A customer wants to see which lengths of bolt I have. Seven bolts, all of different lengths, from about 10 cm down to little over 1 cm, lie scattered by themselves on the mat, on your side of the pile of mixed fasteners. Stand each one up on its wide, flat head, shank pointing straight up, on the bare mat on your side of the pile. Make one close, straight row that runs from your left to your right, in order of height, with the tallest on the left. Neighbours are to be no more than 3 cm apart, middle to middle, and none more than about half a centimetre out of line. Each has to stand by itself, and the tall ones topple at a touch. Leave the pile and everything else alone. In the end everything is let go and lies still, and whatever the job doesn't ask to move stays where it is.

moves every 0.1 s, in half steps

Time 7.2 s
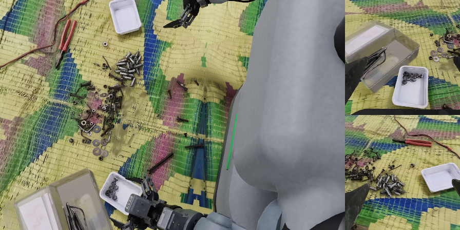C575 R489722393417556497496499600102e629631389 L461722260422556528536502593102e597649203

L507506504500498490460
L513512509497494480460
L522518523498492476460
L534528537499490469460e482528512
L541534542499490469460e478530510
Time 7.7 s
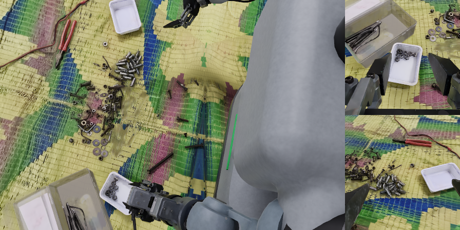C575 R489722393417556497496499600102e629631389 L468730263436574521529498596039e595653205

L540530546498494476474
L536528537499496480489
L536532537501494479500e451524467
L541540535498492476500e404530418
L537534534495500481500
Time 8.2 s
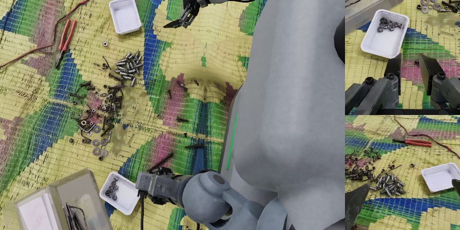C575 R489722393417556497496499600102e629631389 L479738271452586516521494598021e584660201

L534532537497500480500
L544540537498494474500e424536485
L532532531497496480500
L533534533497496480500
L543542535496494474500e452534522
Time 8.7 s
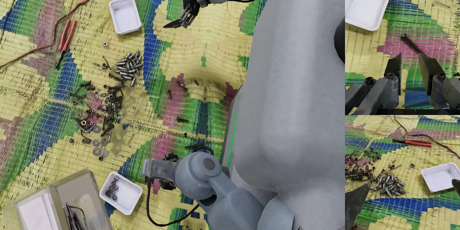C575 R489722393417556497496499600102e629631389 L490748280471595512514492599021e571668202

L534534531497496480500e457528519
L532534531497496480500
L543540535498494474500
L537536532497494478500e470524530
L533536527495494481500
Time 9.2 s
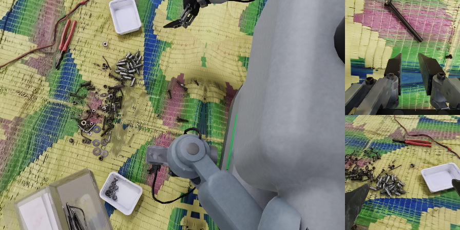C575 R489722393417556497496499600102e629631389 L500757288490599509507492599021e563675210

L541540533496494476500
L538536530499494478500e465520525
L535538526497492478500e452518516
L537542524494494477500
L538536528497496478500
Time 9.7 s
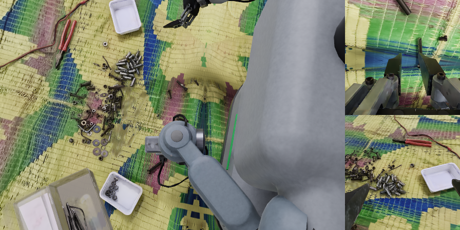C575 R489722393417556497496499600102e629631389 L511766296511599507499493600021e556680218

L532532521497496478500e457512517
L525530517497494480500e442512506
L514528509494496485500
L516524508497498486500
L510514508498498492500e459502493
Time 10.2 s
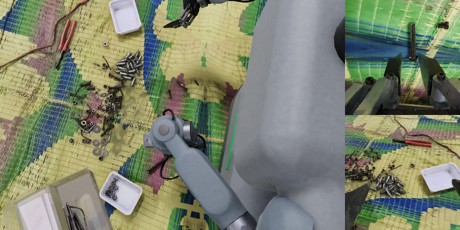C575 R489722393417556497496499600102e629631389 L517772301526596506494495600021e547682223

L504514501498496490500e445500487
L502516500497498488500
L502516501497498488500
L507514502497498486500e452500499
L502514501497496486500e441498494
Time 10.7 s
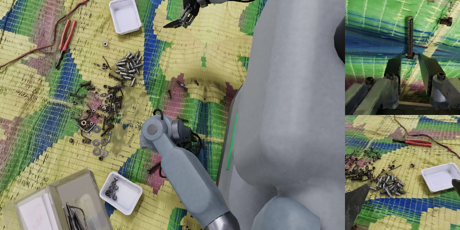C575 R489722393417556497496499600102e629631389 L519775302537593506490497599021e537682222

L495512495
L499510496498498490500
L504510499499494480500e447496503
L495508497497496488500e452494499
L487508489
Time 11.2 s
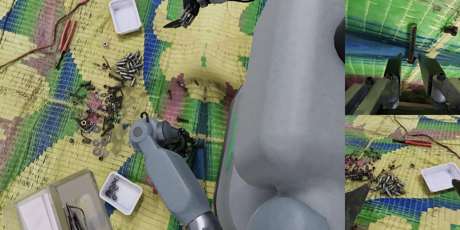C575 R489722393417556497496499600102e629631389 L519777302546589506487500599021e527682223

hold
hold
hold
L500508500
L499514504
L499518506e464494496
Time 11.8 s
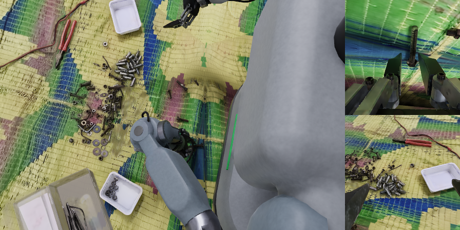C575 R489722393417556497496499600102e629631389 L519779302546589506487500599021e526682223

L499518506e453490493
L494516493
L499510496
L500504500501500498479e478494493
L500502500501500498479e478494493
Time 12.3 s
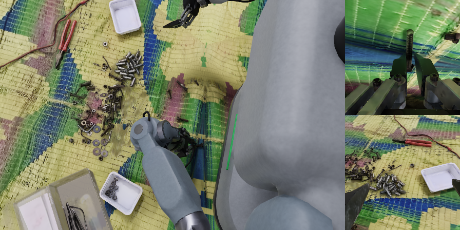C575 R489722393417556497496499600102e629631389 L519781303547588506488500599009e519680222

L495502495499500502489
L499502496499500502495
L499502496500500500495
L499502496500500500495
L497490497
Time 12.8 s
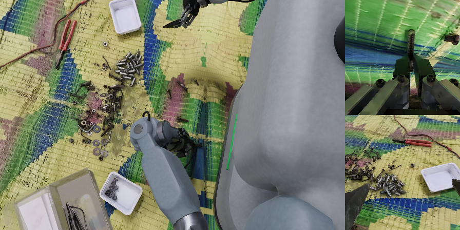C575 R489722393417556497496499600102e629631389 L519781302546589506488500599007e518679221

L497476497
L486466503504504509495e468482471
L477462508510510516495e461476460
L460474506514516525495
L453486509518518531495
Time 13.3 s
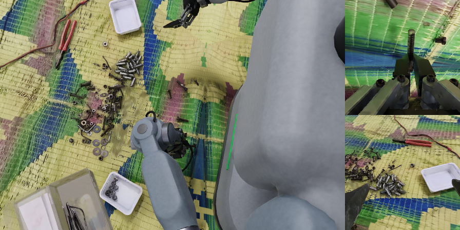C575 R489722393417556497496499600102e629631389 L511776302533594508495493600007e513676214

L452490507515518529495
L450490508515518529494e478478468
L450490508515518529494e479476464
L451490502516520531494
L458490504515520529494
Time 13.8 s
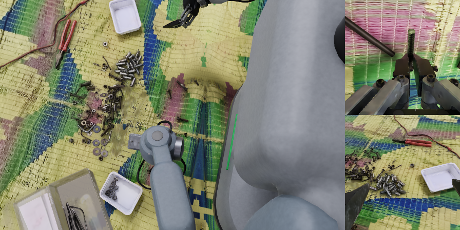C575 R489722393417556497496499600102e629631389 L496775302507598518516481597007e510671204

L461492501515518529494
L464492505515518529494
L471492499515518527494
L475492500515518527494
L476494495515516529494
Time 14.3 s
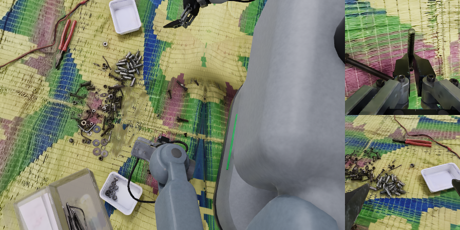C575 R489722393417556497496499600102e629631389 L485773301482593532537476590007e510665195

L483494498515518529494
L488496495513518528494
L488496495515518527494
L490500492513518528494
L492502485511516528494e520490479
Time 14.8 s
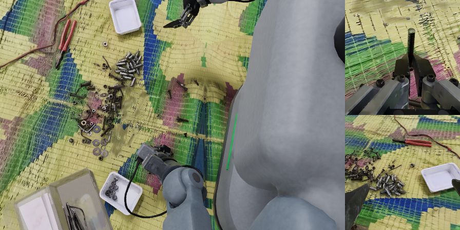C575 R489722393417556497496499600102e629631389 L479771301464580548558479579007e511660188

L495500489513516528494e522494482
L496504484513516528494
L494502485513516528494
L499508486513516528494
L497512488513516530494
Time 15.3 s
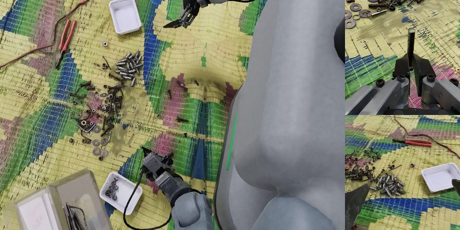C575 R489722393417556497496499600102e629631389 L476769299452559565574488566007e515660186

L501520494510514522494
L500522500506512517494
L497516505507510519494
L499514502505506513494
L502514500505506511494
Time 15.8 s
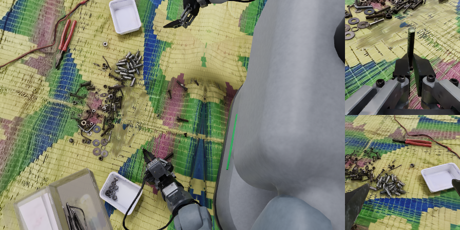C575 R489722393417556497496499600102e629631389 L475772299450546573581497558007e516664190

L499510504508510517494e522522521
L503510503505506511494e520518514
L497510495
hold
L497496505
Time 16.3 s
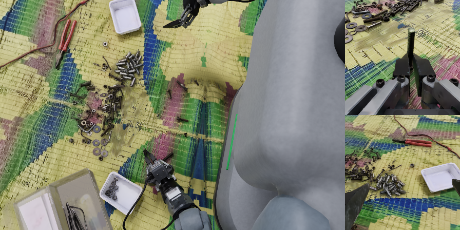C575 R489722393417556497496499600102e629631389 L475774299450541576584500555007e519666192

L497496505
L497496505
L499498504
L499498504
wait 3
L500504500
L498506500
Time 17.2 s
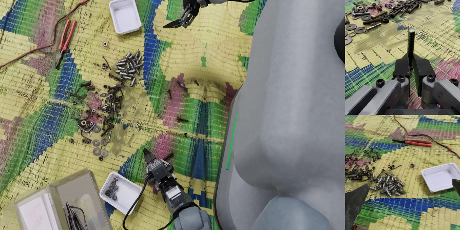C575 R489722393417556497496499600102e629631389 L475774300450541576583500555007e519667193

L498506499500500498514
L500504498500502498514
L500502498500502500512
L499502496
L499504496
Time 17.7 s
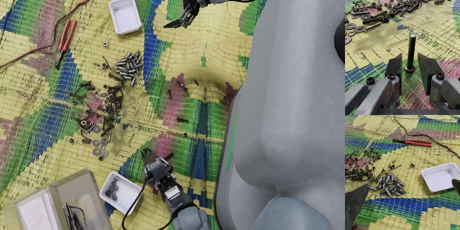C575 R489722393417556497496499600102e629631389 L475774300450541576584499555020e519667193

hold
hold
hold
L508490490
L514480480
L521468474498510499500e510468456
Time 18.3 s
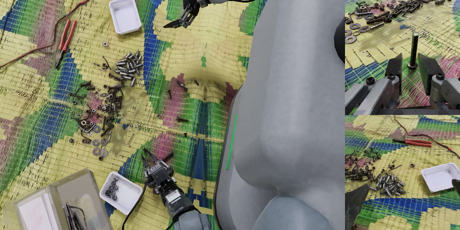C575 R489722393417556497496499600102e629631389 L477772296452542577585500553020e518664190

L526460479495520497500e501456446
L511464485491526496500
L506472501488534495500
L501480506488534495500
L502490501485532496500
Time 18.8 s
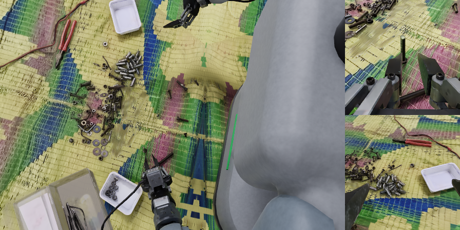C575 R489722393417556497496499600102e629631389 L480767293476552582596500529020e512653181

L506496501481532496500
L504494501481532496500
L505494503479530497500
L504496501477528499500
L507494502478528501500e477490506
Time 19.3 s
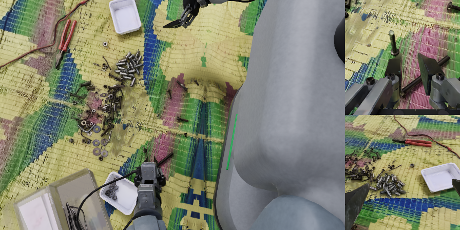C575 R489722393417556497496499600102e629631389 L483768292500570572600500501020e503648181

L506496501476528502500e475492508
L501494504476526502500
L502492508474526504500
L508494506475526506500
L510494506475526506500
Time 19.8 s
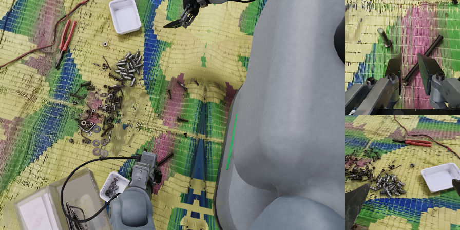C575 R489722393417556497496499600102e629631389 L484768290512586550597500478020e495646185

L509496504473526509500
L508496506473524509500
L512496505473524509500
L509498504474524512500
L509498502474522512500
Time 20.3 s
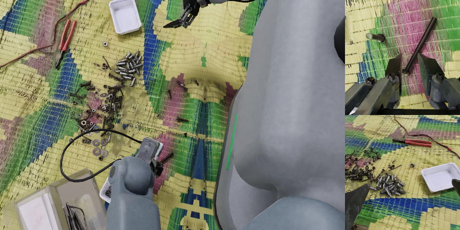C575 R489722393417556497496499600102e629631389 L485769289511597523591500458020e486648195

L511498502472522513500
L509498502473522517500
L511498502475522516500e639628520
L514500499471516517500e673648526
L519500495466512521500e655630545
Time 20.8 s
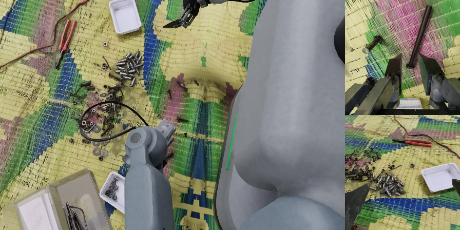C575 R489722393417556497496499600102e629631389 L485769289499600502580502439020e494661204

L515502484463514525500e623602557
L517502486463514525500e593576562
L520514491467516525500e567556562
L521526501474516521500
L516534496481514515500
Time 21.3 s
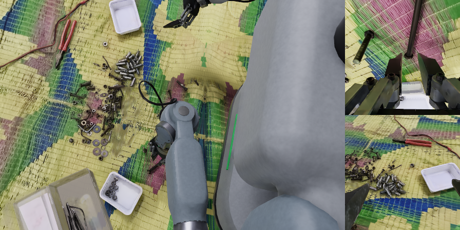C575 R489722393417556497496499600102e629631389 L486772287475594478570502428020e512676217

L509530496484510512500
L507524496488506509500
L510520498489504507500
L506516499489504507500e644538533
L506512499491504504500e652536531
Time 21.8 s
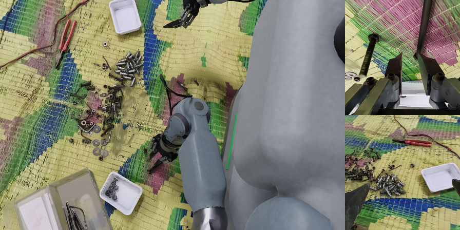C575 R489722393417556497496499600102e629631389 L485776288464589472563502423020e524681224

L534524486492496500500e594516524
L505518488490502511500
L506516501492506510500
L504510501495504505500e528504514
L504504501e527502508
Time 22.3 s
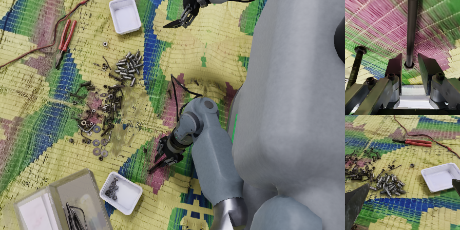C575 R489722393417556497496499600102e629631389 L487779286458585467562500422020e537684229

L504502501
hold
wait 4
L501506504
L503512503
L502510501e534502512
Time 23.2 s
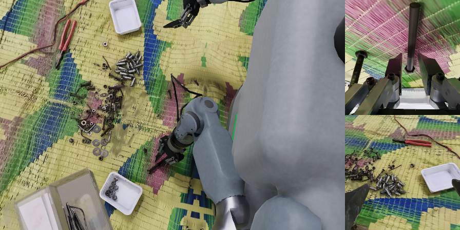C575 R489722393417556497496499600102e629631389 L486780287458585468562501421020e539684230

L502508500e542500512
L507506496501500496480
L503502495500500498480
L500500498500500500490
L500500500500500500493
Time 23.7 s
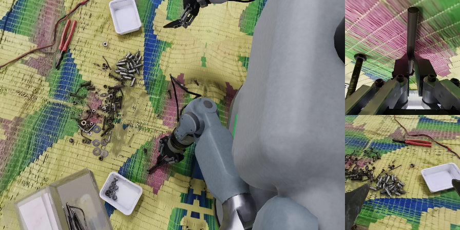C575 R489722393417556497496499600102e629631389 L487781287459585468562500421008e543684231

L500500500500500500493
L500500500500500500493
L500486500
L500474500
L497466503509496496493e527496485
L497466503518494489493e533494475
L490476500525488486493
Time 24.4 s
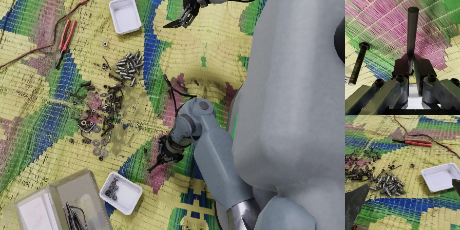C575 R489722393417556497496499600102e629631389 L488776287465590474564502423008e547683227

L484484502529488485493
L480486503529488485493
L480488501529486485493
L480488501531486484493
L479488497531488484493e485488454
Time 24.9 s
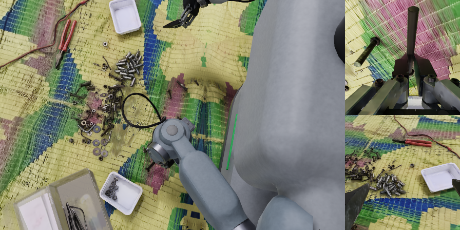C575 R489722393417556497496499600102e629631389 L486774289484599498574511433008e547681218

L479488497529488485493e481488455
L473488498527488485493
L475488500529488483493
L476488495529486483493
L478492493527486485493
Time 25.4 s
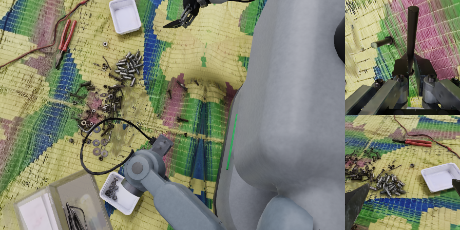C575 R489722393417556497496499600102e629631389 L482771291499597525582515445008e545679210

L482496494527486483493e490492478
L484496492528486481493e487492479
L477496491527488483493
L478496493527488483493
L480496495529486483493
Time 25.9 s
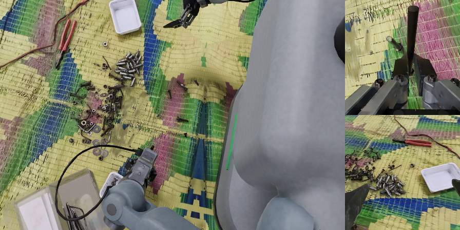C575 R489722393417556497496499600102e629631389 L479768292511585551590513458008e543677208

L477498491527486483493
L479498491526486481493
L483500496528486481493
L487506499528488481493
L494514501523490484493e472502505
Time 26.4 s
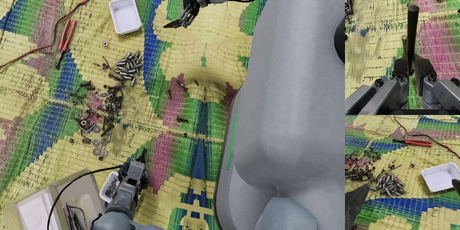C575 R489722393417556497496499600102e629631389 L475767293517566574596507472008e539678209

L494518501518490488493e472500503
L500518500516494488493
L500514500510496491493
L500512502512494489493
L499508506518492488493
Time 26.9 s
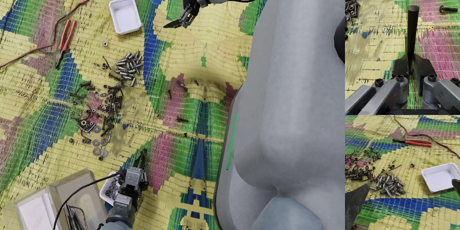C575 R489722393417556497496499600102e629631389 L475769294518552583598502478008e534679211

L498510500510494491493
L500506498e488496495
Le493496489
hold
hold
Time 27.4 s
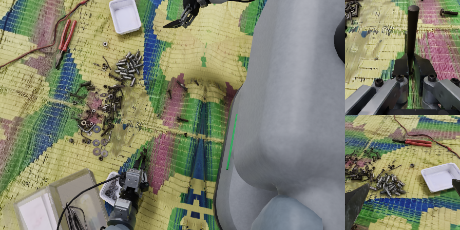C575 R489722393417556497496499600102e628631389 L475770294518550585598500480008e532679212

hold
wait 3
R501506496496504491460 L498502500
R504512493494510483460 L496506501
R502518481491512480460 L498506500500500500514
R505530470488516474460 L500504502500500500513
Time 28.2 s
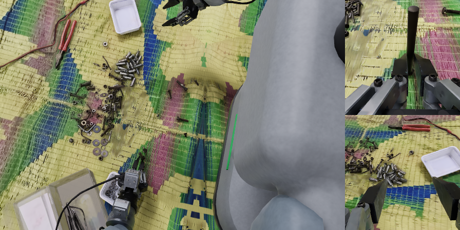C575 R492727391426568501505504600054e627634389 L474771294518550585598500480014e531679211

R509540461487516470460 L502490489500500500510
R510544454487516472473 L501478477e501486463
R508546457488516474489 L502466456e505476445
R510548454485516473500e464546505 L508460447
R500524473492508485500e468514530 L509476469
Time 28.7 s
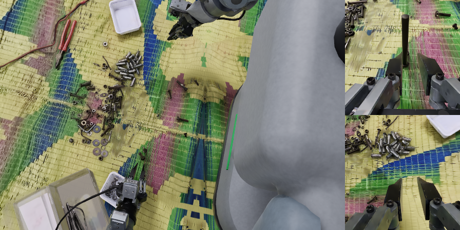C575 R496739382446584502522512597021e621645387 L474764286517550585598500480019e533675202

R504528474494506483500 L507472471
R517548467490514474500 L514458464
R510552458485518473500e446540521 L511466460e508468447
R511554460487516472500e430526552 L509478477e498474459
R512554466491512469500 L510494491
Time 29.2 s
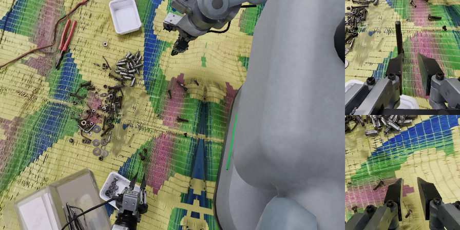C575 R500751373469595498538515591021e609653392 L476757278517550585598500480019e535670193

R515556461489514470500 L506498501
R512554464489516472500e433540512
R513556462489516470500e432540506
R512556466489516470500 Le491492488
R511552469489516472500 Le490490486
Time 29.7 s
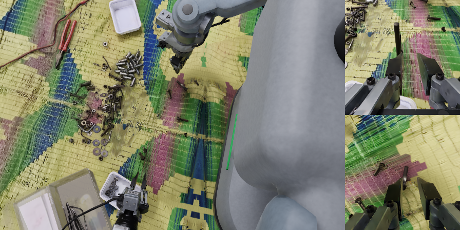C575 R505765363495599489555512582021e594664392 L476757278517550585598500480019e534669192

R507536480494510483500e455514511
R503530487494508485500e453502526
R510530489493508481500
R506528490494508485500
R504522491495506489500e463500517
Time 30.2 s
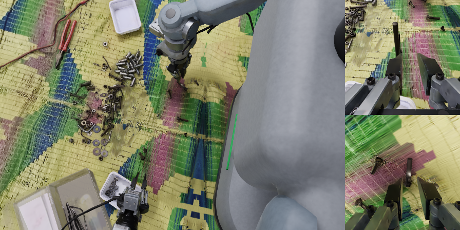C575 R507772358508598482564509577021e583668392 L477757279518550585598500480019e534668192

R505520495495506487500e456494529
R503518503497506486500
R502516501497506486500 Le492492492
R501516498497508486500e459496518 Le491492490
R500514498497506488500e455488527
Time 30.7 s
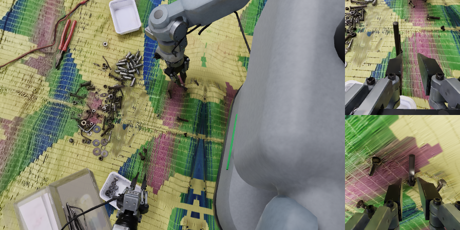C575 R507776356519595477569504572021e574668396 L476757278518550585598500480019e533667190

R500512508497506486500
R501510504493510481500
R499508504497506488500e467498508
R497504505e483492514
R503502505
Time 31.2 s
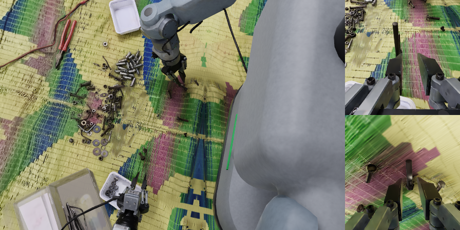C575 R508778357526593473572500569021e567667399 L477757279518550585598500480019e533667190

hold
hold
hold
R500504500
R500508500
R500512498e480486519
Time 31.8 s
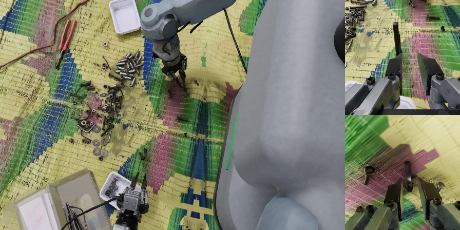C575 R508779357526593473573500569021e566667399 L477757278518550585598500480019e533667190

R499514496e473482523
R502510508
R503506503
R502502500500500500480
R500500500498498500480e490492511
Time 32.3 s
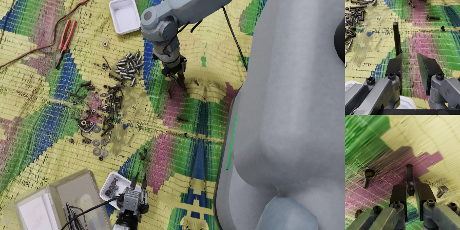C575 R508781357526593473572500569009e563665402 L477757278518550585598500480019e533667190

R500500500500498500489e490492511
R501500504502500500494
R502500500500500500494
R501500498498500500494
R500488498
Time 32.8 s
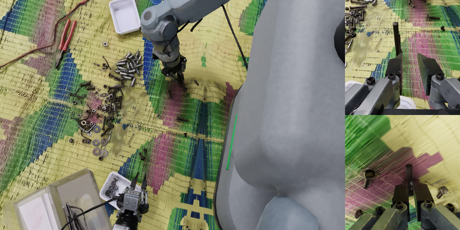C575 R508780357526593473572500569007e562663403 L477757278518550585598500480019e533667190

R500474498
R494466491500494508494
R488466484498486517494e507466535
R488478474495480524494e506466534
R485492471494476528494
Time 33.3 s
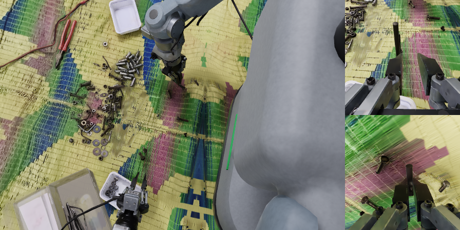C575 R504774354515595474564511576007e564658409 L477757278518550585598500480019e533667190

R486496460493476529494
R490496459494476528494
R488496460494476528494e500478518
R488496458494476528494e495478520
R485496464494476528494
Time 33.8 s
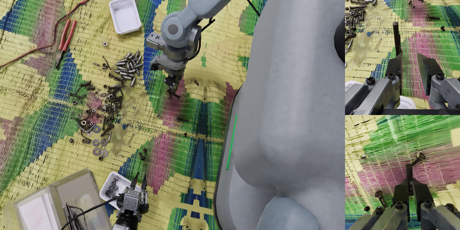C575 R499774345495596471540528587007e566654412 L477757278518550585598500480019e533667190

R486496460494476528494
R489498464494476528494
R491498461494476526494
R490498465494478526494e494490508
R487498462494478528494e492492508
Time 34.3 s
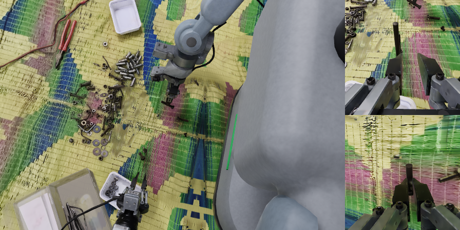C575 R494773335476590464511540591007e567653413 L477757278518550585598500480019e533667190

R486498466496476528494
R486500466494476528494
R486500466494476528494
R488502468496476528494
R484502467496478528494
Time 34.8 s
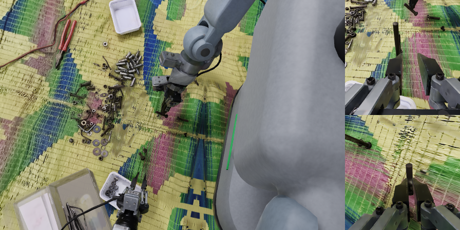C575 R489772326462580454479541589007e566654412 L477757278518550585598500480019e533667190

R484502467494478528494
R486502466494476528494
R487504470496476528494
R484502469496478528494
R482502469496478528494e493522479
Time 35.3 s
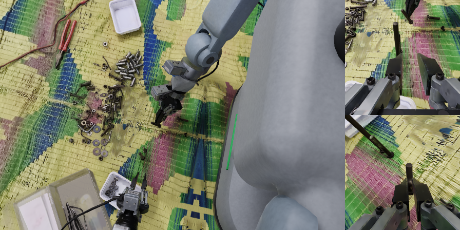C575 R485771317453566441449535579007e563658409 L477757278518550585598500480019e533667190

R484502469496476528494
R483502471494478528494
R483504471496478528494
R483506473496478528494
R490504486497486515494
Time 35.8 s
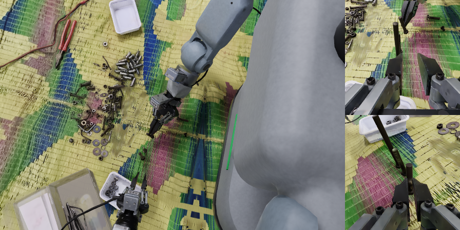C575 R481770308451551429428522565007e559664403 L477757278518550585598500480019e533667190

R492510492499488513494
R489506482498484519494
R489508482498486517494
R494510491499488515494
R495514495499488515494
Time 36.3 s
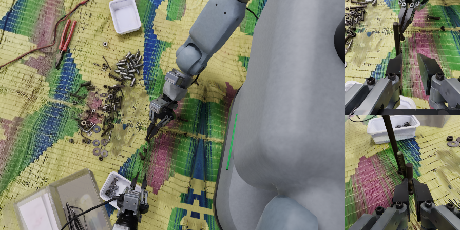C575 R478772304453542422418512556007e554668398 L477757278518550585598500480019e533667190

R497514495499488513494
R495514495499488513494
R496510499500492508494e501516477
R498510500500492510494e502516475
R496508501498488517494
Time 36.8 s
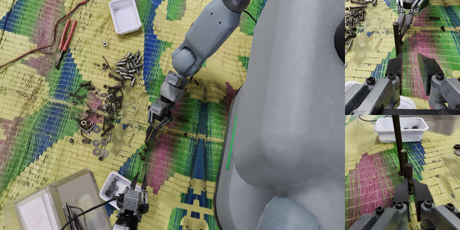C575 R478773302457535417412503547007e552671392 L477757278518550585598500480019e533667190

R499510502498492511494
R496508507
R501502504
hold
hold
R500502502
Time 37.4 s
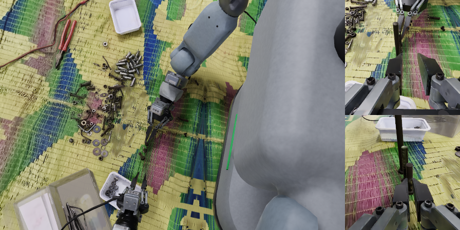C575 R478775303457534416411500545007e551673389 L477757278518550585598500480019e533667190

R500504502
R500504502500500500514
R500500500500500500514
R500500500500498500511
hold
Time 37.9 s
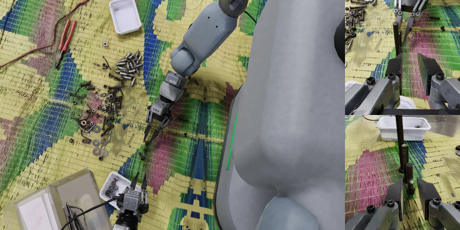C575 R478775303458534416411500545020e550673389 L476757278518550585598500480019e533667190

hold
hold
hold
R505496511
R511492522
R520490532509494502500e528484530
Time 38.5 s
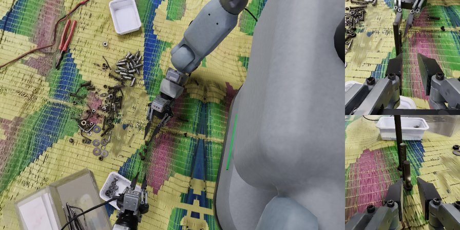C575 R479774306459535416410499544020e551671391 L476757278518550585598500480019e533667190

R526488531516486506500e530478538
R517486520519482510500
R513492511524478513500
R514492505524476515500
R516494506524476513500
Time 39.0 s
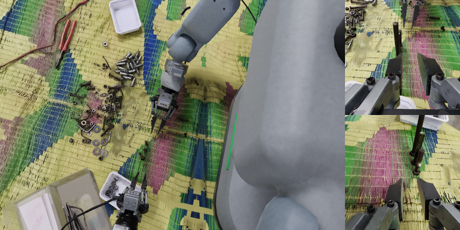C575 R485774311471549418404483524020e554665400 L476757278518550585598500480019e533667190

R518496508526476512500
R518494508526476512500
R518492506526474512500
R518492506526474512500
R518492506526476512500
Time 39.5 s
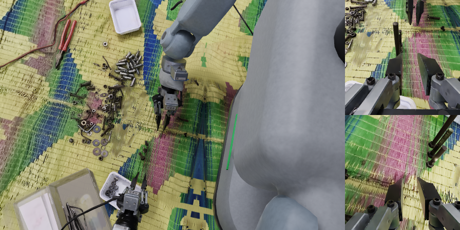C575 R490775314482567428405470496020e552659407 L476757278518550585598500480019e533667190

R522494507526476512500e504484517
R522494507524474513500
R518494506524476513500
R518494508526476512500
R522494505526474512500
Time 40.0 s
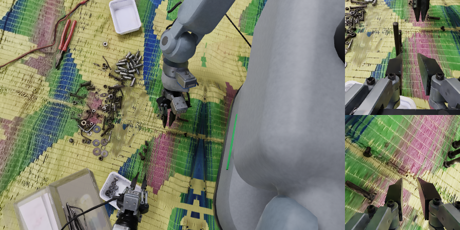C575 R496775318489581443413464466020e551655411 L476757278518550585598500480019e533667190

R520494507526474512500
R520494507526474512500
R520494507526476512500
R522494505524476513500
R522496505524474513500
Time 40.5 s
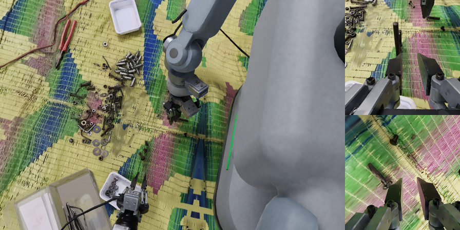C575 R501775321490592462428467439020e548654411 L476757278518550585598500480019e533667190

R522496507526474512500
R521494503526476512500
R523494501525476510500
R523496501525474510500
R519496504524474513500
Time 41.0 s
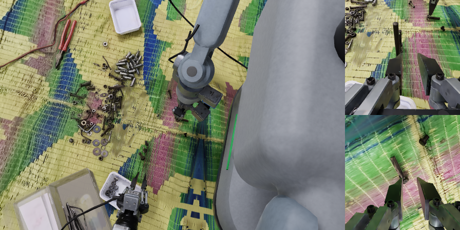C575 R506775325485598484448478417020e544655409 L476757278518550585598500480019e533667190

R519500504524476513500e491518482
R519504504523478511500e492522477
R517504496514486505500
R512508497511488503500
R502510501516486506500
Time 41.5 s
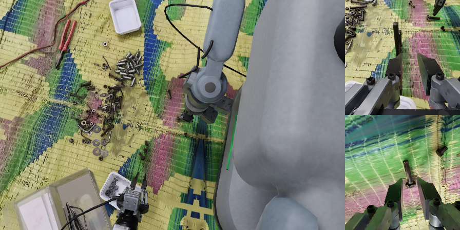C575 R509777326479598498464490407020e541659405 L476757278518550585598500480019e533667190

R502514501518484508500
R502510501510490506500
R502508501509492504500
R499508504516488506500
R500506498510490506500
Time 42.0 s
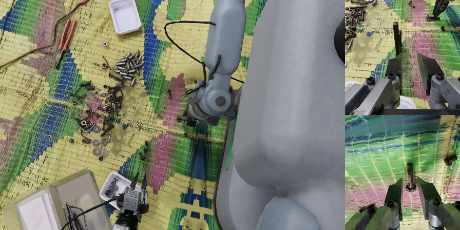C575 R509779326474596506475500403020e538663399 L476757278518550585598500480019e533667190

hold
R499500504
hold
hold
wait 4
R498506499500502498500
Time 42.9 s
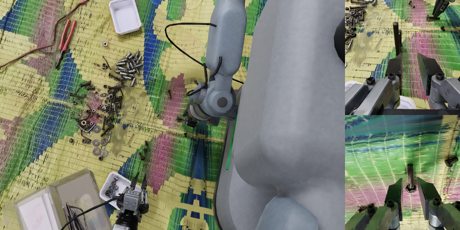C575 R509779326473596507475500403020e537663399 L476757278518550585598500480019e533667190

R493510498
R491510498
R496508499
R500504498500500500480
R499502496500500500480
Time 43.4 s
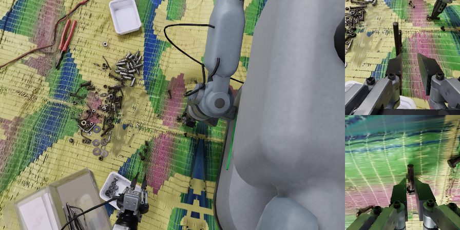C575 R508781326473596507475500403008e537663398 L476757278518550585598500480019e533667190

R499502496500500500490
R500502498500500500494
R500500498500500500494
R500500498500502500494
R500488498
R500474500
R495466495491506498494
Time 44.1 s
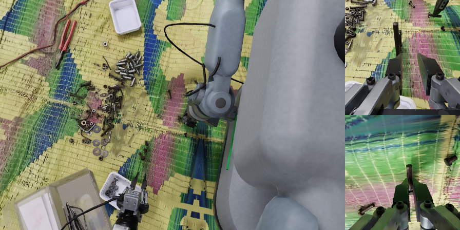C575 R509778326474596507473500404006e538663399 L476757278518550585598500480019e533667190

R488464495485514496495
R482476494478520493494
R479488489471524493494
R476496494472526494494
R478496493471526493494
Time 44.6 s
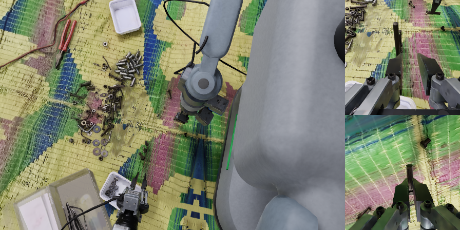C575 R505774322481597488454480413006e542657407 L476757278518550585598500480019e533667190

R480498495473526492494
R475500498474526494494
R478500495473526492494
R480500501473526492494
R477500499473526492494
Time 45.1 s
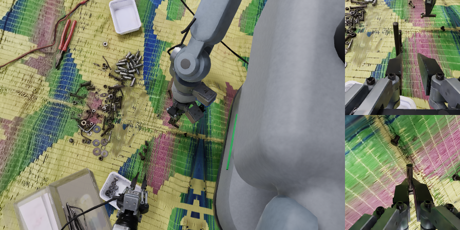C575 R500774319483593467434464434007e549655411 L476757278518550585598500480019e533667190

R480502501473526490494
R477500497473526492494e532502503
R478502501475528492494e531506499
R481502496473528492494
R479502499473526492494
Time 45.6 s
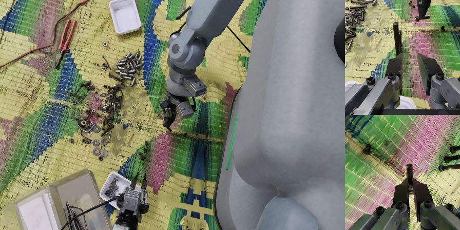C575 R495773316480583448418457463007e555656411 L476757278518550585598500480019e533667190

R482504500473526492494
R480504501473526492494
R483504498473526490494
R480502495473526492494
R480502495473526492494
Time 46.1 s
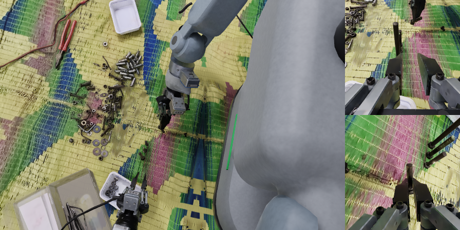C575 R490773314472569433409458495007e559658408 L476757278518550585598500480019e533667190

R481502496473526490494
R479504497473526490494
R479504497473526492494
R483504496473526492494
R483504496473526490494
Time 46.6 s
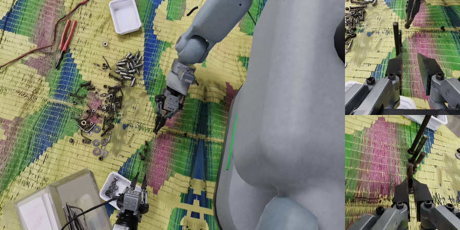C575 R485772311460553425409469527007e562664403 L476757278518550585598500480019e533667190

R482504494473526490494
R480504495473526492494
R483508496473526492494
R483510496475524492494
R491510498486514495494
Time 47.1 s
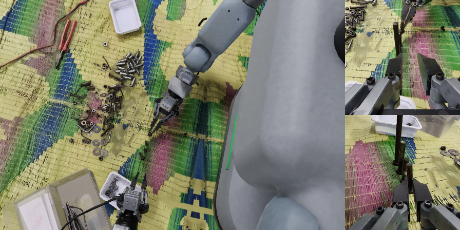C575 R480773309447538424416485552007e564670394 L476757278518550585598500480019e533667190

R496510499491510496494e514518472
R491510498486514495494e514520466
R491510496485516496494
R494512499486512495494
R494512501486512495494
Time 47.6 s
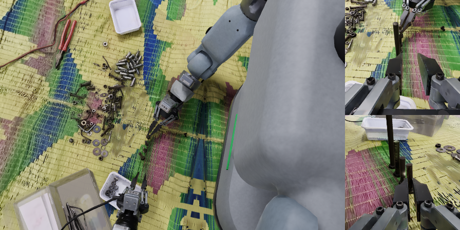C575 R478775308440531426422495562007e565675387 L476757278518550585598500480019e533667190

R494510499485516496494
R500508498489510497494e511514470
R504506501e509506487
R496500507
R497498503
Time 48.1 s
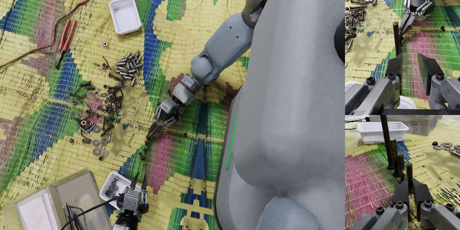C575 R478776308436528428425500566007e566677382 L476757278518550585598500480019e533667190

R497498503
R497498503
R497498503
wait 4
R500502500
R500506502
R502508501502500500514
R503504497500500500514
R505502497500500498511
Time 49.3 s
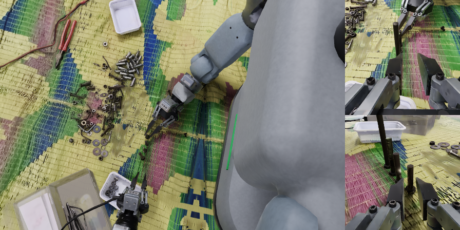C575 R477776309436528429426500567018e566677381 L476757278518550585598500480019e533667190

R505502495
R505502495
R503502497
R503502497
R512498507
R521494518
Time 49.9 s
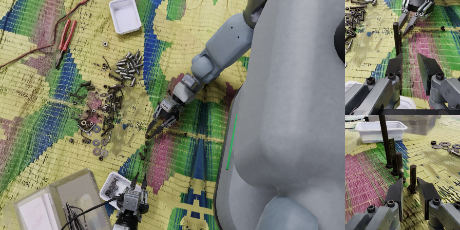C575 R479776309436528428425500567019e568676382 L476757278518550585598500480019e533667190

R524492531510496498500
R525490533519492495500
R517486527527490493500
R512488516531486492500
R509484512532484494500
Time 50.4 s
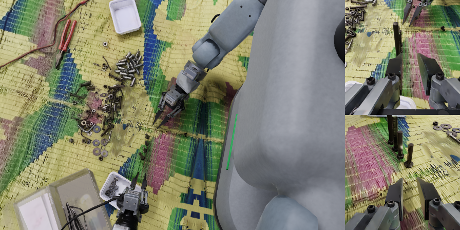C575 R485777318445550433420491559019e573668396 L476757278518550585598500480019e533667190

R506484517532486494500e514466542
R507486519531486492500e512470534
R507486519531486492500
R507486521533486492500
R507486519533486492500
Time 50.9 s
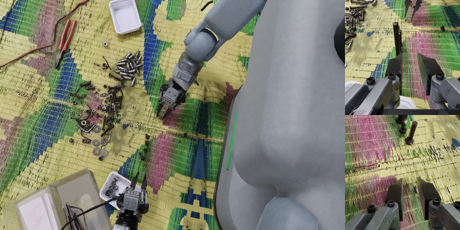C575 R488777326458574447412482543019e574661405 L476757278518550585598500480019e533667190

R508488517531486492500
R509490518531486492500
R509490520533486492500
R509490518533486492500
R508490517533484492500
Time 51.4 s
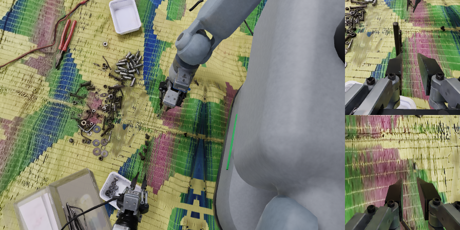C575 R492777334471591470406478525019e569659408 L476757278518550585598500480019e533667190

R509492518533484492500
R506492517533486492500
R508494517533486492500
R508494517533486492500e524546447
R509494518533486490500e568570414
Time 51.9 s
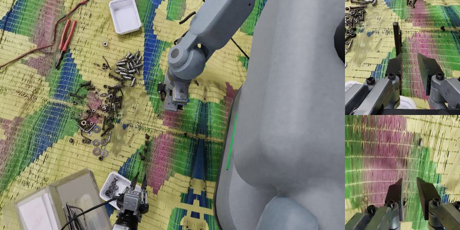C575 R494776341480598498402480504019e564663403 L476757278518550585598500480019e533667190

R520498522532492488500e560564409
R518498524532492488500
R513500509517496494500
R506504509519494495500e499522463
R511508518527490491500e493526456
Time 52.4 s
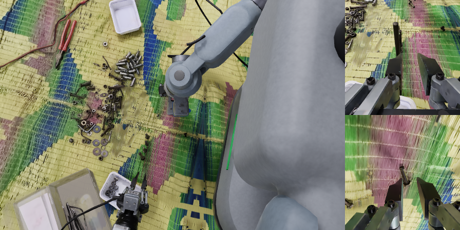C575 R497775346486597522401488492019e569673389 L476757278518550585598500480019e533667190

R509508502517492492500
R506510507517494494500
R502512508521492495500e493524452
R502516500523492492500e497528439
R512514497513496493500
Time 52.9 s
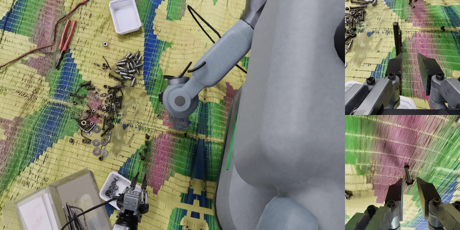C575 R498778347490592538401495484019e567679378 L476757278518550585598500480019e533667190

R506510501513496495500
R501508506521492495500e499518447
R499508496513494495500e507516453
R511510495
R504502507
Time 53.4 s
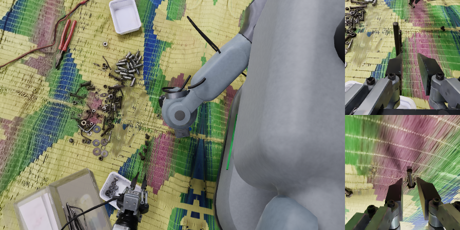C575 R498779348491588546402500480019e567681370 L476757278518550585598500480019e533667190

hold
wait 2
R498504500498496500500
R498510500499492502500
R500510502500494500500e531504476
R506508499e536506462
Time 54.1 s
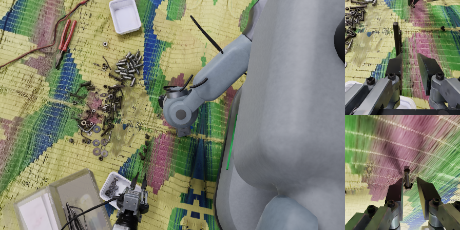C575 R497780348488588546403500476019e569681369 L476757278518550585598500480019e533667190

R509506496500502498481
R504504501500502500481
R500502500500500500490
R502502500500500500495
R502502500500500500495
R502500500500500500495
R501488498
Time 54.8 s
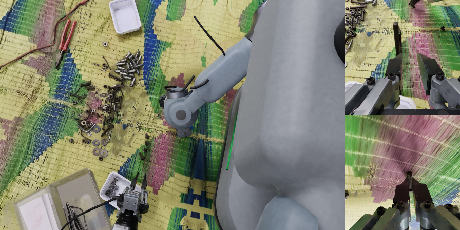C575 R498780348489588546403500477006e572682366 L476757278518550585598500480019e533667190

R500474498
R494466493488502503495e536498489
R491466488478506503495e549494488
R491478482470512505495
R480488478465512507495
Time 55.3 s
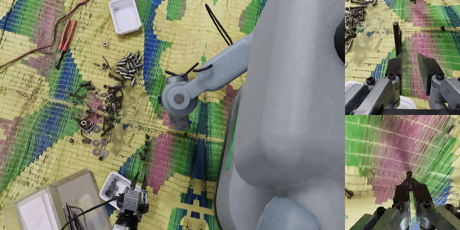C575 R497775343490595530402495482006e579681366 L476757278518550585598500480019e533667190

R481492482465512507495
R477492483466514506495
R481494480466512504495
R479494480466512506495
R481494482466512506495
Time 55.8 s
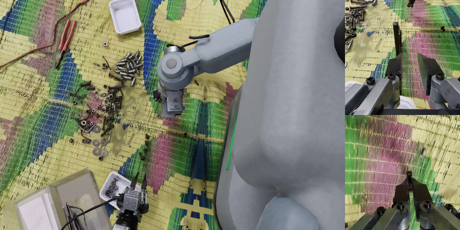C575 R493775336488599498401487496006e584679368 L476757278518550585598500480019e533667190

R483496481464512505495
R482496484466514506495e512492516
R484498485466514506495e510492514
R488500484466510504495
R486502485466512502495
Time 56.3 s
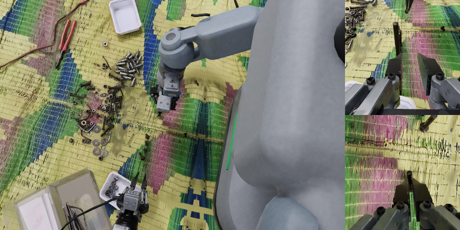C575 R488773328481592466402484512006e587677370 L476757278518550585598500480019e533667190

R484502485466514504495
R485502481466512504495
R489502480466512502495
R485502481466512502495
R481502482466512504495e485504506
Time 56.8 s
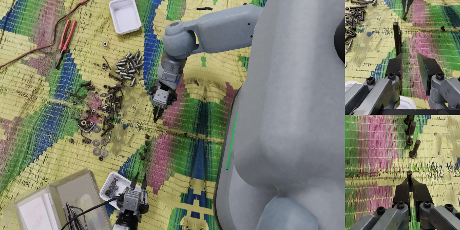C575 R484772321473575440405487527006e586678367 L476757278518550585598500480019e533667190

R481502482466514504495e483504506
R488508484467512502495
R490510484470510503495
R491510490480506503495
R495512495484506500495
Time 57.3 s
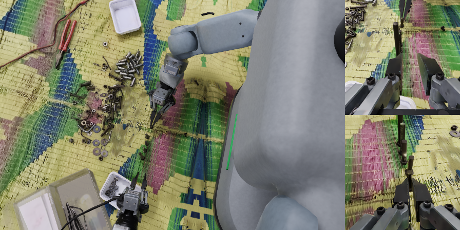C575 R481773316465556425408493538006e581680366 L476757278518550585598500480019e533667190

R490508494482506502495e476504510
R495512495484506502495e472502513
R499516496485504499495
R499512494480506501495
R497510495478508501495
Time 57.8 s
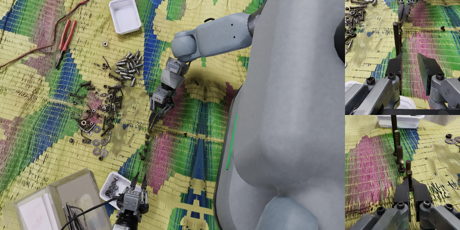C575 R480775314459541418410499544006e575681367 L476757278518550585598500480019e533667190

R500510502488504501495
R499506504e488498511
R494500501e495498512
hold
hold
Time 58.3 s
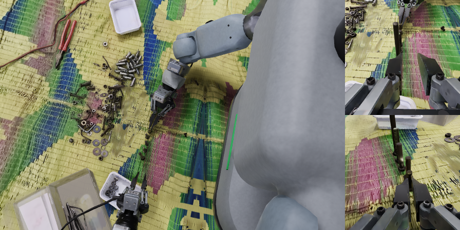C575 R480776314458538417411500545006e571682367 L476757278518550585598500480019e533667190

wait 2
R497500505
R498502507
R499504506
R501504504
R500502502500500498515e497496513
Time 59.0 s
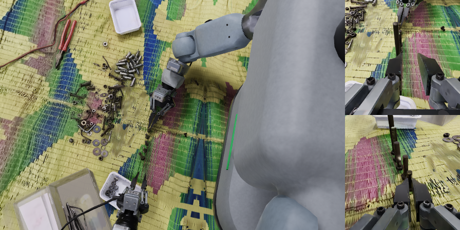C575 R479776315458538417411500545006e570682367 L476757278518550585598500480019e533667190

R500502500500500498515e499496513
R504504499502500500512
R502502500
hold
hold
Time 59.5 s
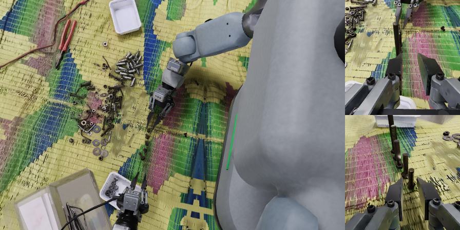C575 R480777315458539418411500545019e571681369 L476757278518550585598500480019e533667190

hold
R505494511
R512490524
R525490535508494500500
R530490540518490500500
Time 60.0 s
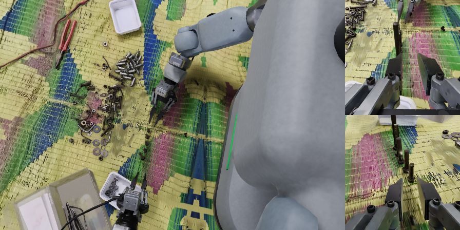C575 R483775320460542418410498543019e575679372 L476757278518550585598500480019e533667190

R530492538527484502500
R532494531532482503500
R533494527532482505500
R537494526532480503500e536470547
R540494527532480503500e532468546
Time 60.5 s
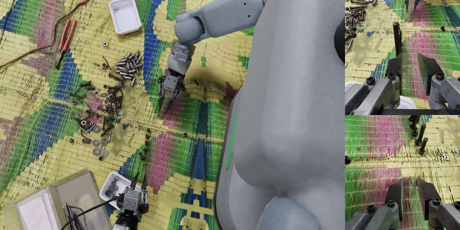C575 R491775330472565429404487526019e584673383 L476757278518550585598500480019e533667190

R538494528532480503500
R539494525532480503500
R537494526532480503500
R537494526532482503500
R539496525530480503500
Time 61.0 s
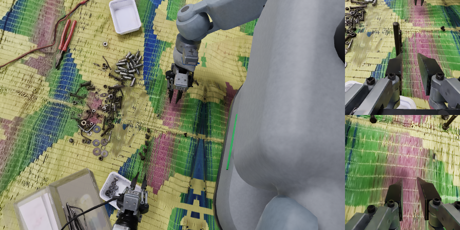C575 R501775339481583448402481504019e591666391 L476757278518550585598500480019e533667190

R539496525530480503500
R538496528531482501500
R539494525531480501500
R539496525532480503500
R541496525531480501500
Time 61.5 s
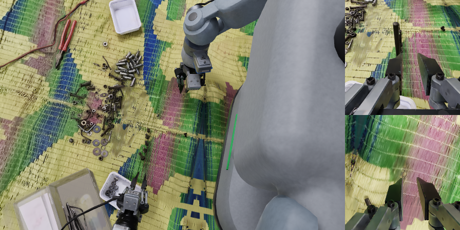C575 R510775349487595473403482482019e594661396 L476757278518550585598500480019e533667190

R543496525531480501500
R537496526531482501500
R538498522527484500500
R525498510516488500500
R523502509516488500500
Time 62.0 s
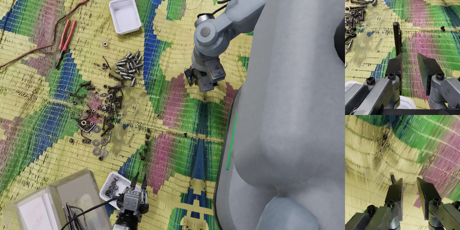C575 R518775356488599496407487465019e596658398 L476757278518550585598500480020e533667190

R520504514519488502500
R520504507516490500500
R515504504510492500500
R510508498512492499500
R507510502518490500500
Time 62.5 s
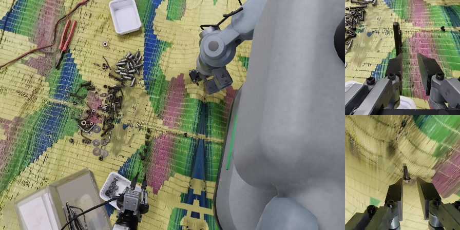C575 R521776359487599510411493455019e595659397 L476757278518550585598500480019e533667190

R508514498516490500500
R509512502513492501500
R506510501515490501500
R504510499520488499500
R503508495512494499500
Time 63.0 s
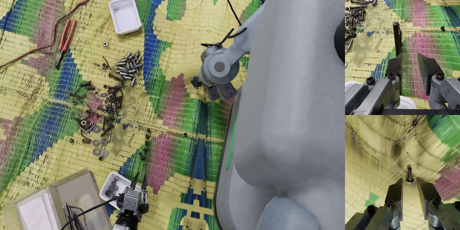C575 R522778359485596523415500447019e593663393 L476757278518550585598500480019e533667190

R503506495
R501502504
hold
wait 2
R502508501
R502512501500502500500
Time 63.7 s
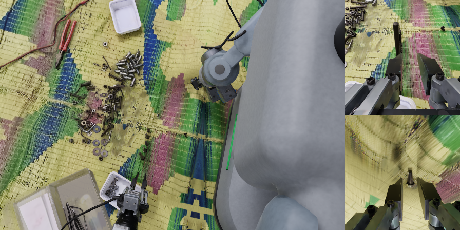C575 R522780359485596524415500447019e593664393 L476757278518550585598500480019e533667190

R502510500
R500508498
R500504498498500500481
R500502498498500500481
R500500500500500500490
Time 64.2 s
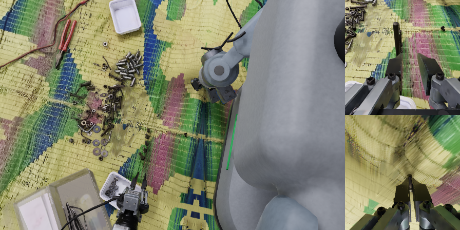C575 R522781359485596524415500448005e593664392 L476757278518550585598500480019e533667190

hold
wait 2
R500486500
R500474500
R490466492490506500496
R484466485482512502496
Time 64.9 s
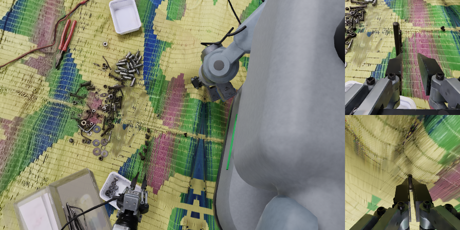C575 R522776358487597520413498451005e594663394 L476757278518550585598500480020e533667190

R471478482474516504496
R471492474468518504496
R464496478470520505496
R465498476470520503496
R467500475470520503496
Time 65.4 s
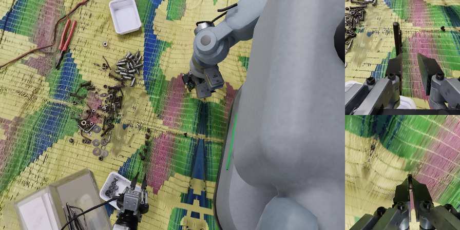C575 R514774350485599493406483469005e595661395 L476757278518550585598500480020e533667190

R466500477470522503496
R469502475470522503496
R467502475470520503496
R469502475467520502496
R466502477470522503496
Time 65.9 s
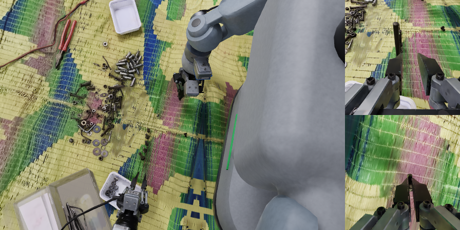C575 R505774342478592468403475493005e596663392 L476757278518550585598500480020e533667190

R466504477470522503496
R471504472467520502496
R470504477469522501496
R464502478470522503496
R465502476470520503496
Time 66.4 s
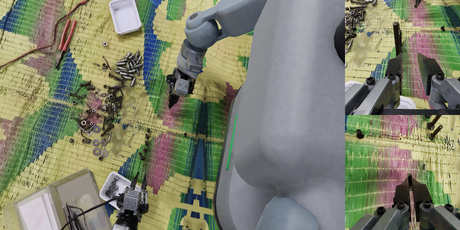C575 R496773333468579447405475519005e596667386 L476757278518550585598500480020e533667190

R466504477470522503496
R465504476467522502496
R469504475467520502496
R465504476470522503496
R467506475469522501496
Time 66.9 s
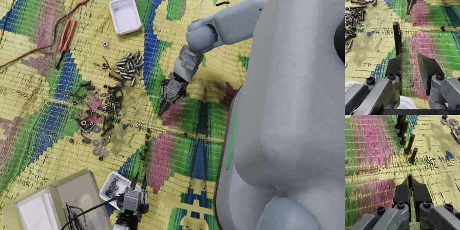C575 R487773325454559434412481544005e592672378 L476757278518550585598500480020e533667190

R482506486482512500496
R486508491485510499496
R480504486480514503496
R482508484480512503496
R493508496489508498496
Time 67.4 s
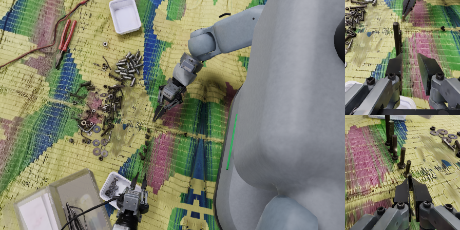C575 R483774322447547430417489555005e588676372 L476757278518550585598500480020e533667190

R491508498492508500496
R490508494486508501496
R492512492484510500496
R491512496485510499496
R495508495490506500496e484504502
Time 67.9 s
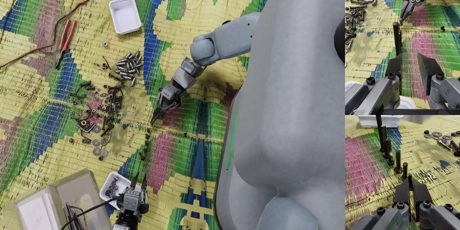C575 R481775320441538429422495562005e584679368 L476757278518550585598500480020e533667190

R495508497488508501496e480506501
R499510496484510502496
R503512495489508498496
R502508500
R499500502
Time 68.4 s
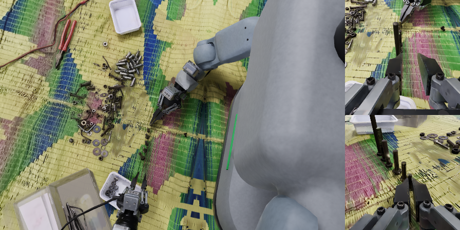C575 R481777319437532430426500567005e581680367 L476757278518550585598500480020e533667190

hold
hold
R498502500
R498506500
R498504500498500500516
R498500500500498500516
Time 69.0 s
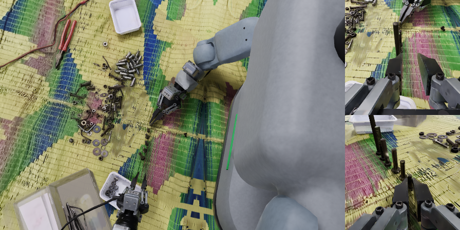C575 R480777320437532430426500567012e580680367 L476757278518550585598500480020e533667190

R500500500500500500512
hold
hold
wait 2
R508496508
R516492517
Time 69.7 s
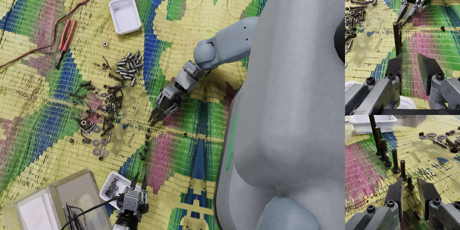C575 R481777321437532430426501567020e581679368 L476757278518550585598500480020e533667190

R528490520510494498500
R529490518519490495500
R524488505526486496500
R520488489530484495500
R520486479531484492500e539474532
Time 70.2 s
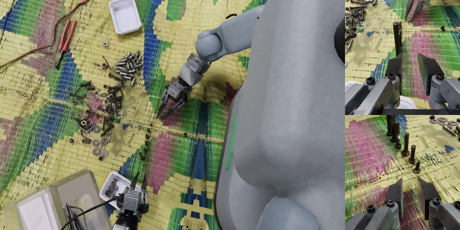C575 R488777323446551433419492559020e591674374 L476757278518550585598500480020e533667190

R521486476531484492500e532474531
R523486476532482494500
R521488476531482492500
R520488479531482492500
R519486477529482493500
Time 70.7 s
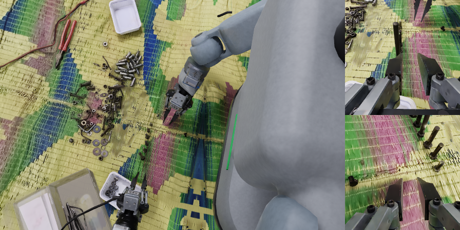C575 R495777320461574446411484542020e596670379 L476757278518550585598500480020e533667190

R523488476529482493500
R521490478531482492500
R521490478531484492500
R517488477529484493500
R519488475529482493500
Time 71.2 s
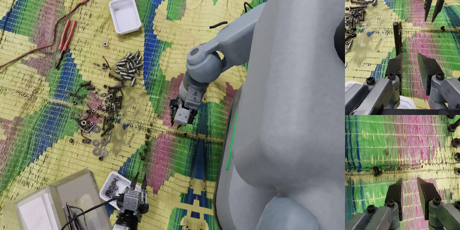C575 R502777317475591466404483523020e594671380 L476757278518550585598500480020e533667190

R516488473529482493500
R516490473529484493500
R517492475531484492500
R519492475531482491500e474528453
R518492473529482491500e480528441
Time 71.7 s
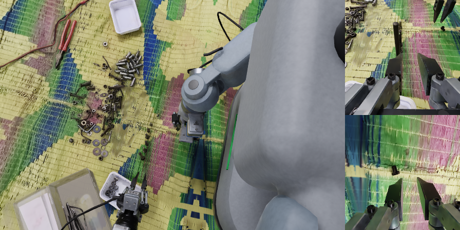C575 R507775313486599493401487503020e585676374 L476757278518550585598500480020e533667190

R514496480515494494500
R512502489517492494505
R512506499525488494505e484518450
R506502484517490496500e502514440
R514510488515494492500
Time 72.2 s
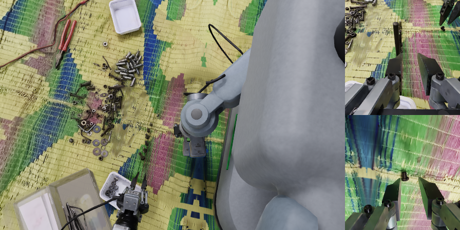C575 R510776311492599509401492493024e582680363 L476757278518550585598500480020e533667190

R506516501519492493500
R501510498512494497500e488508474 Le500500500
R501508498512492497500e486508475
R504508501511496495500
R501504496e480504503 Le500500500
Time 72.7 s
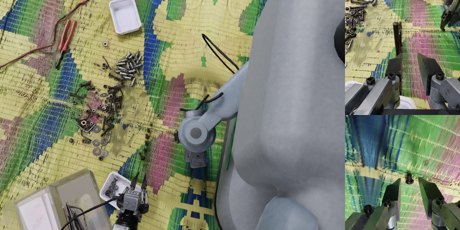C575 R511778310494598519401497487024e578682357 L476757278518550585598500480020e533667190

R499504502510496498500
R499504506510494498500e472504505 Le500500500
R498504499512494497500
R497502503510496498500
R497502497
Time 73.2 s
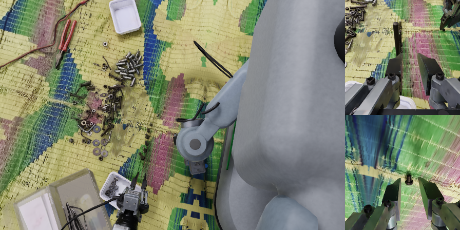C575 R511779311496596527401500483024e572684356 L476757278518550585598500480020e533667190

hold
hold
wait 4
R502506500
R502510500500502502500
R502510500
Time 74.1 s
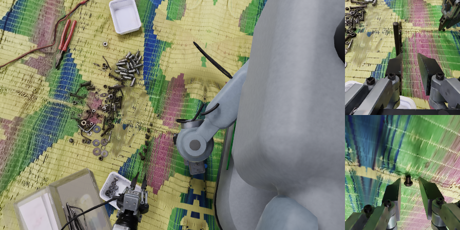C575 R511780311495596527401500484024e572684356 L476757278518550585598500480020e533667190

R504506499
R502504500500502498476e510500489
R502502500500502498476e510500489
R502502500500500500486
hold
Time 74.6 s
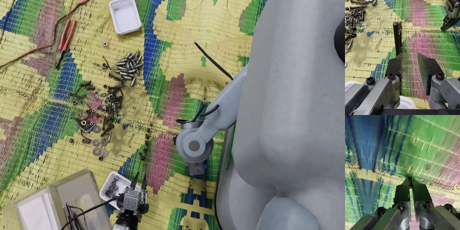C575 R511781311496596527401500485005e573684354 L476757278518550585598500480020e533667190

hold
hold
Re492500510 Le500500500
R500488502
R500474502
R492466502491504504496
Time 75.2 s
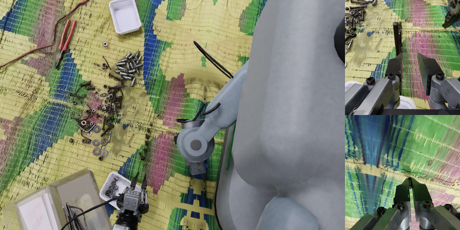C575 R512778311496596526401500485005e573683357 L476757278518550585598500480020e533667190

R484466504481508507496
R481480513473514509496
R475490514469516509496e572484509
R475496523469516509496e579482495
R480498517467520510496
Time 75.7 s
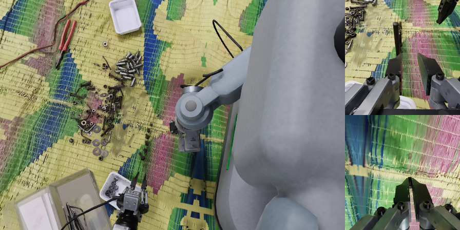C575 R506775312490599501401490498005e586680362 L476757278518550585598500480020e533667190

R475498525469520509496
R474498527469518509496
R472498527470516511496
R474500529471516509496e533484508
R476500527471516509496
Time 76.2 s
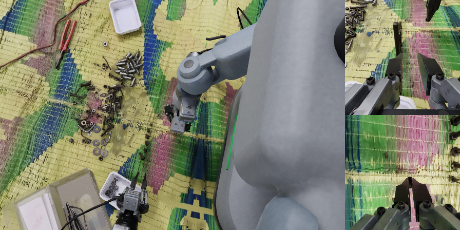C575 R499774316479594473403483516005e595675365 L476757278518550585598500480020e533667190

R474502529469518509496
R478506530469518508496
R479506532471518509496
R478506530471516509496
R480508529471516507496e497498515
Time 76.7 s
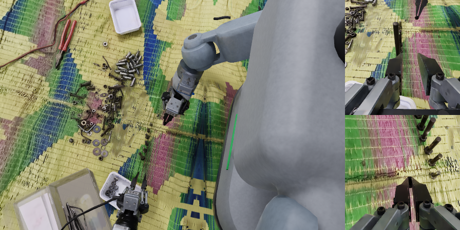C575 R492773319466580450408483536005e598674366 L476757278518550585598500480020e533667190

R478508530471516507496e493500514
R477506530471516509496
R476506528471518509496
R476508527471516507496
R476510520469516508496
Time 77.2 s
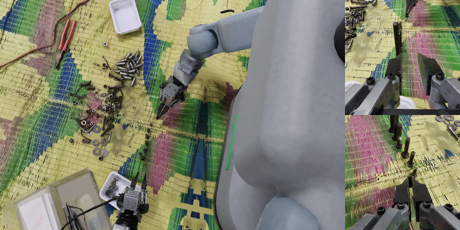C575 R486773324451559436416488553005e595675367 L476757278518550585598500480020e533667190

R480512517473516507496
R491514513482510502496
R493514506486508503496e477506508
R488510503485508506496e473508509
R498516499484506504496
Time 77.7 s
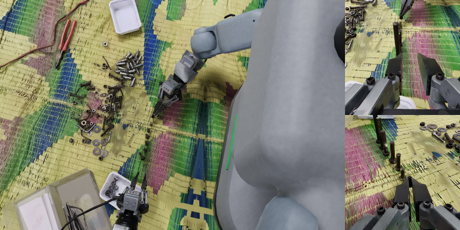C575 R482775326442545431422494562005e588678367 L476757278518550585598500480020e533667190

R496514499486506501496
R495512497483508504496
R496510499481510507496
R500512502490506500496e478506501
R500508502e492500508
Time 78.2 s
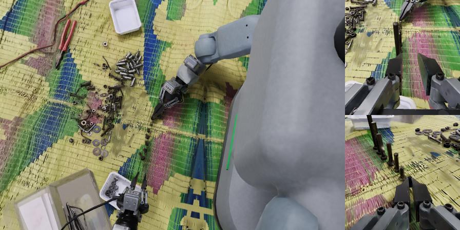C575 R482777325437534430425500567005e581680365 L476757278518550585598500480020e533667190

hold
hold
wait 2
R499502504
R499506504
R500504502500500500516
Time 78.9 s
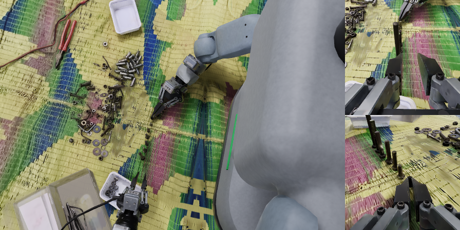C575 R482778326437534430425500567006e580680366 L476757278518550585598500480020e533667190

R500502500498500500516
R500500498498500500512
hold
hold
hold
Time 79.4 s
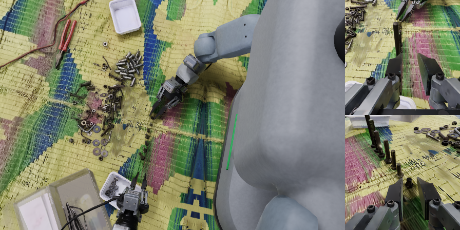C575 R481778326437534430426500567019e580680366 L476757278518550585598500480020e533667190

hold
R510492508
R518482516
R528470539
R530458548
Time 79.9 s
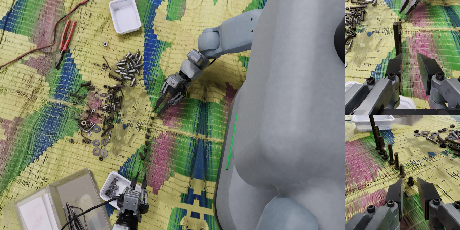C575 R485774330437534430425501567019e585678369 L476757278518550585598500480020e533667190

R525450552502500501530e554468543
R520446547502500501530e549468542
R516460531502500500521
R511474518500500500506
R504486509
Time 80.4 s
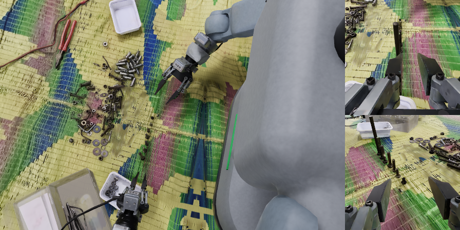C575 R489765339437534430426500567050e594672376 L476757278518550585598500480020e533667190

R501494506
hold
hold
hold
hold
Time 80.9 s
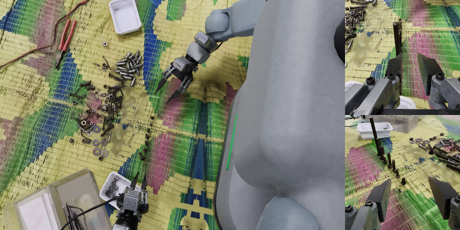C575 R490764339437534430426500567050e595672376 L476757278518550585598500480020e533667190

hold
hold
hold
hold
hold
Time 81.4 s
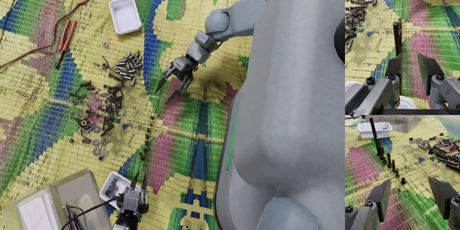C575 R490764339437534430426500567050e595672376 L476757278518550585598500480020e533667190

hold
hold
hold
hold
hold
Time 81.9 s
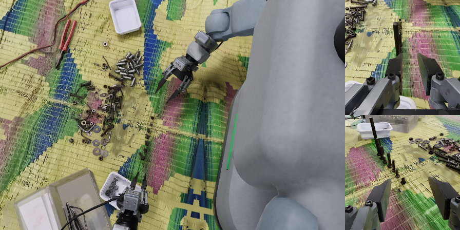C575 R490764339437534430426500567050e595672376 L476757278518550585598500480020e533667190

done
